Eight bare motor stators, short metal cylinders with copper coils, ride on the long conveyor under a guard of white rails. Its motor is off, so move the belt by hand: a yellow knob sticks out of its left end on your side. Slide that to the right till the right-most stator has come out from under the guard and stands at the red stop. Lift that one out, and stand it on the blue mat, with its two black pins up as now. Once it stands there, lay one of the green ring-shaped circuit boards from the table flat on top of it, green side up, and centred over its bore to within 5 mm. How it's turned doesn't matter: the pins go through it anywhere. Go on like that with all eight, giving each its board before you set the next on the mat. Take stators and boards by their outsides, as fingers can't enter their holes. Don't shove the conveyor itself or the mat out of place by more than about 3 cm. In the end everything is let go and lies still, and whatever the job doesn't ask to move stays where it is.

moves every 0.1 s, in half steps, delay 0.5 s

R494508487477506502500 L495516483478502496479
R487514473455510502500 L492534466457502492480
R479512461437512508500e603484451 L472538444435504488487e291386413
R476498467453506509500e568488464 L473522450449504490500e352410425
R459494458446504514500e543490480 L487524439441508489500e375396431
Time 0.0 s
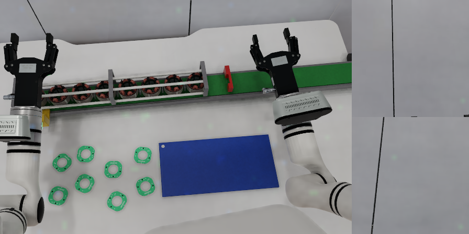C566 R551645366482488598598487516062e584611261 L429633354499476597600502502062e437606248

R468504455437510512500 L479540437435506490500
R468504455435514512500 L467550439431504489500
R467500459435514508500 L472544444433504487500
R469502459436514506500 L475538448435504488500
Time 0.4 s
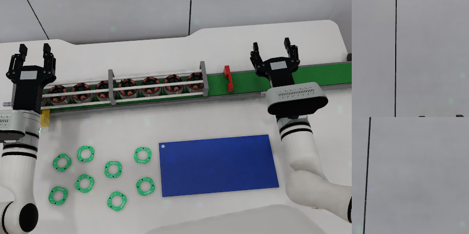C566 R551650362491518598599489511062e595609258 L429640349499504600600496501042e415594241

R473504462436516504500 L479532451435504490500
R473508460434516504500 L482526458437506490500
R476506465442514503500 L485516471442508485500
R489500486471508501500 L496498497469504492500
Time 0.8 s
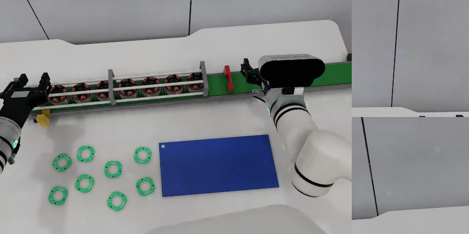C566 R546655352498563578600499504062e595604265 L427651336506550586599487501042e399571237

R493504484473508501500 L492516476461508501500
R495508485479504502500 L498532459451510499500
R496498499494502501500 L499530463452506493500e515556527
L510518480475504493500e502550509
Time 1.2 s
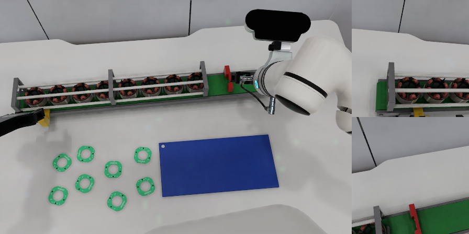C566 R541657343502591542600501493062e584596280 L424660324517583553597475508042e400550249

L495522473488500500500
L500510488
hold
hold
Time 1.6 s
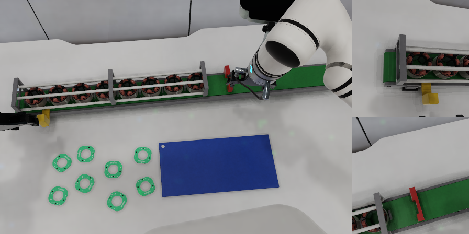C566 R540657341503595531599501490062e579592285 L422663320520593530597476510042e404547256

hold
hold
hold
hold
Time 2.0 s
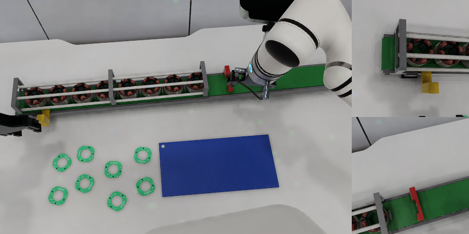C566 R540657341503595531599500490062e578592285 L421666317521595522596476512042e405553257

hold
R495506507496520509500 L499506524
R488510512492540521500 L500512551502500500500
R481514517488552528500 L508526554
R478516518486558532500 L512540541502500498500e530568522
R478516518488560532500 L517552518e526566511
R480516519488560532500 L512564492
R480518519488558532500 L534540492492502498500
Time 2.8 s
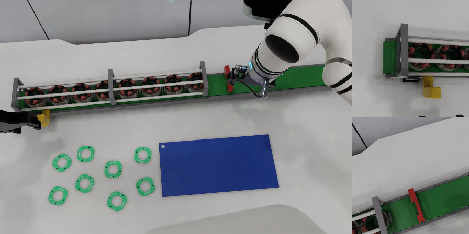C566 R539658342500596528597507475062e577592285 L420667322520595523596476512042e407557259

R480516521488558532500 L555514502492502498500
R478516518488558532500 L566500509494504499500
R478516518488560532500 L570500509494504497500
R481516515488552528500 L563500510494504497500
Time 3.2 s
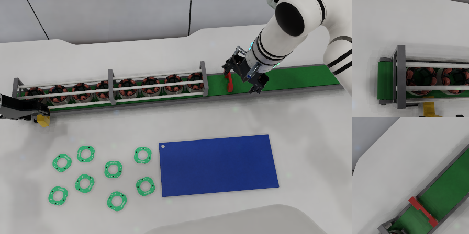C566 R535661346488597521573523436062e574592286 L422675328521595524596476511042e412566264

R485514513490542522500 L551500508
R492508509495522513500 L528500503e507508503
R498504502499506504500 L512500502e500510498
hold
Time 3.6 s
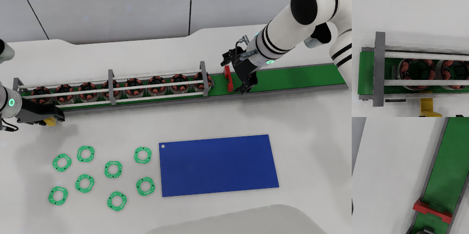C566 R531664350475594521531529410062e573593285 L433677328522596519596476512042e417568267

L499504496
hold
hold
hold
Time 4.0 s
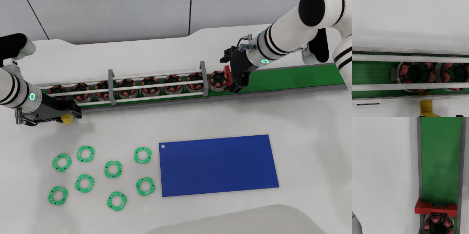C566 R529666352469593522511527404062e572594284 L439677330523596518596475511042e420569269

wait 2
L504500501
L507500503
L506500503
L504500503
L504498501
L504498501
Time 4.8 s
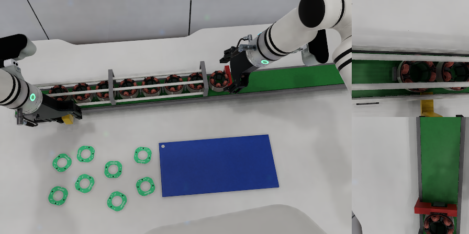C566 R529666352469593522511527404062e572594284 L439677329522596517596475512042e420569269

L504498501
L504498501
L504498501
hold
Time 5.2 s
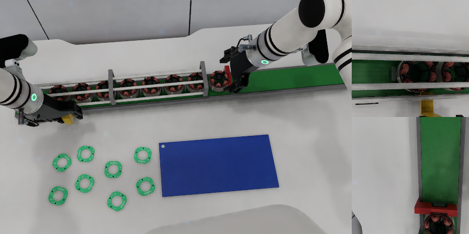C566 R529666352469593522511527404062e572594284 L439677329522596517596476512042e420570269

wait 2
R497524507 L500498502
R493550515 L498498502
R490554510 L496500501
R486546508 L494500501
R486534508 L494502501
R489526504 L494502501
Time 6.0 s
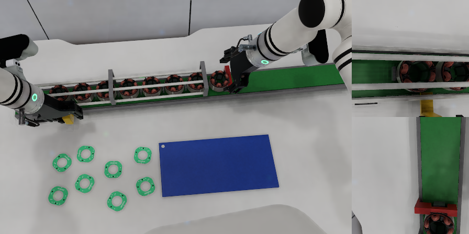C566 R529667352469593523511527404062e572594284 L440677329522596517596476512042e420569269

R493512503500500500473 L494502499
R496504499500500500473 L494504497
R496498499500500500483 L494504497
R498498500500500500487 L494502499
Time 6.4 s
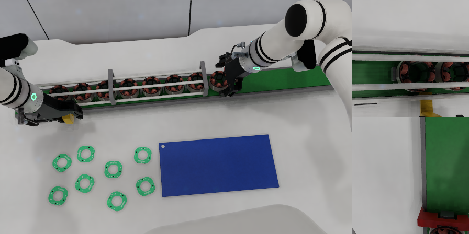C566 R527677355470593523511527404062e567591286 L440677329523596517596475511042e420569269

R498498500500500500487 L496502499
R498500500500500500487
R496476499
R494452499
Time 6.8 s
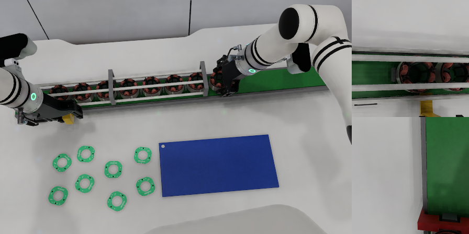C566 R526679355470593523511527404049e565589287 L439677329523596517596475511042e420570269

R496428487
R504416470
R514446425
R517474389e560572432
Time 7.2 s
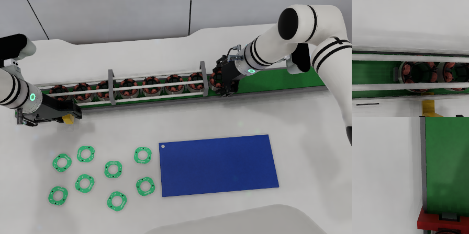C566 R526678355470593522511526404049e566590286 L439677329522596517596475512042e420570269

R516506365e559572416
R512512372
R508534385
R502548396
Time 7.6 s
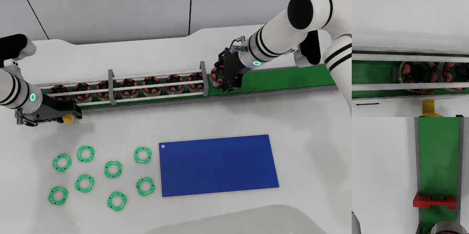C566 R526665350470593523510527404049e571595282 L439677329522596517596475512042e420570269

R498558435e534520441
R497562473e536504472
R508538500
R508514500
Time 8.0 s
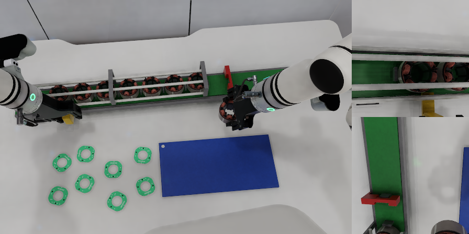C566 R530667322471593523512527404049e582609265 L439677329522596517596475512042e420570269

hold
hold
hold
hold
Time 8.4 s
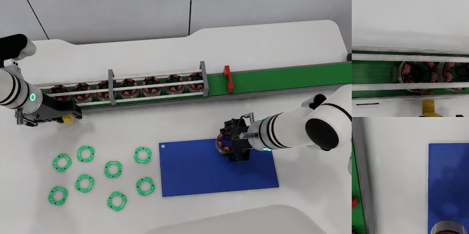C566 R529677314470593522511527404049e586613256 L439677329522596517596475512042e420570269

R502516502 L524500505
R502534502 L546500507
R502536498 L565496510
R498526498e519492510 L573496512
R498514500500500502514e525488517 L561496510
R506506503500498498510 L549496509
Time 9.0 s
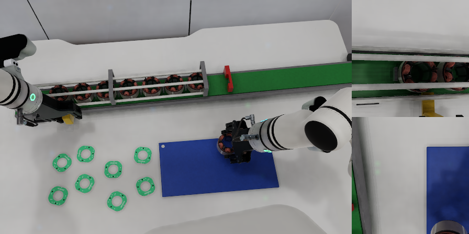C566 R530678314470592523511527405049e586613255 L440678329522596517596476513042e421569270

R506500503500500498508 L527496507e508512502
L515496505e503514496
R514464489 L504500499
R528430479e542480512
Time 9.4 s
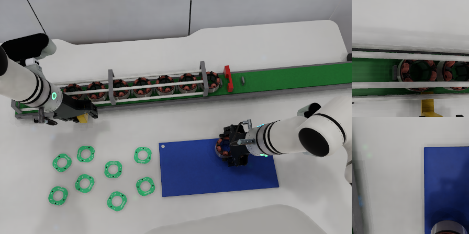C566 R529684314469592522511527404050e587613255 L449678330522596517596476513042e423569272

R487424483494506501494e507480540
R445438489488510498494
R387464493485510501500
R367490495483512503500
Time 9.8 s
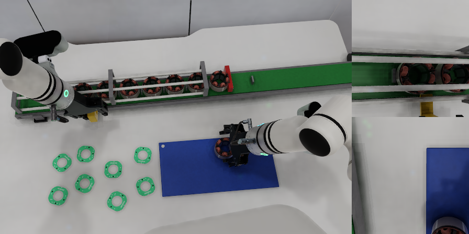C566 R530683314469593523511527404058e589612257 L454677331522596518596476511042e425570272

R357502493479514502500e388466564
R359504493480516500500e388450562
R364506498484514499500
R368512497482514501500
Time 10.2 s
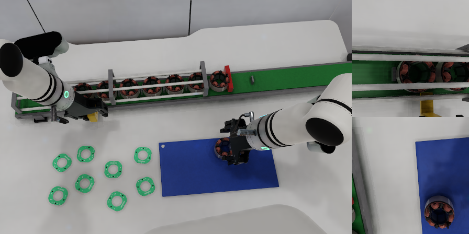C566 R525670311471594519504521402054e586608264 L454677331522596517596476511042e424570272

R400528493487508502500
R434542491494504499500
R473530491e468474506
R491508496e492484509
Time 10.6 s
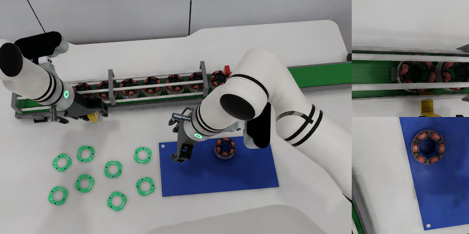C566 R494670311472596509490506401053e562601276 L454677331522596517596476511042e424570272

R503500505
hold
hold
hold
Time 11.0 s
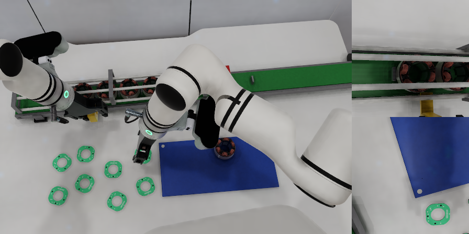C566 R479676310471596504486500401053e547593278 L454677331522596517596476511042e424570272

R502526500500498502500
R502550500
R505562497498498502500
R501558496499496504500
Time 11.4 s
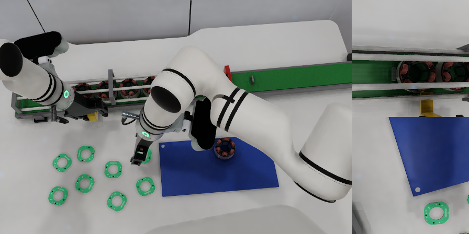C566 R479676310472596504486500401053e546592279 L454677331522596517596476511042e424570272

R502540500
R504526501
R500510500
R502504500
hold
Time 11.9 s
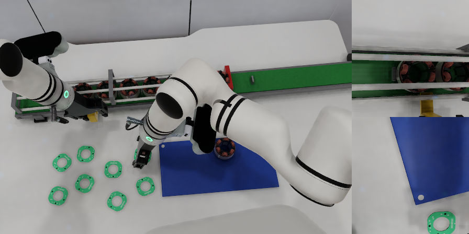C566 R479685311469595503488500401053e545592278 L454677331522596517596476511042e424570272

hold
R498502498
R498504498
hold
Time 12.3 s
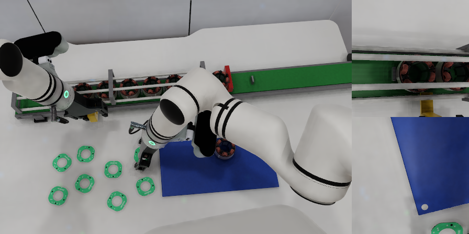C566 R479690311469595504488500401053e544591278 L454677331522596517596476512042e424570272

hold
hold
hold
hold
hold
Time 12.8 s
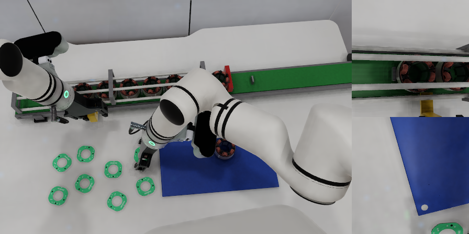C566 R479690311469595504488500401053e544591278 L454677331522596517596476512042e424570272

hold
R500502500
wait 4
R502502500
R502504500
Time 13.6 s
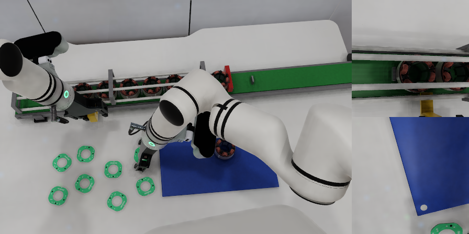C566 R479690311469595504489500401053e544591278 L454677331522596517596476512042e424570272

hold
R502504500
R502504500
R504504501
R504504499
R504504499
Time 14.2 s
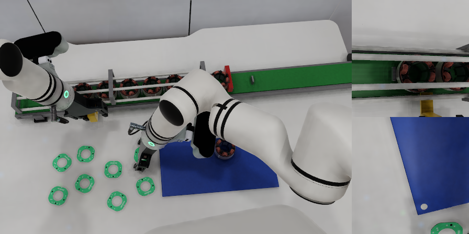C566 R479690311469595504489500401053e544591278 L454677331522596517596476512042e424570272

R504504499
R504504499
R504504499
R504504499
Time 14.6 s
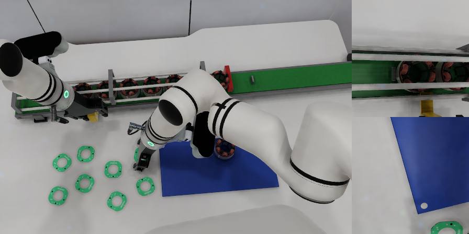C566 R479690311469595504489500401053e543590278 L454677331522596517596476512042e424570272

R504504499
R504504499
R504504499
R504502499498500500478
R504502499498500500478
R506502501500502498485
R504502501500500498492
R504464501500500500492
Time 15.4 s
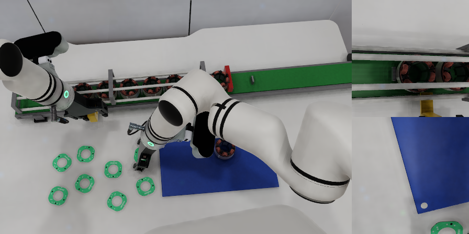C566 R479690311469595504489500401053e543590278 L454677331522596517596476512042e424570272

R504426501500500500492
R523408506502484500490
R547412509502472500490e572462550
R588450511500454500490e585472543
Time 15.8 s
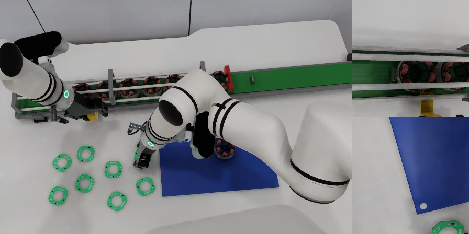C566 R479690310469595503489500401039e545590280 L454677331522596517596476512042e424570272

R615482516502440500490
R630500515500440498490
R624498510498440500490
R622498509498440500490
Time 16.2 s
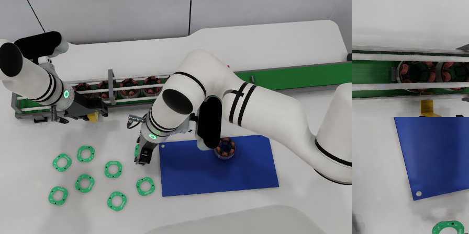C566 R483675309469595500498499400039e555588285 L454677331522596517596476512042e424570272

R626498510498442498490
R602506509498460500490
R578516507498478500490
R538512501498492500490
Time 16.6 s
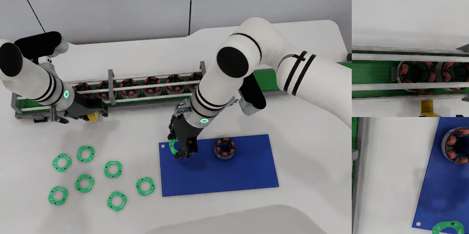C566 R506673310472595486546501411039e569585290 L454677331522596517596476512042e424570272

R512502500
R498496502
R498496502
R498496502
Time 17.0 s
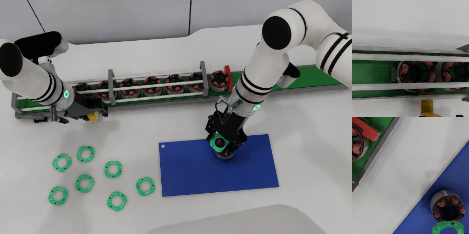C566 R527675312479595478572500431039e576583291 L454677331522596517596476512042e424570272

R496496501
R498496502
hold
hold
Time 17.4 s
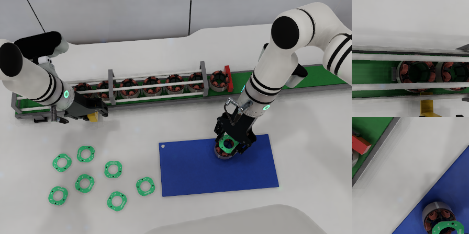C566 R529676312479595477572499431039e577583290 L454677331522596517596476512042e424570272

hold
hold
R498510500
R496520501
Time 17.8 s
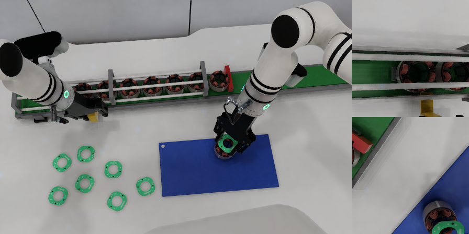C566 R529676312479595477572499431039e577583290 L454677331522596517596476512042e424570272

R496522501
R498518500
R500512500
R498506500
R498502500502500500514
R500502500502500500511
R502502500500500500508
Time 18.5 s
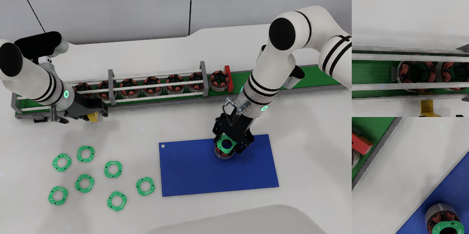C566 R528679312479595477572500431039e575584290 L454677331522596517596476512042e424570272

hold
R501466506502504500500
R502434511504508501500
R513436549513528505513
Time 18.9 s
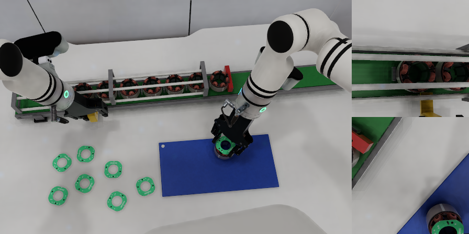C566 R528679312478595477572500431049e575584290 L454677331522596517596476512042e424570272

R521454579519548508513
R528474597523554508508
R524482600523554506500
R512488606521552506500
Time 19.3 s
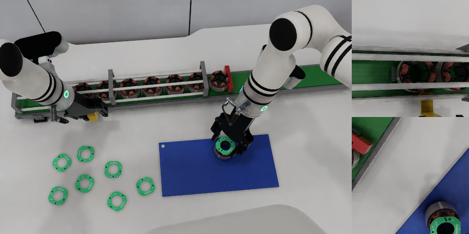C566 R528675313478595478570500429049e578583290 L454677331522596517596476512042e424570272

R501492614521548508500e486514497
R492498596515536507500e469514504
R483504568507522505500
R489502537504510501500
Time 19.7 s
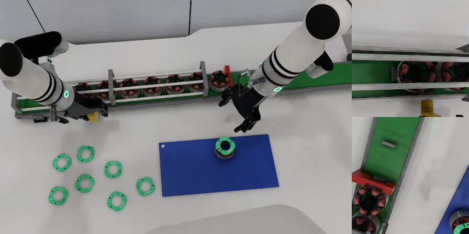C566 R532667331470595503538515409061e589581289 L454677331522596517596476512042e424570272

R496500511
hold
hold
hold
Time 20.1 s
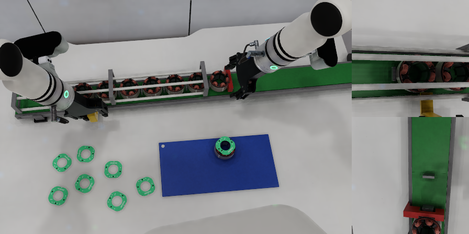C566 R531666351469593521512526404061e588582289 L454677331522596517596476512042e424570272

hold
R493526505 L498500500
R484550511 L496500501
R480556510 L494500501
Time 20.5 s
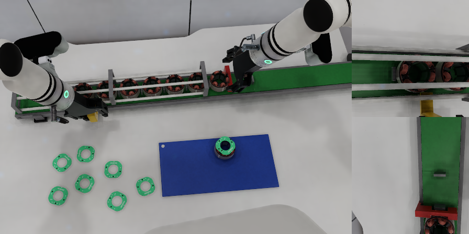C566 R531666352470593523511527404061e584582290 L454677331522596517596476512042e424570272

R480548508 L492502498
R484536507 L492502498
R487526506 L492502498
R493514503498502502475 L493502497
R496504501498502502475 L493504497
R498500502500500500483 L493504497
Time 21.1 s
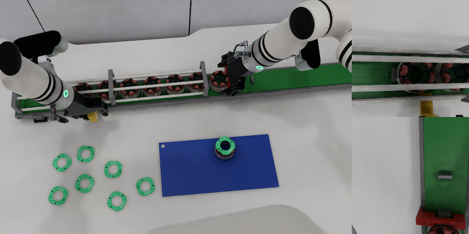C566 R528676355470593523512527405061e577584290 L454677331523596517596475511042e424570272

R500500498500500500487 L494504497
R500500498500500500487 L494502497
R500500498500500500487 L496502499
R498474500 L496502497
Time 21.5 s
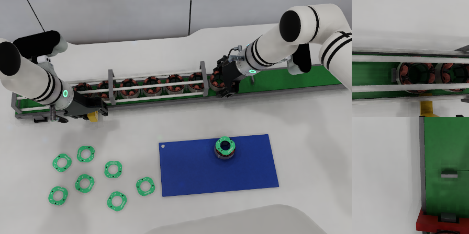C566 R527679355470593522511527404051e571585290 L454677331523596518596475511042e424570272

R494448499
R500426478
R504418458
R522446415
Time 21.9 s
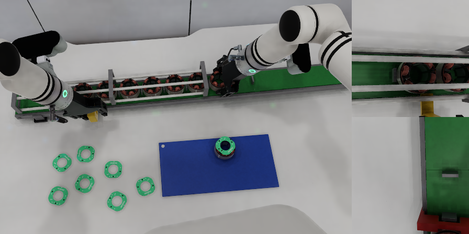C566 R527679355470593523511527404050e571584290 L453677331523596518596475512042e424570272

R530474386
R557506372e605540429
R571514385e600538415
R580532403
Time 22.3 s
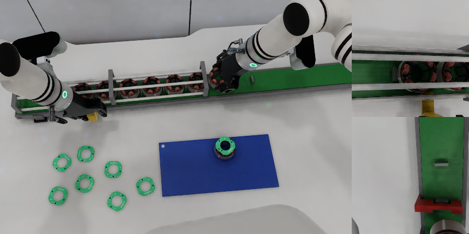C566 R526669351470593522509525404048e580583289 L453677331523596517596475511042e424570272

R578544413
R551558449
R523564478
R501536496
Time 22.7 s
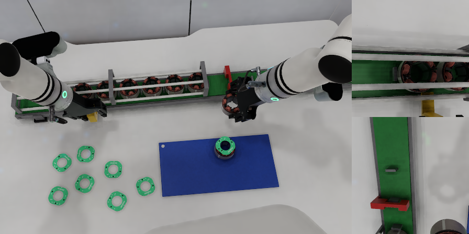C566 R535666327470593522511526404048e602588278 L453677331523596517596475511042e424570272

R496512497
R495498503
R495496503
R495496503
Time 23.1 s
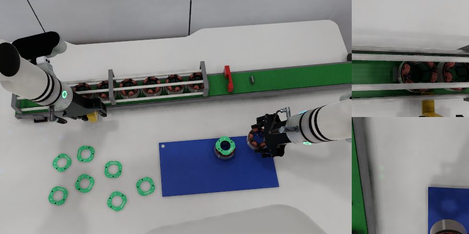C566 R546675316471593522511526404048e612592266 L453677331522596517596475512042e424570272

R496496501
R498498502
hold
hold
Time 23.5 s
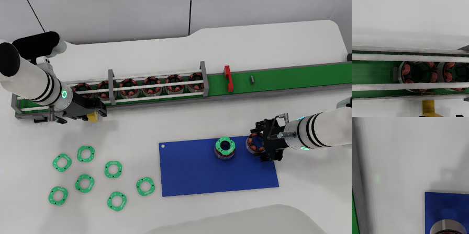C566 R547679315470593522511526404048e612594264 L453677331522596517596475512042e424570272

hold
R500518500 L524500505
R500536500 L546502507
R500536498 L568500509
R498526498 L578500509500506498500
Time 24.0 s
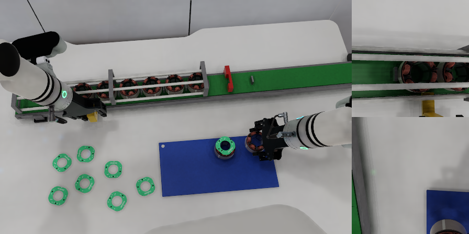C566 R546678315470593522511527404048e612595264 L453677331522596517596475512042e425570272

R498512500500500502514 L568500507500506498500
R498504498500500502511 L554500504
R500500500500500500508 L530500502
L518500501
R514460490 L510500500e501512496
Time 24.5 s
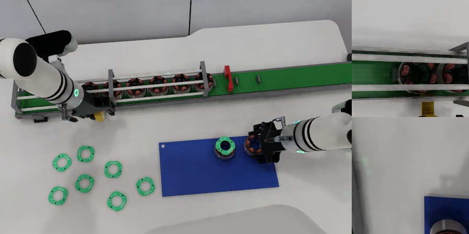C566 R546684315470593522511527404048e611596263 L459678332521596517596477513042e428570274

R528422481 L510500500e501512496
R486422469498508500495 L509502498
R437444457492518500495 L509502498
R379470450491518506500 L508498500
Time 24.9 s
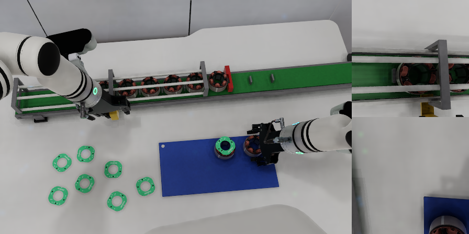C566 R546685315469592523511527404058e611596263 L467678333522596517597476511042e432570276

R362492453491520506500 L506498499
R352502445486520508500 L504498499
R353502447486520508500 L502500500
R357502450489520506500
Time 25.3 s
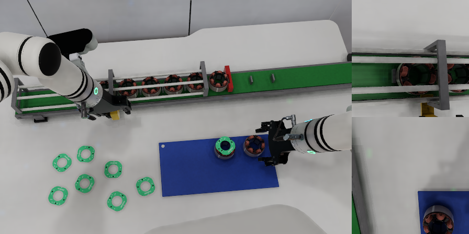C566 R543672309471593522502523403054e610595264 L467678333522596517597476511042e432571276

R355502448489520506500
R356502446487522506500
R358504444487522506500e367488503
R360506445487522504500e379446536
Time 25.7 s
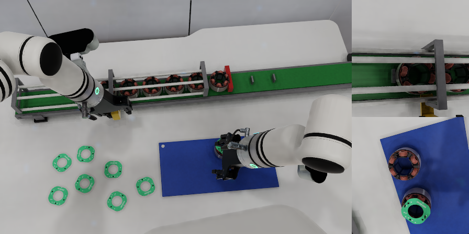C566 R516671301471593520483515403054e589603270 L468678333522596517597476510042e432571276

R363508451489520504500
R399524475498510502500
R433540487502504500500e421420521
R474528499
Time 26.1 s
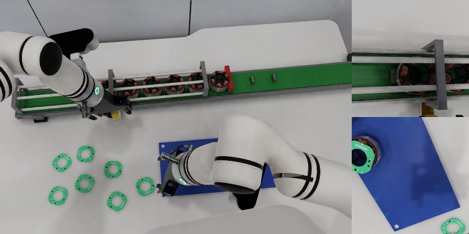C566 R488672292470594517464506407054e564604272 L468678333522596517597476511042e432571276

R491504513
R502500509
hold
hold
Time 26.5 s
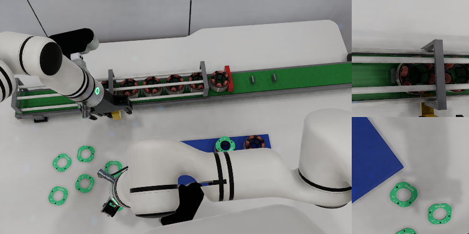C566 R467677282470594513454498411054e545592278 L468678333522596517596476511042e432571276

hold
R501522504
R501546504
R500556498498498498500e466468498
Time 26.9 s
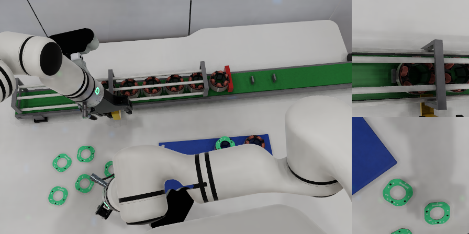C566 R465678284470594515454500411054e541587279 L468678333522596517596476511042e432571276

R498552500e448448494
R496532509
R498518512
R497508504
R498502502
hold
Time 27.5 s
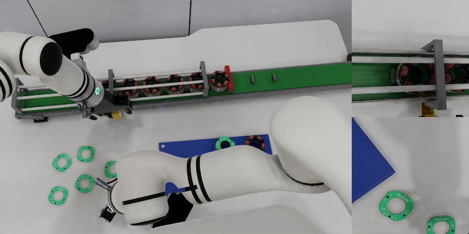C566 R466687283470595514454498411054e537584279 L468678333522596517596476511042e432571276

hold
hold
Re506508501
Re506508501
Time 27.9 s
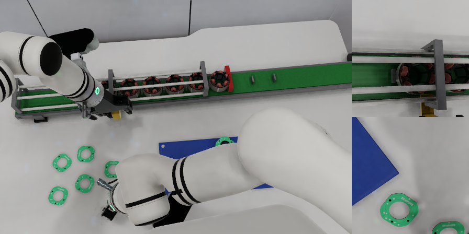C566 R466690285470594515455500411054e531577277 L468678333522596517596476511042e432572276

R500502498500500500477
R500502498500500500477
R502498498500500498485
R502496502500500498492
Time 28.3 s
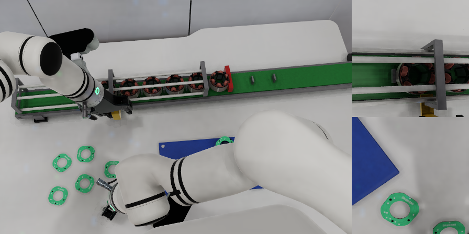C566 R466690285470594515455500411054e530576277 L468678333522596517596476511042e432572276

R502458502500500500492e518484524
R499420504500500500492e527464540
R525408517500490500490
R554414529502478500490
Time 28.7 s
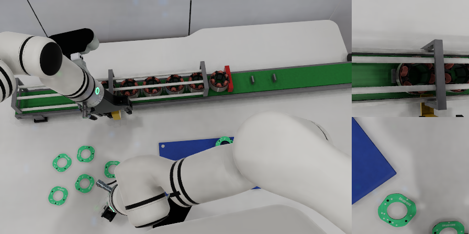C566 R466690284470594515454500411039e530575278 L468678333522596517596476511042e432572276

R596450549502466500490e623474572
R622482556502456500490e655504564
R642502558498458500490
R636498555498456502490
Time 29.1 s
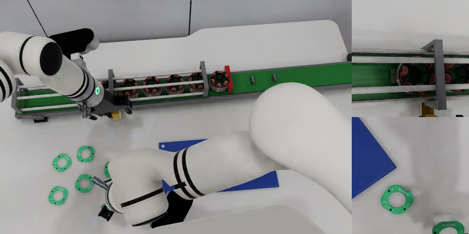C566 R466681283470594514456499410039e535572282 L468678333522596517596476511042e432572276

R635498562500458500490e644510503
R634498564500458500490e633526487
R638502557498460500490
R639502559498460498490
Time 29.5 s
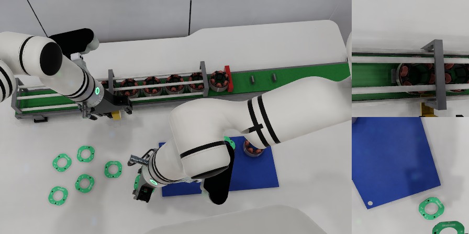C566 R485672291467594505486501401039e557567294 L468678333522596517596476511042e432572276

R639500559498460498490
R637500559498458498490
R611510546498472498490
R583520534498488498490e508528489
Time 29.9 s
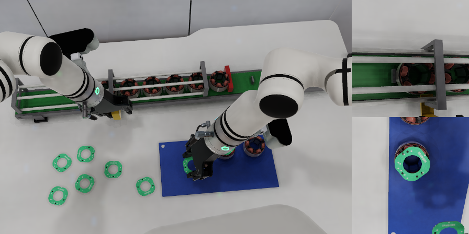C566 R515672302467594491528501404039e584569294 L468678333522596517596476511042e432572276

R542514514e504524491
R512506502
R496498499
hold
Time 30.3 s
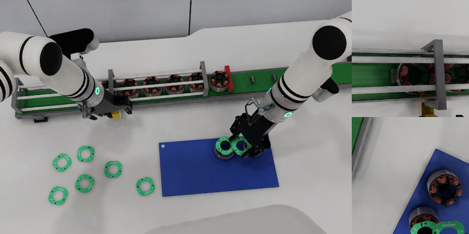C566 R541673313473594482556500417039e593571291 L468678333522596517596476511042e432572276

hold
R498508500
R496520501
R496522501
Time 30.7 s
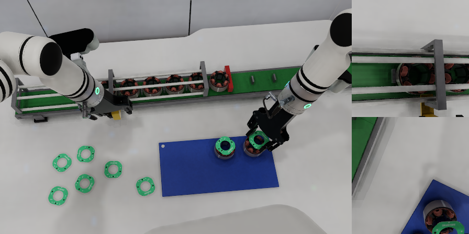C566 R546675314473594480558499418039e594574290 L468678333522596517596476511042e432572276

R498518500
R500510500
R500506500
R502502500500500500514
R502502500500500500512
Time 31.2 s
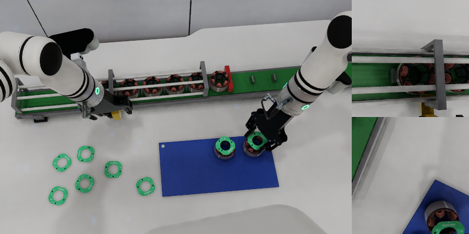C566 R545678314473594480558499419039e593576290 L468678333522596517596476511042e432572276

R502500500500500500508
hold
R494462511504506501512
R488422522508512502512
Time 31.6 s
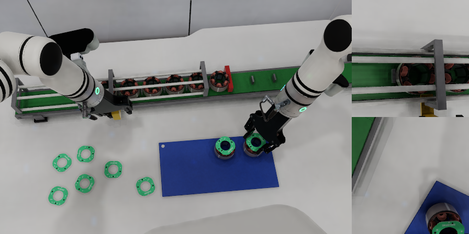C566 R545679314473594480558499418040e592577290 L468678333522596517596476511042e432572276

R469428576522532504508
R451452617532550504500
R444474632534550504500
R446482632529544506500e461514511
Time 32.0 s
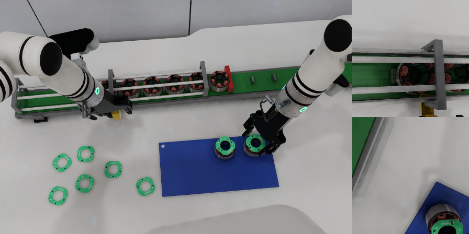C566 R545677314473594481556499417053e593575290 L468678333522596517596476511042e432572276

R460494611520532504500e451526511
R467502587511520504500
R481502547506510501500
R491500515
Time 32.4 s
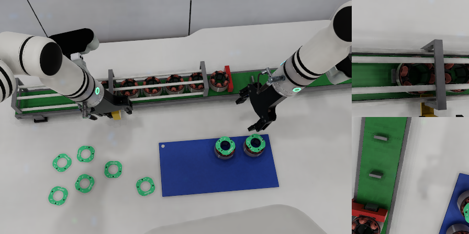C566 R537666334469595507527516405061e594569291 L468678333522596517596476511042e432572276

hold
hold
hold
R491524506 L498500500
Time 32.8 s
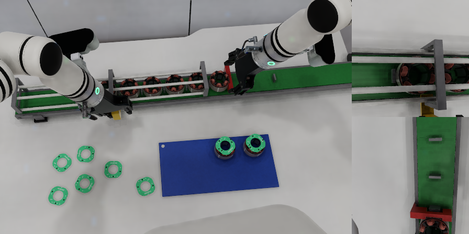C566 R531666352470593522511527404061e587572293 L468678333522596517596476511042e432572276

R483548513 L496500499
R480554510 L494500499
R480548508 L492500498
R484536507 L494498499
R487528504 L494498501
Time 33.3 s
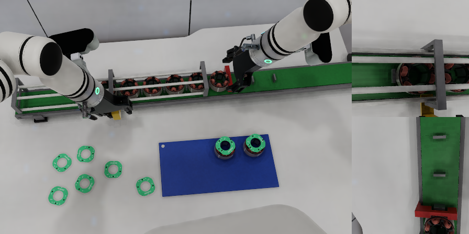C566 R531667353470593523511527404061e584573293 L468678333522596517596476510042e432572276

R493514503500502502475 L494498501
R496506501500502502475 L494498501
R498500502500500500483 L494498501
R500500500500500500487 L494500501
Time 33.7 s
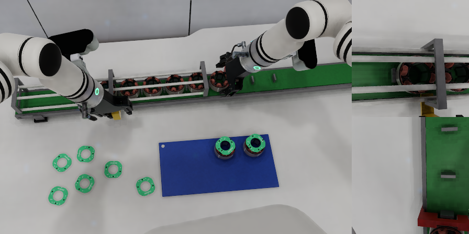C566 R527677355470593522511527404061e575579293 L468678333523596517596475510042e432572275

R500500500500500500487 L496500501
R500500500500500500487
R498474500
R494446499
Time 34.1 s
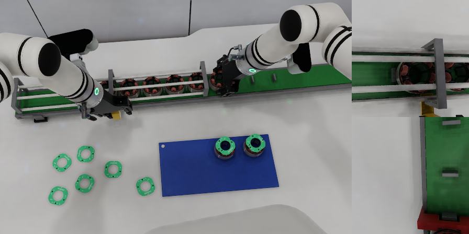C566 R526679355470593522511527404050e572580292 L468678333523596517596475510042e432572275

R500424480
R506418456502498500489
R521446410502496498489
R531474380502496498489e609478472
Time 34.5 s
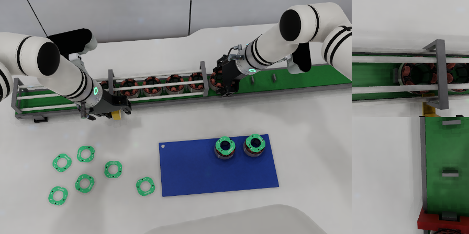C566 R526678355470593522510526404049e575578292 L467678333522596517596476511042e432571275

R545498362500494498490e606498457
R554506368
R561514373
R565518376
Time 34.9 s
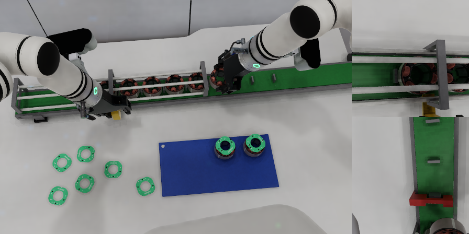C566 R526664346470592523508527404048e589572292 L467678333522596517596476511042e432571275

R563528384
R558536389
R536552428
R515564464
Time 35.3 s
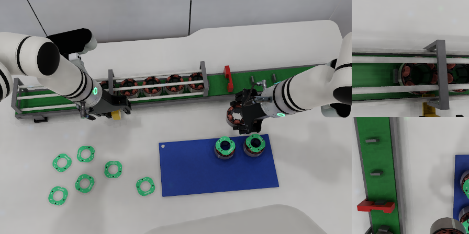C566 R535665322470593523510527404048e606570285 L467678333522596517596476511042e432571275

R501540494
R499514496
hold
hold
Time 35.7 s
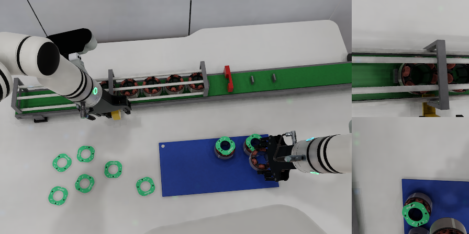C566 R548673299470593523511527404048e619574272 L467678333522596517596476511042e432571275

hold
R500516502 L524500503
R500534502 L546500505
R500536498 L564500504
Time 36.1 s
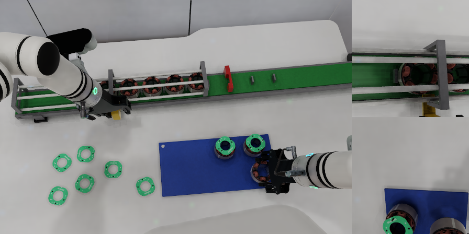C566 R548678298470593522510527404048e619580269 L467678333522596517596476511042e433571276

R498526498 L572500506
R498512500500500502514 L562500504
R500504500500500500512 L550500504
R502500500500500500509 L528500501
L516500499
R514462490 L509500498
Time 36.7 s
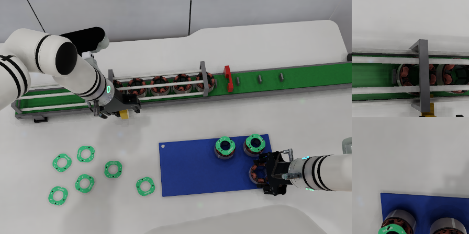C566 R548684298470593523511527404048e618582268 L474678334521596517597476512042e436572277

R528426481 L509500498
R487424481497494493494 L509500498
R442442483492490488494 L507500497
R385466492492484490500 L506500499
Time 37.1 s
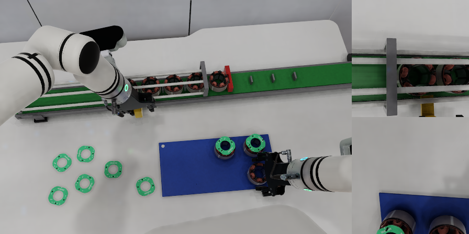C566 R547685298469592523511527404058e619581268 L481678335522596517597476511042e442572279

R367492495490484490500 L504500499
R355502493488482488500
R355502493488482488500
R357502493490484488500
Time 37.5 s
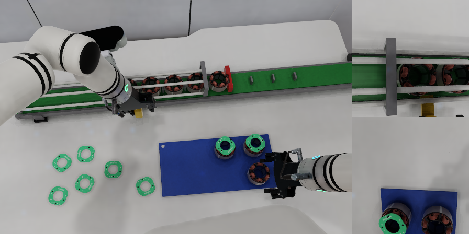C566 R545672294473594519513523404054e614577274 L481678335522596517597476511042e442572279

R361506494490486488500
R363510492488486488500
R365512492488488488500
R400528491492492490500
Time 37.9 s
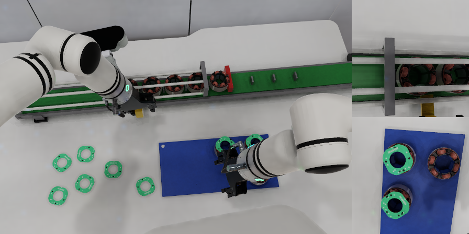C566 R518671293479598508526513404053e586579289 L481678335522596517597476511042e442572279

R435542490497498493500
R473530495
R489510494
hold
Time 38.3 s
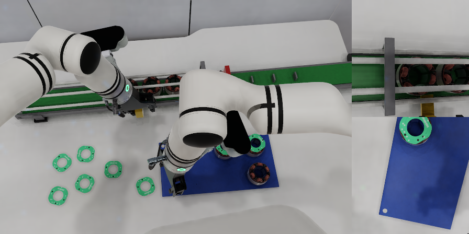C566 R490672293487599498537503407053e555579289 L481678335522596517597476511042e442572279

hold
hold
hold
R500524500498498500500
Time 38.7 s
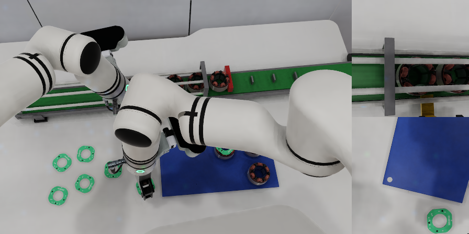C566 R482678292490599497538501408053e539580282 L481678335522596517597476511042e442572279

R500548500
R500558498498500500500
R499556494
R501538506
R501522515
R500510512
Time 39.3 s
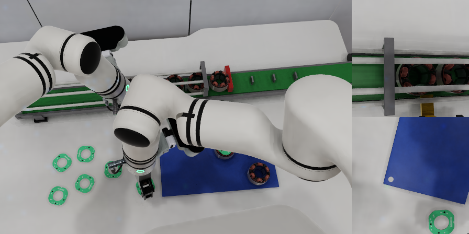C566 R482681292490599496539500408053e538580281 L482678335522596517597476511042e442572279

R500504508
hold
hold
hold
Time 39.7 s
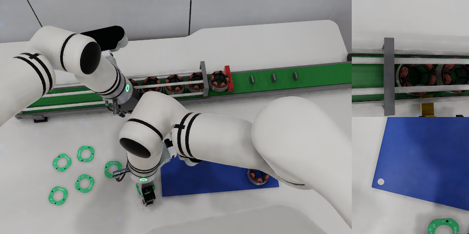C566 R482690290488599495539500408053e533580278 L482678335522596517597476511042e442572279

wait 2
R500500502500500500478
R500500502500500500478
R500500502500500500485
R500498498500500500492
R500462498500500500492
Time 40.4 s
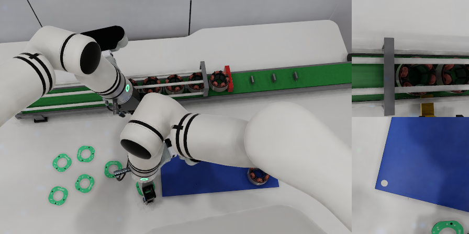C566 R482690291488599496539501408053e532579278 L482678335522596517597476511042e442572279

R500426500500500500492e532456545
R525410509e558446560
R544412502
R592450508498496500490
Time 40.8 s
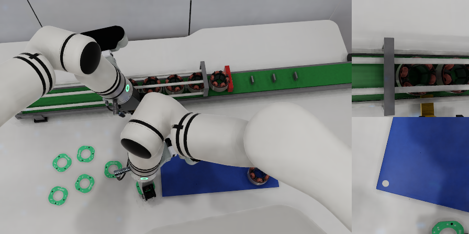C566 R482691291488599496539501408039e533578279 L482678335522596517597476511042e442572279

R621484515
R640502513498498498490e638506537
R635500510e641518521
R637502506498500500490
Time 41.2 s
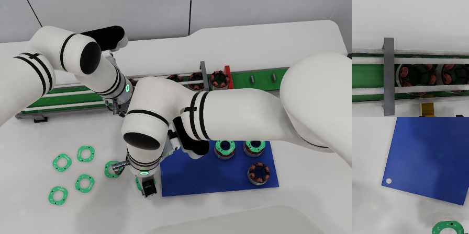C566 R486675291488599496539501408039e544570288 L482678335522596517597476511042e442572279

R639502508
R637502510498500500490
R637502510498500500490e629506464
R610512509e605520461
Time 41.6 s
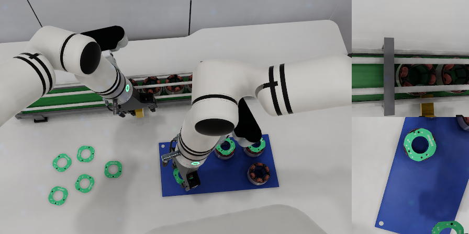C566 R507673294488599497542502409039e563565295 L482678335522596517597476511042e442572279

R587522502
R543514498
R517504497
hold
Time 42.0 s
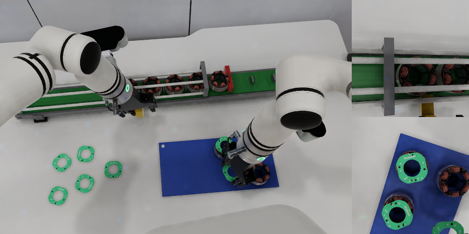C566 R533674296488599496545502411039e587565294 L482678335522596517596476511042e442572279

R501500496
hold
hold
hold
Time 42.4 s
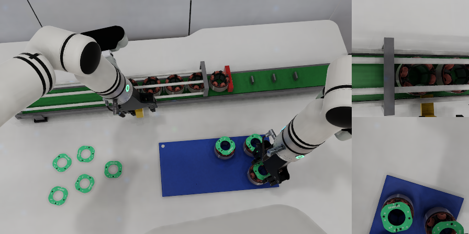C566 R547676298488599496544501410039e601567289 L482678335522596517596476511042e442572279

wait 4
R498510502
R497520504
R498520502
R498516500
R498510500e502522492
R498504500e503522493
R498502498500498500514
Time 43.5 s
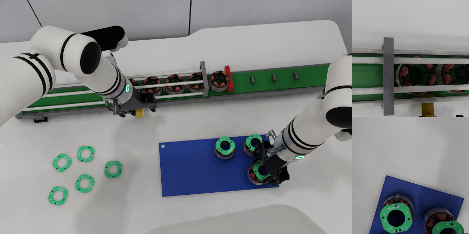C566 R547678298488599496543501410039e601568289 L482678335522596517596476511042e442572279

R500500500500498498511
R500500500500498498508
hold
R495462513502502502513
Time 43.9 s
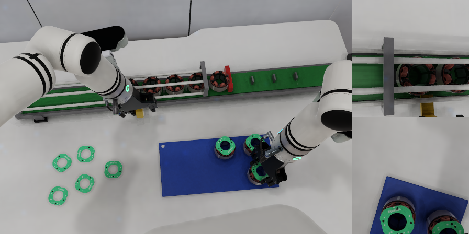C566 R547680298488599496543501410039e600571288 L482678335522596517596476511042e442572279

R491422527503506505513
R478430583512514510508
R466460624516520513500
R460476643517526516500e483520505
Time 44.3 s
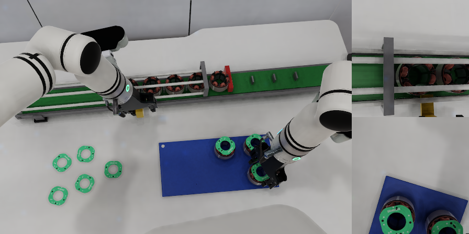C566 R547680298489599496544501410049e601570288 L482678335522596517596476511042e442572279

R455480640517526518500e477530506
R460492633515526517500
R458496636513524517500
R464498615511518514500
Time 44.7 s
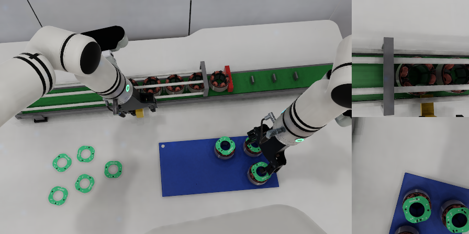C566 R544669308483599501538507408061e602566289 L482678335522596517596476511042e442572279

R472502592508514510500
R485504546503508505500
R491500515
hold
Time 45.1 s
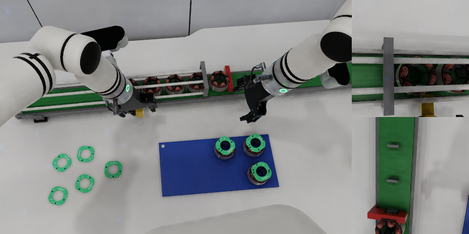C566 R534666340472594518517523404061e595571291 L482678335522596517596476511042e442572279

hold
hold
R489524506 L498500500
R479548512 L496500499
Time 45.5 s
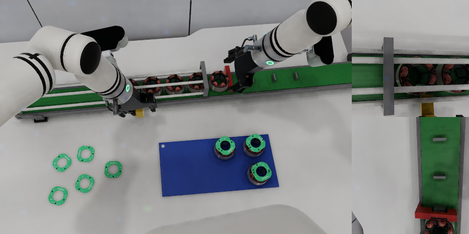C566 R531666352469592523511528404061e587574292 L482678335522596517596476511042e442572279

R476554510 L494500499
R478548508 L492500498
R484536507 L492500500
R487528506 L493500503
R493514503498500500475 L493500503
R496506499498500500475 L493500503
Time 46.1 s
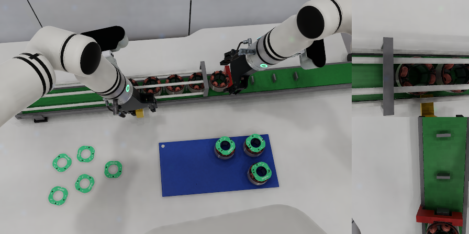C566 R529672354469592523511528405061e582577292 L482678334522596517597476510042e442572279

R498500500500500500483 L493500503
R498500500500500500487 L493500503
R498500500500500500487 L493500503
R498500500500500500487 L493498503
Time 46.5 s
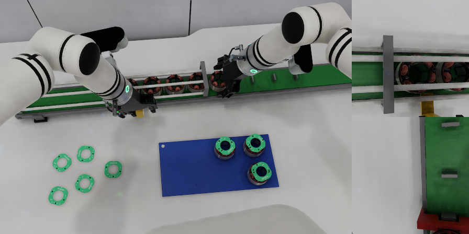C566 R527678355469592523510527404057e574581292 L482678334523596517596475510042e441572279

R496474499 L493498503
R494448499 L495500503
R500424480
R508418457502498500488
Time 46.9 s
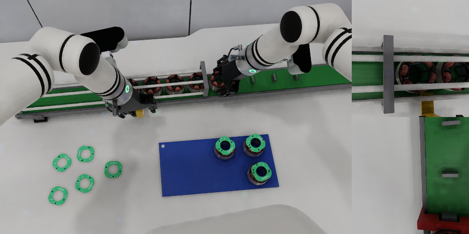C566 R527679355469592523510527404049e573581292 L482678334523596517596475510042e441572279

R517448410502496498488
R519476381502496498488e597488472
R487504367500494498490e556514474
R454514377
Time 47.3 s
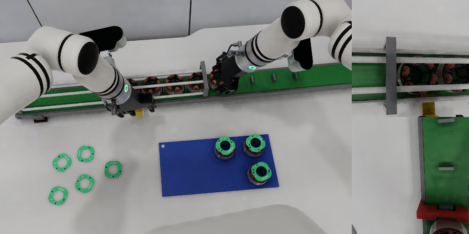C566 R525670353469592523508526404048e580577292 L481678335522596517596476511042e441572279

R430530385500494502490
R429546395498494502490
R456560434
R476566467
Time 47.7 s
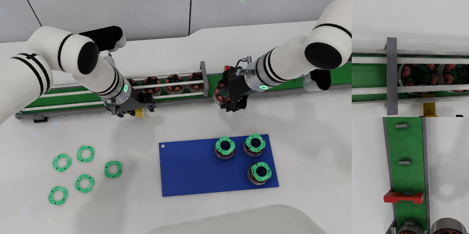C566 R527665333471593524508527404048e594574290 L481678334522596517596476511042e441572279

R497542495
R498514498
hold
hold
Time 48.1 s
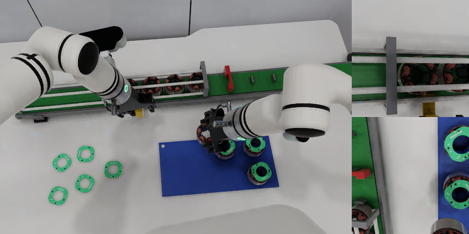C566 R514673313469592522510527404048e592581288 L481678334522596517596476511042e441572279

hold
R499518504 L522500502
R501536504 L546500505
R502536498 L564500504502500498500
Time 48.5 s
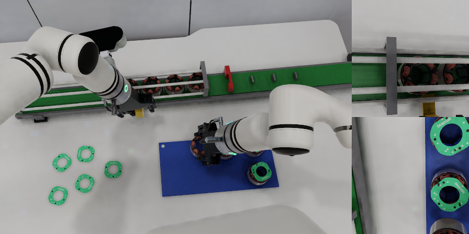C566 R514678312469593522510526404048e589586286 L481678334522596517596476511042e442572279

R500526498 L575498504
R498512500500498500514 L560500503
R500506500500500500511 L551500502
R500500500500500500508 L531500500
L518498499
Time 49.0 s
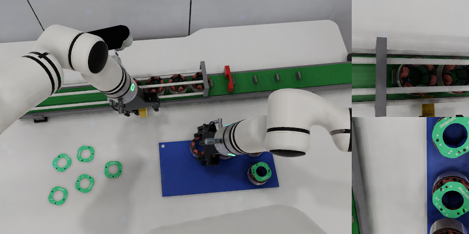C566 R514682313469592522510527404048e589588286 L485678335521596517596476512042e445573279

R514460490 L509498498
R528420481 L509498498
R555412523 L500492498
R573422563 L493486497
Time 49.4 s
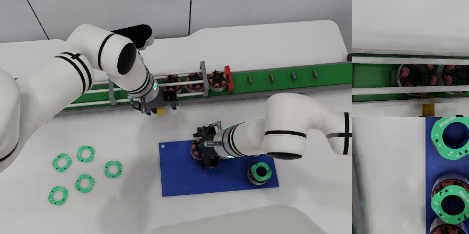C566 R514685313469592522510527404058e589588285 L495678336522596518596476511042e453574280

R585448610505504497500 L476452487500496500511
R581468630504504499500 L461420480500492502511
R573480642502506498500 L420440462495468505507e407436494
R559482648502506500500 L391476440488442510500e410456483
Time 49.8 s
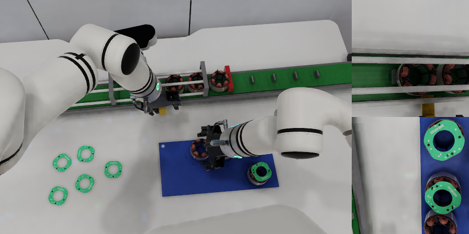C566 R518673311468593520512525404058e594582286 L496678336522596518596476511042e452572280

R535486625502506500500e456510518 L380508416484434511500
R520494596500508500500 L384512417484434511500
R502500543 L388512415482436509500
R499502514 L390512416482434509500e432504462
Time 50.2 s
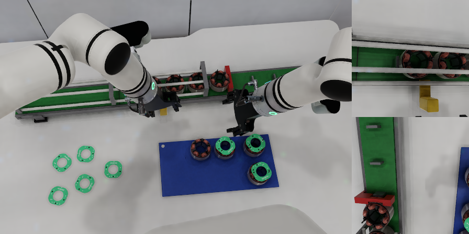C566 R533666333469593521513526404058e599573288 L491667329521596517594475523052e441564280

R499502496 L392522416484436509500e431520454
L391534412482440509500
L421546434489462506500
L447556459495482503500
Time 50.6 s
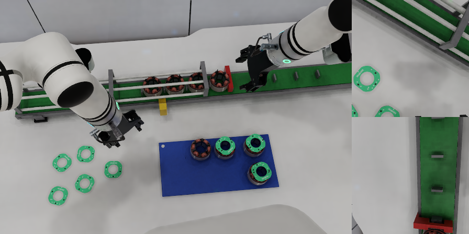C566 R538663354469592524511528405058e593573291 L469670311508599510572487568052e427559276

L481538482498494500500e486538479
L492514490e492524486
L497504495
L495502495
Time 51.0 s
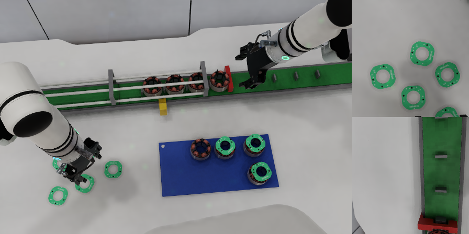C566 R538664353469592523511527404058e592573291 L450676295500600501541499591052e417561269

hold
L496502497
hold
hold
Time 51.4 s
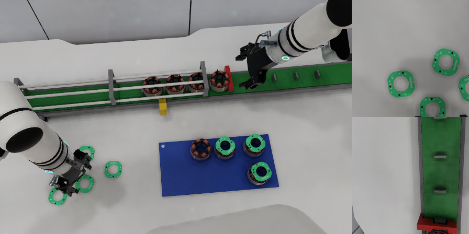C566 R538664353469592523511527404058e592573291 L448680293501600501538499592052e414566266

hold
hold
L500520502
L497542504500502500500
L500548500
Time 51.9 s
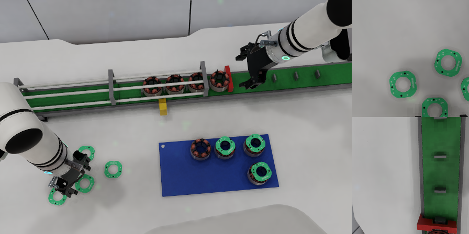C566 R538664353469592523511527404058e592573291 L448680293500600500538500592052e415567266

L504542499500502500500e508546489
L504528499e505540487
L503522493
L501512496
L504504501
hold
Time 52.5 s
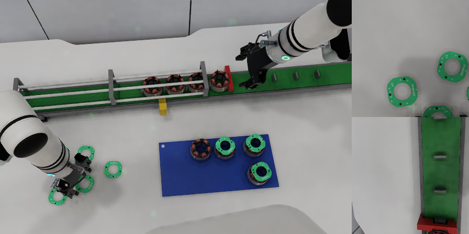C566 R538664353469592523511527404058e592573291 L447688294500600501540499592052e416571265

hold
hold
L502504502
L502504502
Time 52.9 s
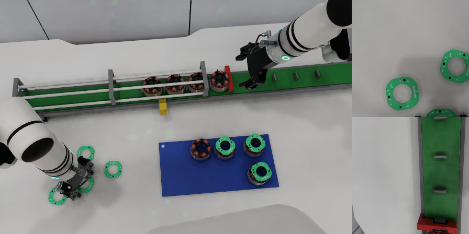C566 R538664353469592523511527404058e592573291 L447691293500600501540500592052e417575264

hold
hold
hold
hold
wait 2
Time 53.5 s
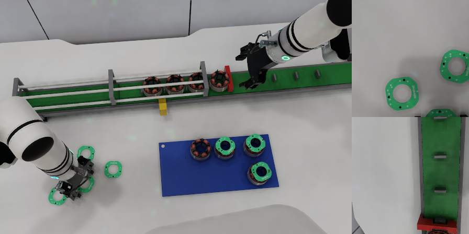C566 R538664353469592523511527404058e592573291 L447691293500600500539500592053e417575264

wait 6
L502502500500502500478
L502502500500502500478
L502496500500500500485
L500496502500500500492
L500458502500500500492e485480495
L497418504500500500492e472452497
L516410513502508500490
L541416522504516503490
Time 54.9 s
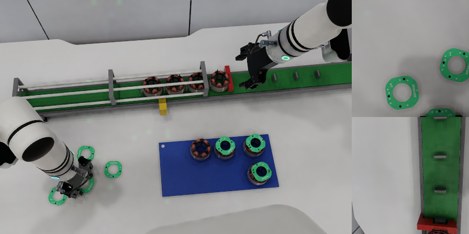C566 R538664353469592523511527404058e592573291 L448691293500600500540500592040e416575264

L591450536506530499490
L620482541506540499490
L643498540504546499490
L644500536502546498490
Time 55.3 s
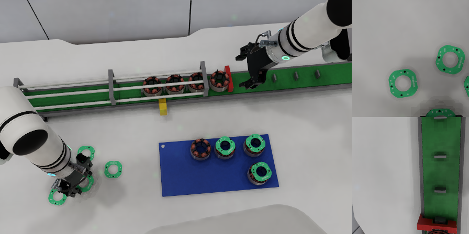C566 R538664353469592523511527404058e592573291 L449679293500600499542501591040e416571266

L642500535502544498490
L644498534502544498490
L647498532502544498490
L645500530502542498490
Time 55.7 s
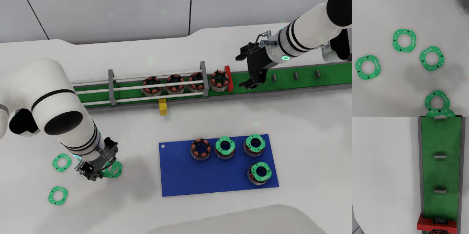C566 R538664353469592523511527404058e592573291 L467673300500600503559498581040e425567273

L618510521502530498490
L593520512502520498490
L551516502500510500490
L523506494
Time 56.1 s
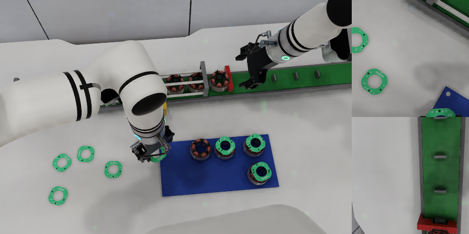C566 R538664353469592523511527404058e592573291 L493673308502600505581496558040e449570280

L505500497
hold
hold
hold
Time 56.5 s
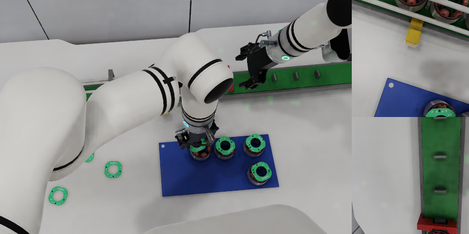C566 R538664353469592523511527404058e592573291 L515676313503600506591494541039e471573279

hold
R471524503 L504508503
R442546503 L503520505
R436562502 L504522501
R452566505 L505518497
R472554507 L504510499
R479538504 L502504498
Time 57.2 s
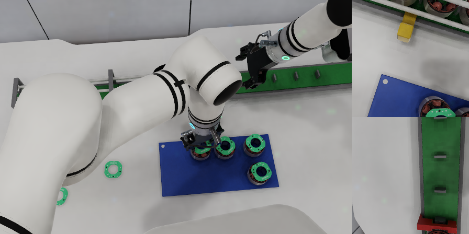C566 R538664354470592523510527404058e590574291 L515676313503600506591495541040e474574277

R491520502498502500478 L502500498500500500514
R496508499498502500478 L500500500500500500511
R498502500500500500485 L500500502500500500507
R498500500500500500487 L500500502
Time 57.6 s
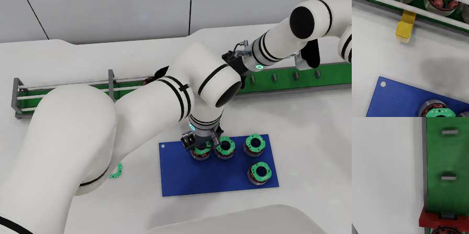C566 R527676355469592523511527404058e577580292 L515680314503600505591495541040e477576276

R498500500500500500487 L493466497
R498502500500500500487 L485434493500504500500
R496476499 L427448498502516502500e403446538
R494450499 L385476494499524504500e381458528
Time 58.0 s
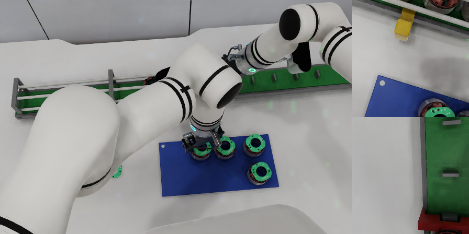C566 R527679356470593522510526404050e571581292 L516680314503600505591495541050e476575276

R497426481 L368494487497524504500
R505418462 L368500489500524502500
R516448418 L367506485497524504500
R518474385e601492473 L367506485497524504500
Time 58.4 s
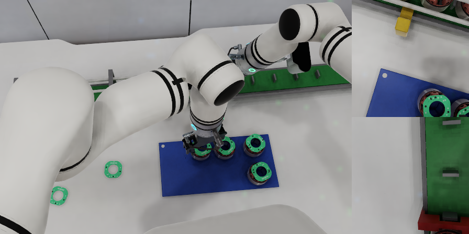C566 R526678355470593522509526404049e574580292 L512672310503600505594495533050e466571279

R479500376500494498490e553516478 L379516483497522504500
R435508392 L385526484499520504500
R398516403502494502490 L419540488500510502500
R391522410500494502490 L448548494
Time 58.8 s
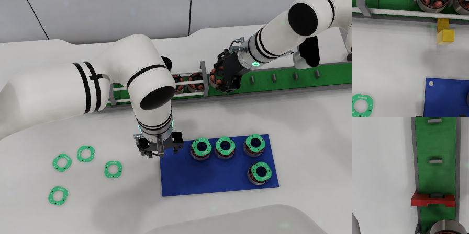C566 R525665349470593523508526404049e584575293 L491671306503600502599497516050e447566281

R393530420500494500490 L478532498
R400540428 L495512495e492522488
R440556454 Le494518491
R474566477 L495504495
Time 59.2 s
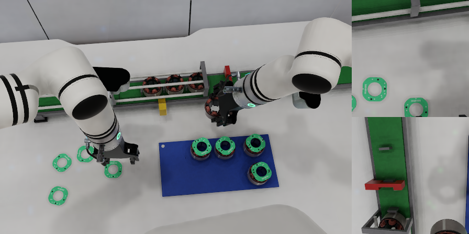C566 R519665328471593524508527404049e591576290 L469676302501600500600499498050e431566277

R499544496 L497504495
R499514496
hold
hold
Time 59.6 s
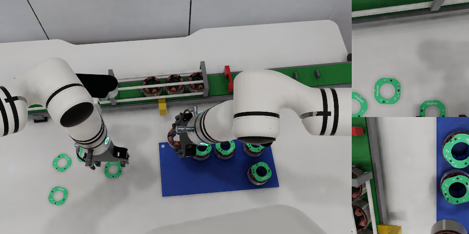C566 R498673312469592523511527404049e577584290 L464680302501600501600499499050e427569274

hold
R497518504 L500520500500502500500
R497536504 L500542502
R500536498 L500548498500502500500
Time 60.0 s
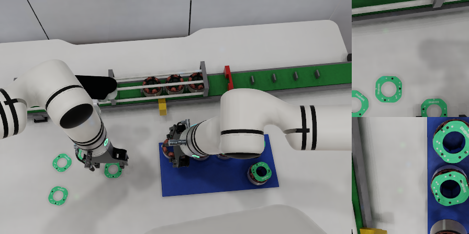C566 R498679311470593523510527404049e573588288 L464680302500600500600500499050e427571274

R500526498 L503542496
R498512498500500500514 L503530496
R500506498500500500511 L501520496
R500502500500500500508 L500510498498502500481
L500504500500502500481e500514492
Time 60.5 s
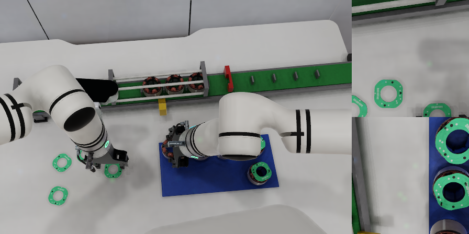C566 R498683312470593523511527404049e573589287 L464685302500600501600500498050e428573273

R514464490 L502502498500500500488e498514491
R526428481 L499502494498500500492
R503420519504500501460 L498502498498500500492
R475428558506500501460 L498502498500498500492
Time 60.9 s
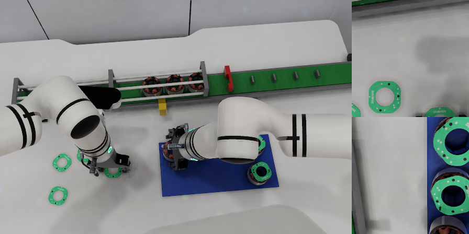C566 R498685312470592523510527404058e573590287 L464691302500600500600500496043e430578272

R441456595510500500460
R427484614512502500478
R434520591508502502491
R457546567
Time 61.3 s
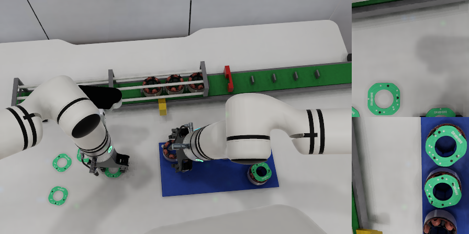C566 R499675310469592523510527404047e573586289 L464691302501600500600499496040e430579272

R499554536
R528548524
R559530513
R573512510
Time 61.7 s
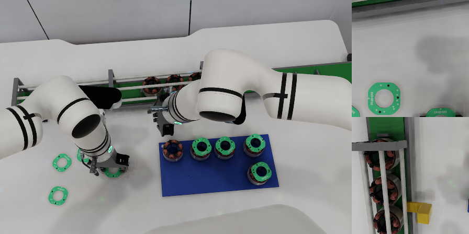C566 R486670330468590529511534407002e564582290 L464691302501600501600499497040e430579272

R583506514
R579506513
R549504507
R526504505
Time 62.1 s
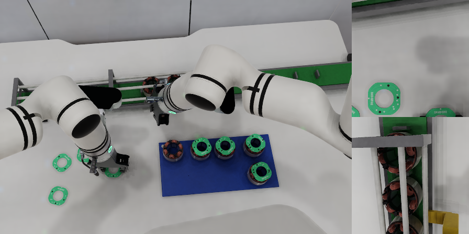C566 R488679335467590529511534407001e560585288 L464691302501600501600499497040e430579272

R509470496500500498505
R508436489
R547434499500500498540 L498472498
R588452507496500499540 L498442498
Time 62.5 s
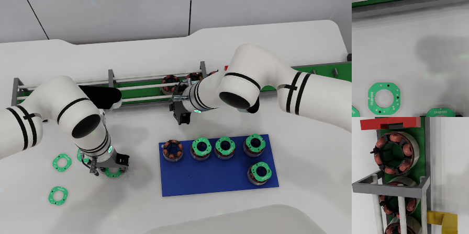C566 R500679337468590529510534406001e570585290 L464691302501600501600499497040e430579272

R628478514493502497540e598486486 L494422509
R631486519494502497529e594492477 L495420513
R609496545494504499517 L521440518
R585496575494504499507 L546462523
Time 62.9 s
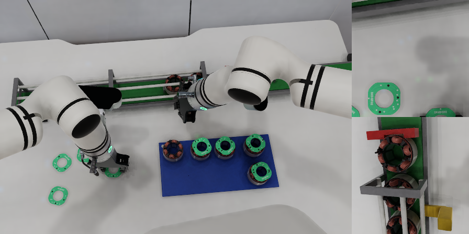C566 R502672335468590529510533406008e576582291 L464690302501600500600499497040e430578272

R543496586498506500500 L571482524
R510498573500506500500 L579494523
R492502533 L581498522
R498502510 L582498520
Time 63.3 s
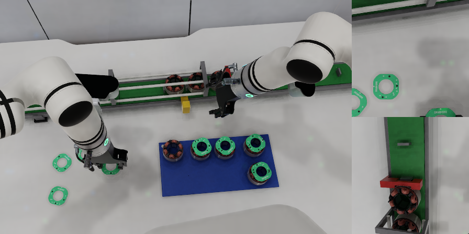C566 R525667339469592523513528405060e590579290 L466676302500600500600500497040e428571274

L582500518
L582500518
L575510514
L569518513
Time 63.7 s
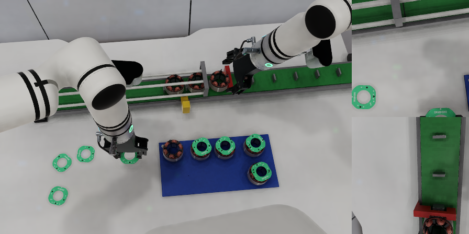C566 R530666353469592524511528405061e588577291 L479674307500600500600500498040e439570278

L542514504
L521504496
hold
hold
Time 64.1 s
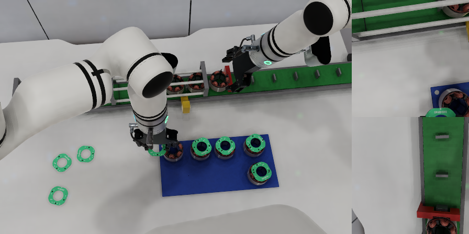C566 R531666353469592524510528405061e586577291 L492674311500600501600500498040e452572280

hold
R491524504498500500500 L501508504
R484546509 L501520506
R480552508 L502522502
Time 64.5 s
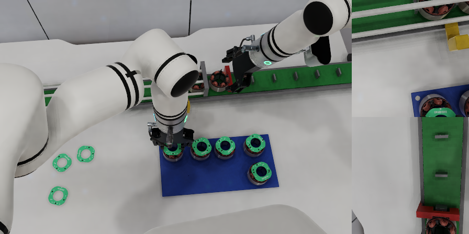C566 R530666353469592524511528405061e586577291 L499676312501600500600499497040e460574280

R482546509 L505516497
R486534508 L503510496
R489526506 L500506498
R495514505498502500475 L498502500500500500514
R498506502498502500475 L498500500500500500511
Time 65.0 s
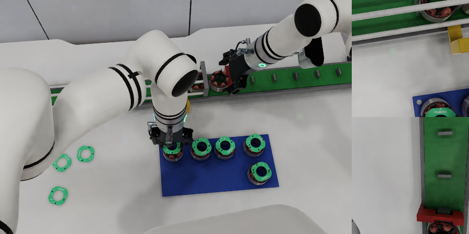C566 R528673354469592523511527404061e580580291 L499679313501600501600499497040e462575279

R500500500500502500483 L498500500500500500507
R502500502502500500487
R502500502500500500487 L490466500500498500500
R502500502500500500487 L484432499500494500500
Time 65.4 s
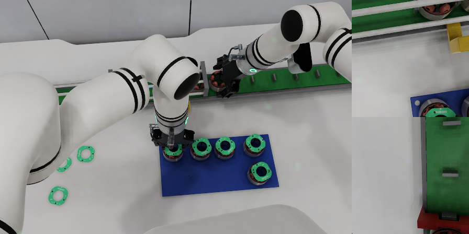C566 R526679355469593522511527404053e572582291 L500680312501600501600499497042e463576279

R500476502 L434444504500476502500
R496452499 L390472501502460502500e396464502
R499426484 L363496494500452502500e382474490
R504418466 L367500495500452500500
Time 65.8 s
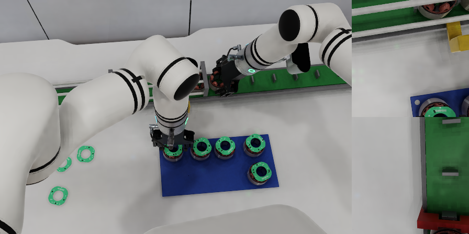C566 R526679355469593522510526404050e572582291 L500678311501600500600499497050e459574279

R515444423 L367504493500452500500
R519472390 L367504491500452500500
R492498370e567520468 L365504490502450502500
R465502377e525532476 L368504489500450502500
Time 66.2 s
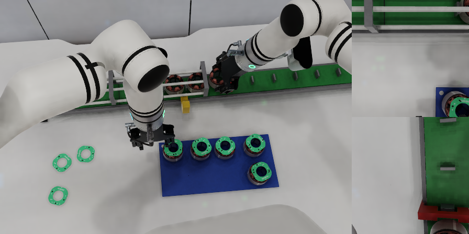C566 R525673354469593522509526404050e576580292 L486671310500600500599500517050e447569280

R429508382 L376514488500456500500
R420514385 L384524490500458500500
R416516388 L421538489500474500500
R414516388 L452548493500490500500
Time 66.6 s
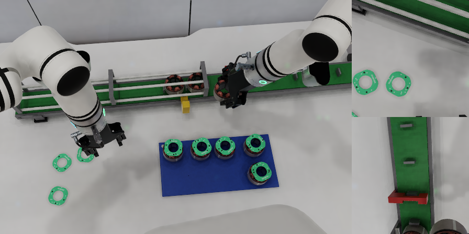C566 R527664335471593523509526404050e593577289 L457672308500600500585500553050e425566273

R418526395 L485534495
R425536402 L501514494
R455552438 L506502499
R477562471 L504500499
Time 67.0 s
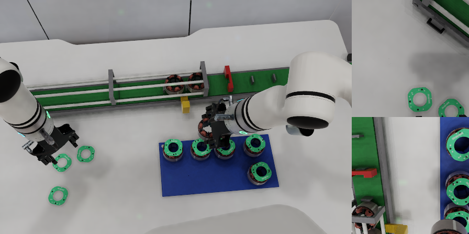C566 R514667313470593523508527404050e590585286 L435676307499600501568500573050e415567266

R499542496 L504500499
R499514496 L504500499
hold
hold
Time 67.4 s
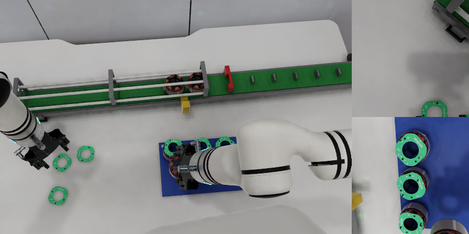C566 R500674294469592522511527404050e579593284 L432681306499600500567500574050e414570265

hold
hold
R498516502 L500522500
R499536504 L500542500500498500500
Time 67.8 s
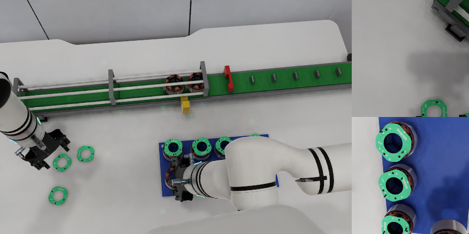C566 R500679294470593522511526404050e577597281 L433681306500600500568500574050e415571265

R502538498 L503548496
R502526498 L505542495
R500512498500500500514 L503530496
R500506500500500498510 L501522496
R500502498500500498507 L498510498500498500481
L498504498500498500481
R516466491e513480517 L500502500500500500487
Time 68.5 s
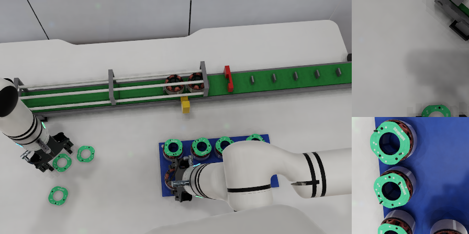C566 R499685294469592522511527404050e576598280 L433688307500600501567500574050e417575265

R528430481e524468525 L500502500500500500492
R523420527502498500460 L500472500500500500492
R515428570504500501460 L502442500500500500492
R501456622510502500460 L493422505
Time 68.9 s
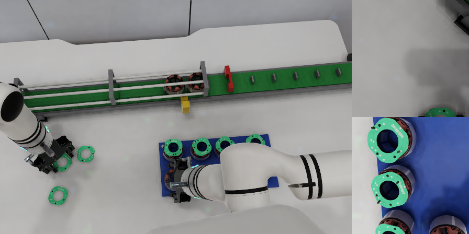C566 R499685295470592523511527404058e577598281 L433691306500600500566500575040e418577265

R489486641510502500478 L492418509
R485498652508504500491 L520438502502508502490
R484500648508504500500 L547460497502516500490
R488522616506506501500e457502502 L567482490502520500490
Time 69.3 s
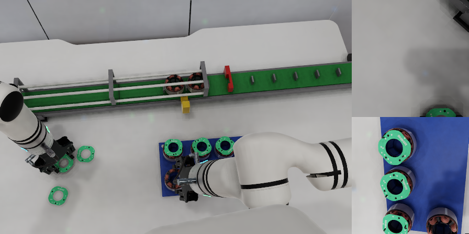C566 R502673295469593522511526404037e579593284 L434688305501600499566500575040e417575265

R492548576e455520489 L567494492502518502490
R514556535 L575500490500520500490
R533544521 L580500489500520500490
R559526511 L578500488500520500490e543498531
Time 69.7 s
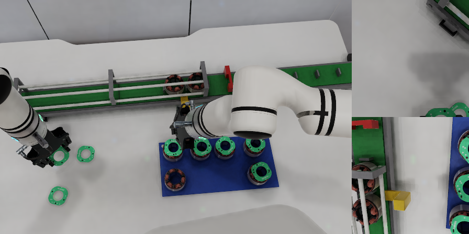C566 R499669326469591528512533406002e575586289 L440674305501600500570499572040e414566266

R574512508 L580500489500522500490e547498531
R583506512 L581498491500520500490
R577506511 L582498487500520500490
R548504507 L580500487500520500490
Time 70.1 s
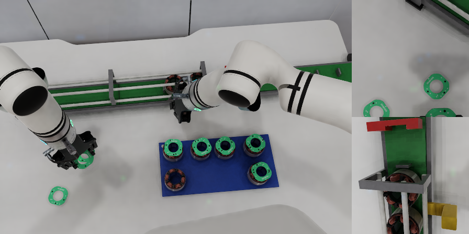C566 R501678337468590529511534407002e572587288 L454674302500600500578499563040e420566270

R524504505 L580500487500520500490
R509470494 L578500486500520502490
R504438489 L578500486500520502490
R542432496498498498540 L578500486502520500490
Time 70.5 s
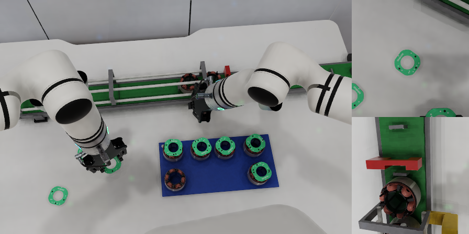C566 R511679338468590529510534406001e580588287 L467674300501600500584499554040e427566275

R583446502494498497540 L578500486502520500490
R596472543491502496540 L571510489500516500490
R577486578492502498530e498484508 L567520490500510500490
R539492585496506499518e465494514 L538514491
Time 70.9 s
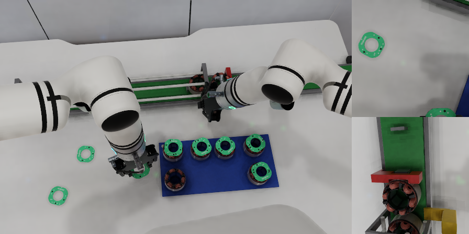C566 R515674337469591529509533406001e586585287 L485674297500600500591500541040e440568279

R508502565496506499507 L516504493
R488502530
R497502507
R501502496
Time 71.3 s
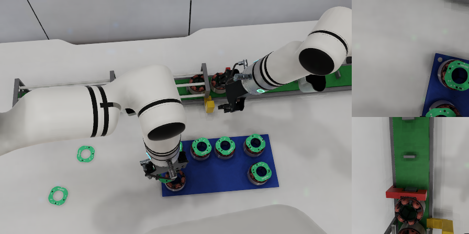C566 R529666345469592524513529405054e591579289 L499676295500600500595500532040e451570281

hold
hold
hold
hold
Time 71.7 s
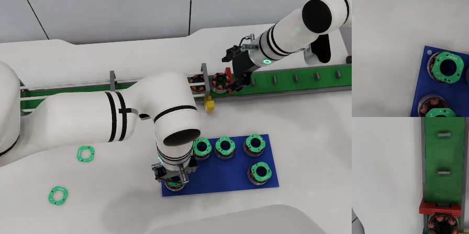C566 R530666353470592523511528405061e585579291 L501676294501600500595499531040e454571281

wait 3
R494524499498500500500 L500512502
R486548499494502499500 L497522504
R480554500 L500522500
R478546506 L501518496
R484534507 L503510496
R487526506 L501506496
R491514502500500500475 L502502498498500500514
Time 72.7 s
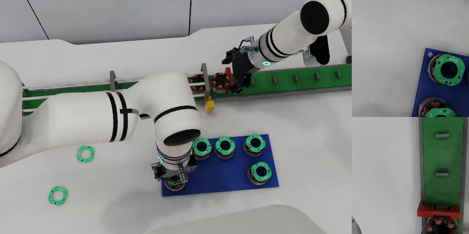C566 R530671352470593521511525404061e582580291 L500678295500600501595500531040e454572281

R496506501500500500475 L500502498498500500511
R496500499500498500483 L502500498500500498507
R499502496500498500489 L502500498
R499502496500500500489 L491464504500502500500
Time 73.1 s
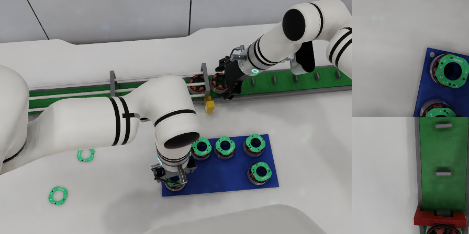C566 R527678354470593521510525404061e574583291 L500680295500600501595500531040e455573280

R498502498500500500489 L480430506
R496476497 L437444529502514500500e434464504
R494450497 L390478542502524500500
R498424479 L363500543502520502500
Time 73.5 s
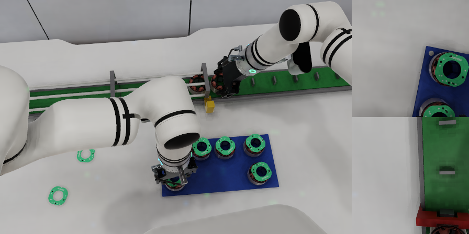C566 R527679354470593521511525404048e572583291 L501680295501600500595499530050e453572280

R504416460 L368504540500518500500
R516446416 L370506538500520500500
R520472386 L368506540500520500500
R502498364e571530459 L379514538500518500500
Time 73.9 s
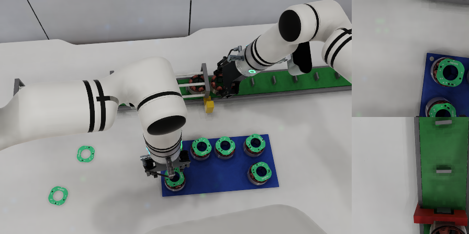C566 R526676353471593520510524403048e575582291 L493671297501600500598499521050e447568281

R477506367e538544462 L385524535500514500500
R452514367 L423540520500508500500
R444518365499494504490 L453552511
R446528376 L488536500
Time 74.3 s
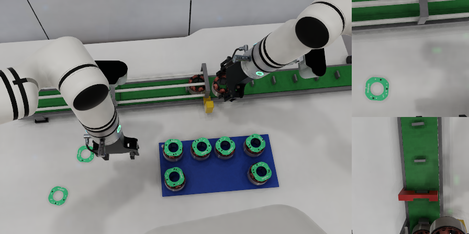C566 R527664340471593521509524403048e590579290 L467672305500600500600500501050e430566276

R449536382 L501514494
R466550422 L505502497
R479560461 L502502498
R493538493
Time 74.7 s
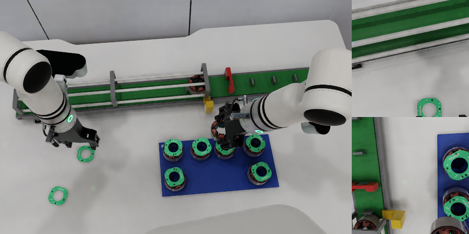C566 R522667311472593522509525404048e597587282 L446679313500600501600500491050e423568272

R495510495
R492496500
R494496501
R494496501
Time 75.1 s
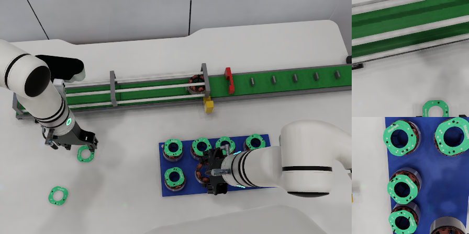C566 R516678296471593521511525404047e593596278 L446681312500600500600500492050e424571271

R496498499
hold
hold
hold
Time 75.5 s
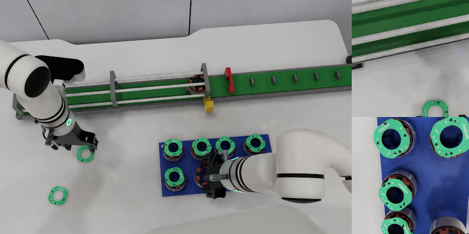C566 R516679295471593520511525404047e593598276 L446681312500600500600500492050e424571271

hold
hold
R500516502 L502520500500498500500
R500534502 L502540498500494500500
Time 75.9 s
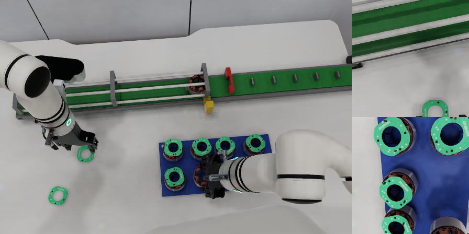C566 R516679295470593521511525404047e593598276 L446681312500600500600500492050e424571271

R502536500 L501546494500494500500
R500526498 L501542494500494500500
R498514500500500500514 L500530498
R498506498500500500512 L500520498
R500502498500500500509 L500508500500500500481
L498504500500500500481
R514466490 L498502498500500500488
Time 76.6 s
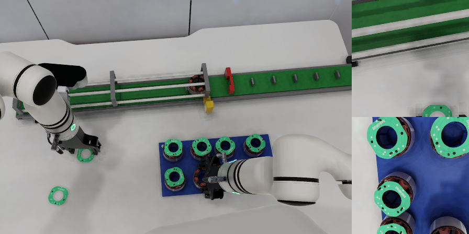C566 R516684296470593521511525404047e592599274 L447688312500600501600500495050e426575271

R526430483 L498502498500500500492
R522420525503504494460 L498502500500500500492
R513428568504508491460 L498502500498500500492
R495456613508512489460 L498472500
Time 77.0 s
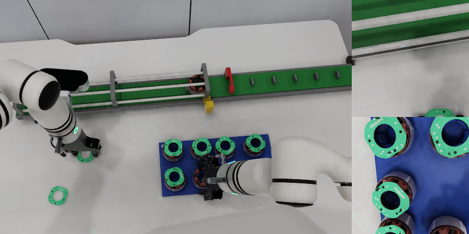C566 R515685296469593521511525404058e593599274 L447691312500600501600500496040e428578271

R486486636509516485478 L498444498
R479500641507516485491 L493424507
R474500636507516487500 L490422510
R482524603504512491500 L516438503
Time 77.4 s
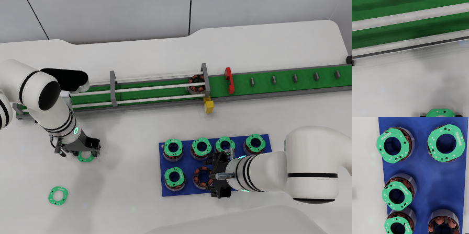C566 R518673297472594521509525403037e593595278 L447691312501600500600499495040e427577271

R487550569501508496500 L539456497
R514554533e480522488 L559478491
R535544519 L563490492
R559526509 L572498487
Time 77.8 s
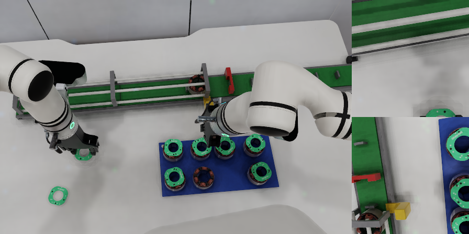C566 R515670327485594530501530405002e580589287 L448679310501600499600499495040e424571272

R572510508 L574498486
R582506510 L572500483
R572504508 L572500485
R544502504 L574500484
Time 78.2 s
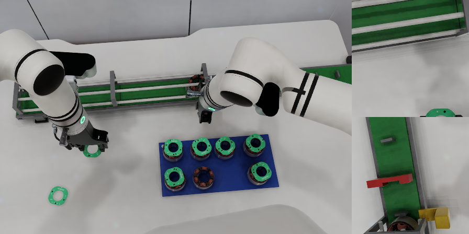C566 R515677337487594531499531405002e573589288 L456674309501600500600499497040e425566273

R524502503 L574500484
R507472495 L574500484
R504442491 L572500485
R497432528496498497540 L572500485
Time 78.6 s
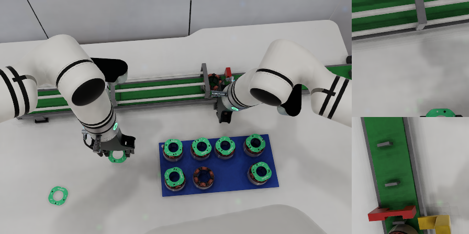C566 R528680338486594531498531405001e582590286 L473674306501600500600499497040e434567277

R490440563492498498540 L574498484
R492458576494502499540 L576498484
R496480562492504498530 L574500484
R496494530494504499518 L574500484
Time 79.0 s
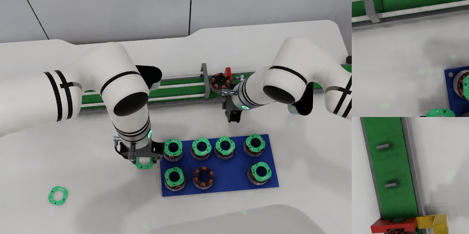C566 R530676337487594530497530405001e584588286 L486674303501600500600499497040e442568280

R496498509498504500507 L575500482
R497502495 L569510483
L560520485
L534514490
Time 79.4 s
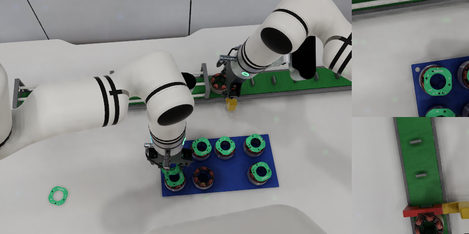C566 R529666348487596525500526403049e579581292 L500674300501600500600499496040e454570281

L514502492e516492499
L502498502e506488503
L501496506
L498498508
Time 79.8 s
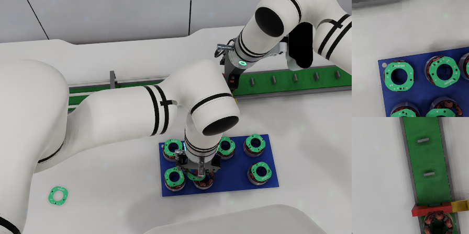C566 R528666351488596524498524403061e574579293 L515676297500600500600500496040e467571280

L497498506
L497498504
hold
hold
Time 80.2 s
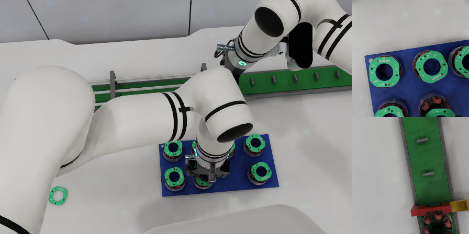C566 R528666351488596524498524403061e574579293 L517677295501600499600499495040e471572279

hold
R500526510502498500500 L502510502
R500552520504498499500 L503520505
R499558518 L504522499
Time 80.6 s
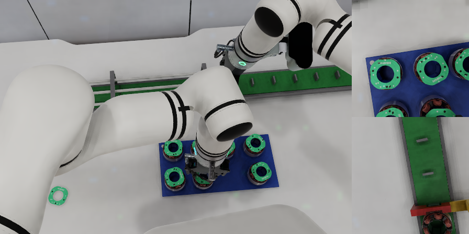C566 R528666350488596524498524403061e573579293 L517676296501600500600499496040e471572279

R493552513 L503520493
R492538509 L501512494
R495530505 L501506496
R497516504502502502475 L501504496500500500514
R498506502502502502475 L501502496500500500511
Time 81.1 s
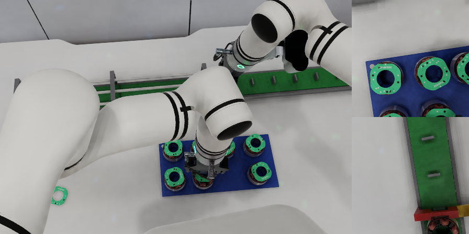C566 R528674353489596526500526403061e569581292 L517679297501600500600499496040e472573278

R502500502500500500484 L501502496500500500507
R504500503500500500488
R504500503500500500488 L493466497500496500500
R502500502500500500488 L483430495500492500500
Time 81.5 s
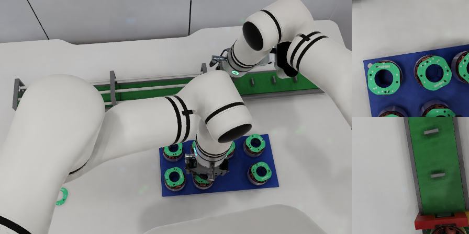C566 R527680354488596526499526403053e563582290 L517680297500600500600500496042e472574278

R500476502 L430442503502470500500
R498450502 L385474502502448500500e386460519
R499426484 L358496497502442502500e373474506
R505418464 L364498498502440500500
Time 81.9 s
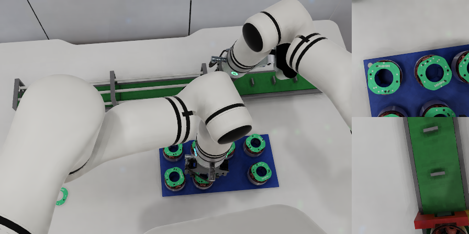C566 R527680355488596526499526403048e563582290 L517678295500600499600500497050e469572279

R515446419 L363502494500440500500
R521472388 L361502492500440500500
R520498365 L361502492502440500500
R513504370e554546462 L359504489502440502500
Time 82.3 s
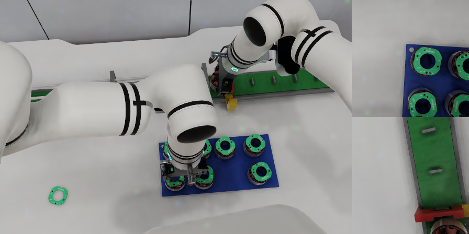C566 R526672353488596525497525403048e570581291 L499671293500600500596500527050e452565281

R509514367e537552456 L360504487500438502500e394498429
R502520362 L360502487500438500500e401496420
R500530372 L363514482500442502500
R500538384 L371522483500448502500
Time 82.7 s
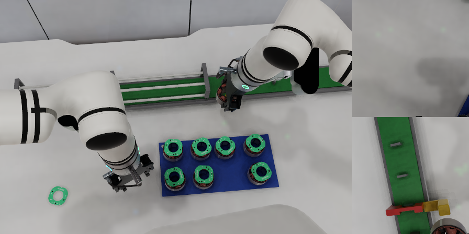C566 R529665336488596526497526403048e584582290 L476672291501600500580499560050e431563277

R500554427 L412538489500468500500
R497564465 L442550493500484502500
R499540494 L481532494500494500500
R499514496 L499512496
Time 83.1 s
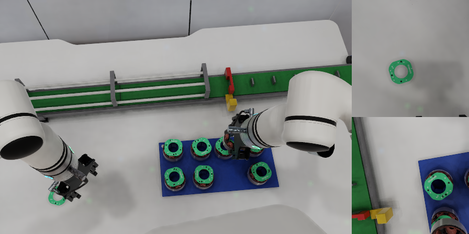C566 R531669307488596527498527404048e593592281 L446673288500600500544499590050e411562263

R495500503
hold
R497498504
R497498504
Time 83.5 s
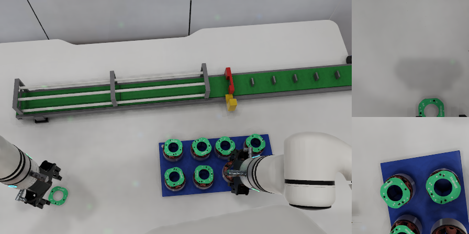C566 R532678297488596526499526403048e594598275 L433680287499600501530500595050e405563256

hold
hold
hold
R500518500 L502520500
R500536498 L502540500
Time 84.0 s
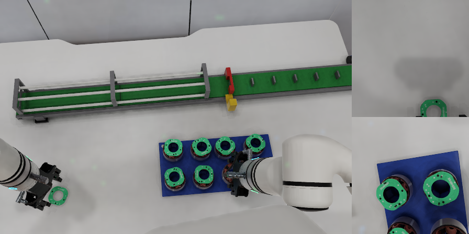C566 R532679297488596526499526403048e594599274 L433681287500600501530499596050e405565256

R503536496 L503544494
R501526496 L503540496
R500514500500500500514 L502528498e506534491
R500506498500500500511 L503520496e502528488
R502502500500500498508 L502512492498498500481
L499506494498498500481
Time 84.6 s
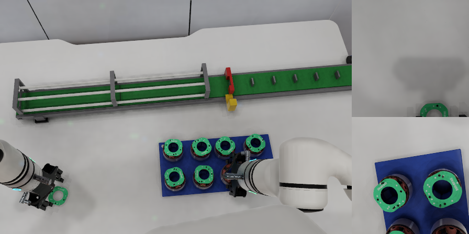C566 R531684297488596526499526403048e593600273 L433687287500600501529499596050e406569256

R506468489 L500502498500500500487
R512434480 L502500500500500500494
R536416491 L502460500500500500494
R563414502 L502422498500500500495
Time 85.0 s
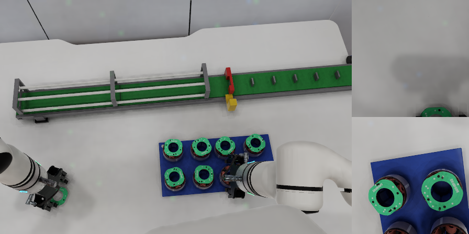C566 R531685297488596526499526404058e593601272 L433690287500600501529500596043e407573255

R597440525 L520408510502514500500
R614466540 L542416514502528502500
R627480547 L592450518504546501500
R625478546 L622482521504558501500
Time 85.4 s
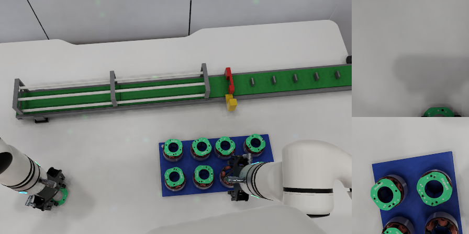C566 R532677294488596525499525403058e596598273 L434689286500600500528500596034e407572255

R627478547 L646498516502566498500
R629478547502506498500e569422436 L649498518502566498500
R611482540502506498500e547438448 L645500518502566500500
R590488529500506498500 L648500516502566500500
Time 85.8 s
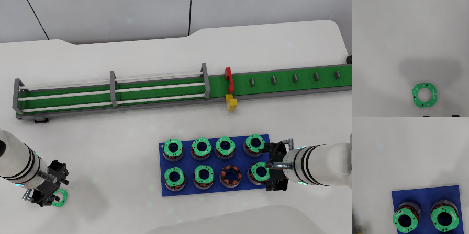C566 R553666300487596525501525403058e614585269 L443673288499600501545499589031e409564260

R548492515 L647500510502566498500
R523496508 L647498510502564498500
L647498510502564500500
L647498510502564500500
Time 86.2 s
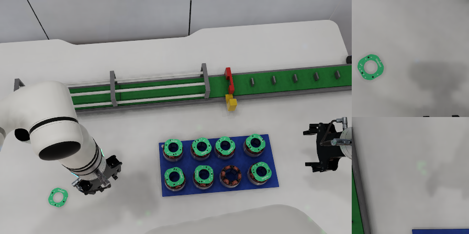C566 R575662308487596526500526403058e627572260 L472673292500600502580498560031e426567273

L648500506500564500500
L646500506500564500500
L618512498500544500500
L591522493500526500500
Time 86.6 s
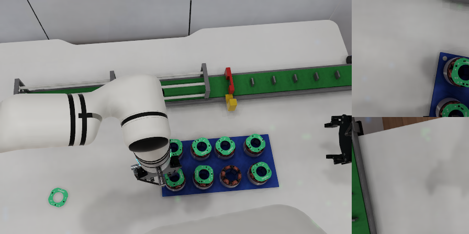C566 R581661310488596526499526403058e630567256 L500673295502600504598498518031e451569280

L548516493500514502500
L518506491
L503500496
hold
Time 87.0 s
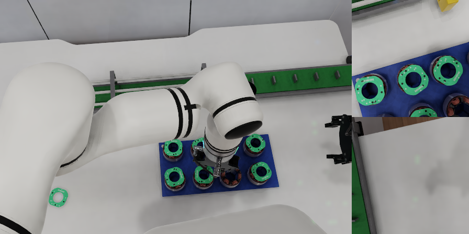C566 R581661310488596526499526403058e630567256 L524673298504600504598497480031e473571278

hold
hold
L456498494500500500521
L413498487500500500521
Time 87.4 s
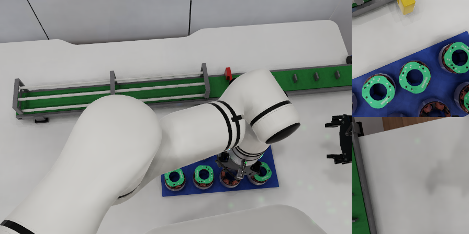C566 R581661310488596526499526403058e630567256 L533676298503600503596498471031e486573273

L368496497500500500514
L355494501
L349496500500498502500
L352496498e368476499
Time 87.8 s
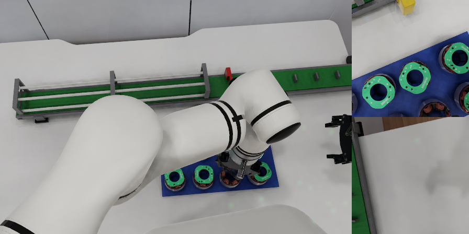C566 R581661310488596526499526403058e630567256 L532676297503600503596498471035e483573274

L352496494500498502500
L352496494
L351496494500498502500
L349496489
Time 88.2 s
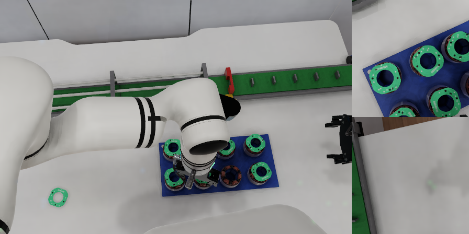C566 R581661310488596526499526403058e630567256 L505675292503600502595498468052e455570280

L348496487499498504500e387484431
L348498487e395484423
L345502480
L347500479498496502500
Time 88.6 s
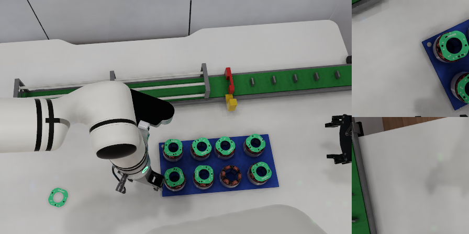C566 R581661310488596526499526403058e630567256 L481675290503600501594498466052e434566277

L391526485
L432552491499494504500
L481540492
L499514494e496522489
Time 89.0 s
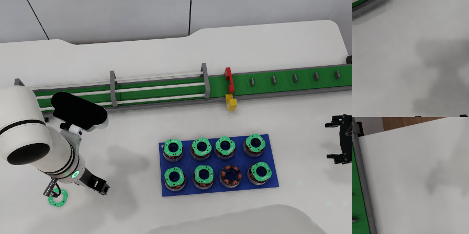C566 R581661310488596526499526403058e630567256 L453674288502600501593499464052e413562266

Le494512489
L495504493
L499502496
hold
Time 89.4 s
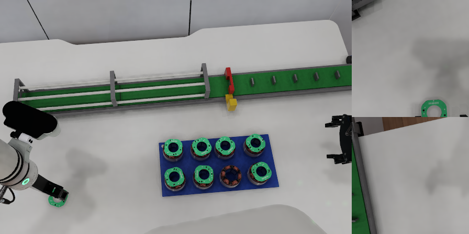C566 R581661310488596526499526403058e630567256 L434680286500600500594500465052e405561257

hold
hold
L498520500
L500542500
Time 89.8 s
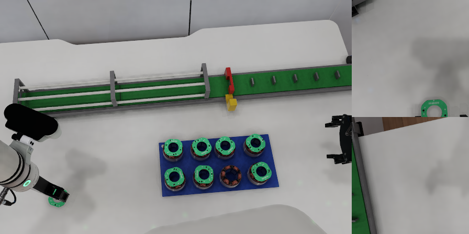C566 R581661310488596526499526403058e630567256 L434681285500600500594500465052e405564255

L501548496
L505542497
L503530496e504534489
L503520496e501530486
L500512492
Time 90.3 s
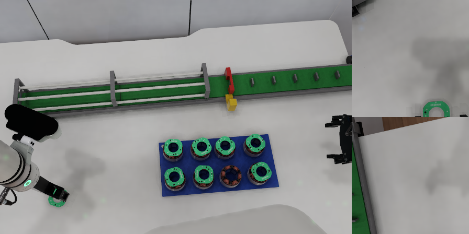C566 R581661310488596526499526403058e630567256 L433684286500600500594500466052e405566255

L499506494
hold
hold
L500502498500500500478
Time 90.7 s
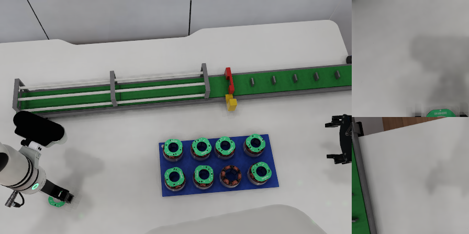C566 R581661310488596526499526403058e630567256 L434690286500600501594500465052e407572255

L500502498500500500478
L498502498500500500486
L498502498500500500491
L498462498500500500491
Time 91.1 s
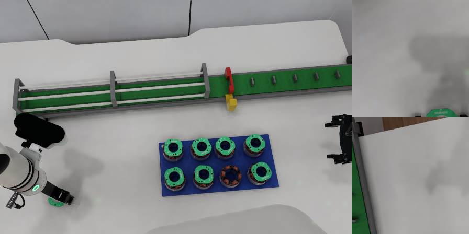C566 R581661310488596526499526403058e630567256 L434691286500600500594500465052e407573254

L498422498500500500491
L519408510
L542414514
L592450518
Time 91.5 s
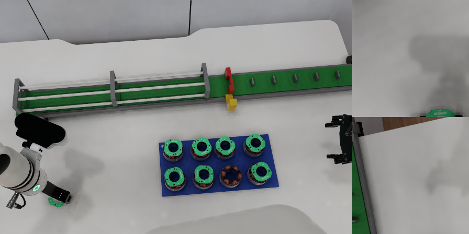C566 R581661310488596526499526403058e630567256 L434691286501600500594500465040e406572254

L620482521
L647498518503506496490
L650500516503506496490
L646500516
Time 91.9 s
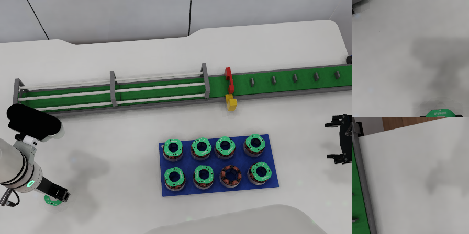C566 R581661310488596526499526403058e630567256 L440676285501600500594499466040e407566257

L648498514
L648498514
L648500512501504496490
L649500510e633500528
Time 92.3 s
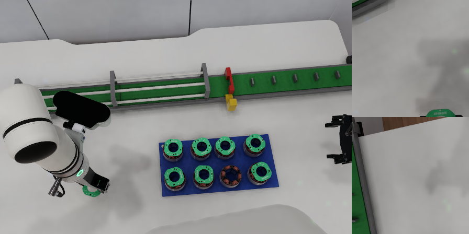C566 R581661310488596526499526403058e630567256 L461674289501600501595500468040e417568267

L647500508e642494515
L649496510
L649498506502506498490
L620510501
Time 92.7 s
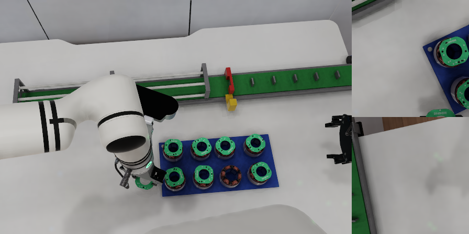C566 R581661310488596526499526403058e630567256 L492674294502600502595499467040e443573278

L593520495
L548516493
L520506492
L503500496
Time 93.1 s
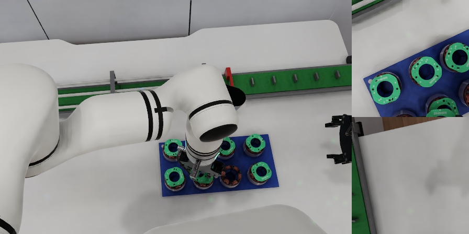C566 R581661310488596526499526403058e630567256 L517674297503600503595498467040e466573279

hold
hold
L499498504
L499498504
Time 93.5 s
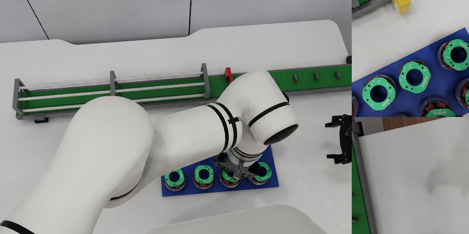C566 R581661310488596526499526403058e630567256 L532676297503600503594498465040e485575273

hold
hold
hold
hold
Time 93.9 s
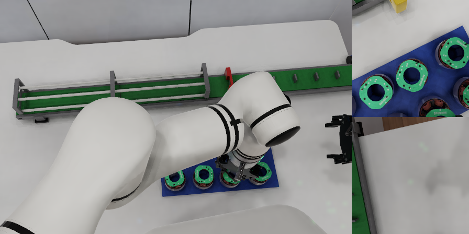C566 R581661310488596526499526403058e630567256 L532676297503600503594498465040e485575272

hold
L502510498
L504520499
L505522495
L503516493
L505508497
L502504498
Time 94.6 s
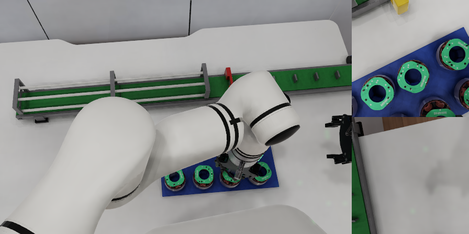C566 R581661310488596526499526403058e630567256 L532676297503600503594498465040e485575272

L503502496500500500514
L501502496500500500511
L503502496500500500507
hold
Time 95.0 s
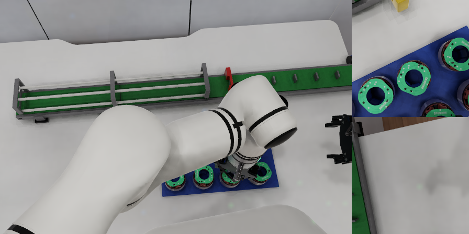C566 R581661310488596526499526403058e630567256 L532680297503600503594498465040e487575271

hold
hold
hold
hold
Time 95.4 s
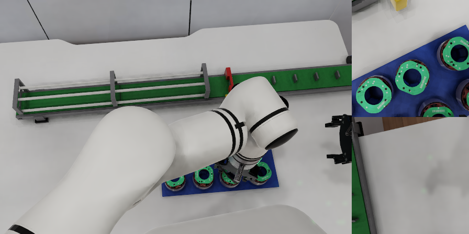C566 R581661310488596526499526403058e630567256 L533680297503600503594498466050e488574271

L496466499
L492430500
L444428518502500500512
L404444522502498500512
L372466520502496500508
L370478522e372460528
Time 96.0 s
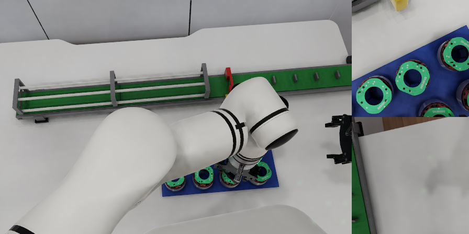C566 R581661310488596526499526403058e630567256 L533678295503600502594498465050e485572273

L368484518e375466513
L373480516
L369484516
L367486515
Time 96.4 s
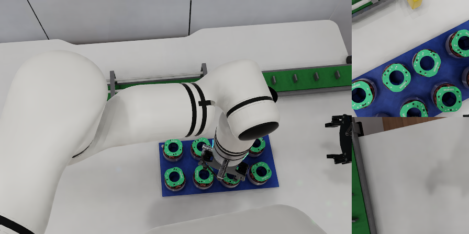C566 R581661310488596526499526403058e630567256 L518667295503600502593498464061e468564280

L386488513
L406490511
L450494507
L479498504e481506492
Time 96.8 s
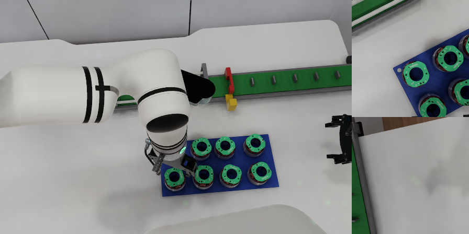C566 R581661310488596526499526403058e630567256 L494664297503600502593498464061e445558282

Le493510497
L496500499
hold
hold
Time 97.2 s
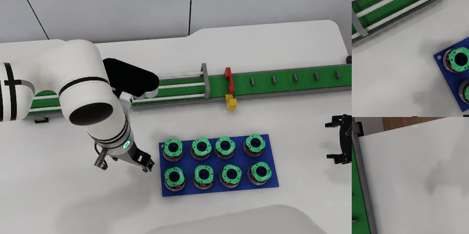C566 R581661310488596526499526403058e630567256 L476662298503600503594498465061e431555278

hold
hold
hold
hold
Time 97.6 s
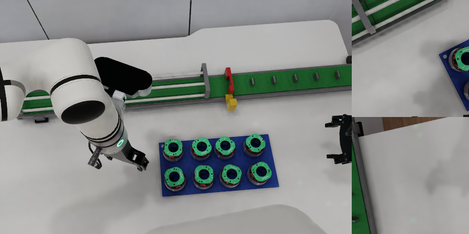C566 R581661310488596526499526403058e630567256 L476662298503600503594498466061e429555277

hold
hold
hold
hold
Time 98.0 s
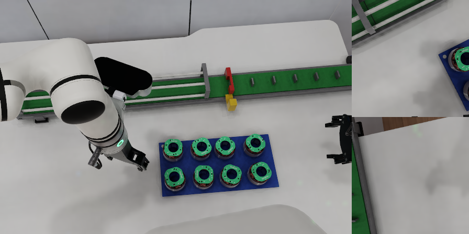C566 R581661310488596526499526403058e630567256 L476662298503600503594498466061e429555277

hold
hold
hold
hold
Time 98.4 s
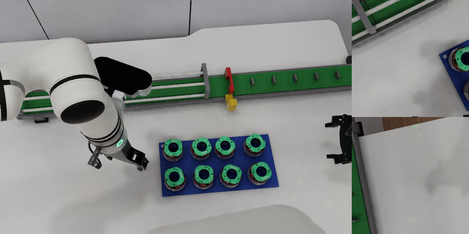C566 R581661310488596526499526403058e630567256 L476662298503600503594498466061e429555277

done
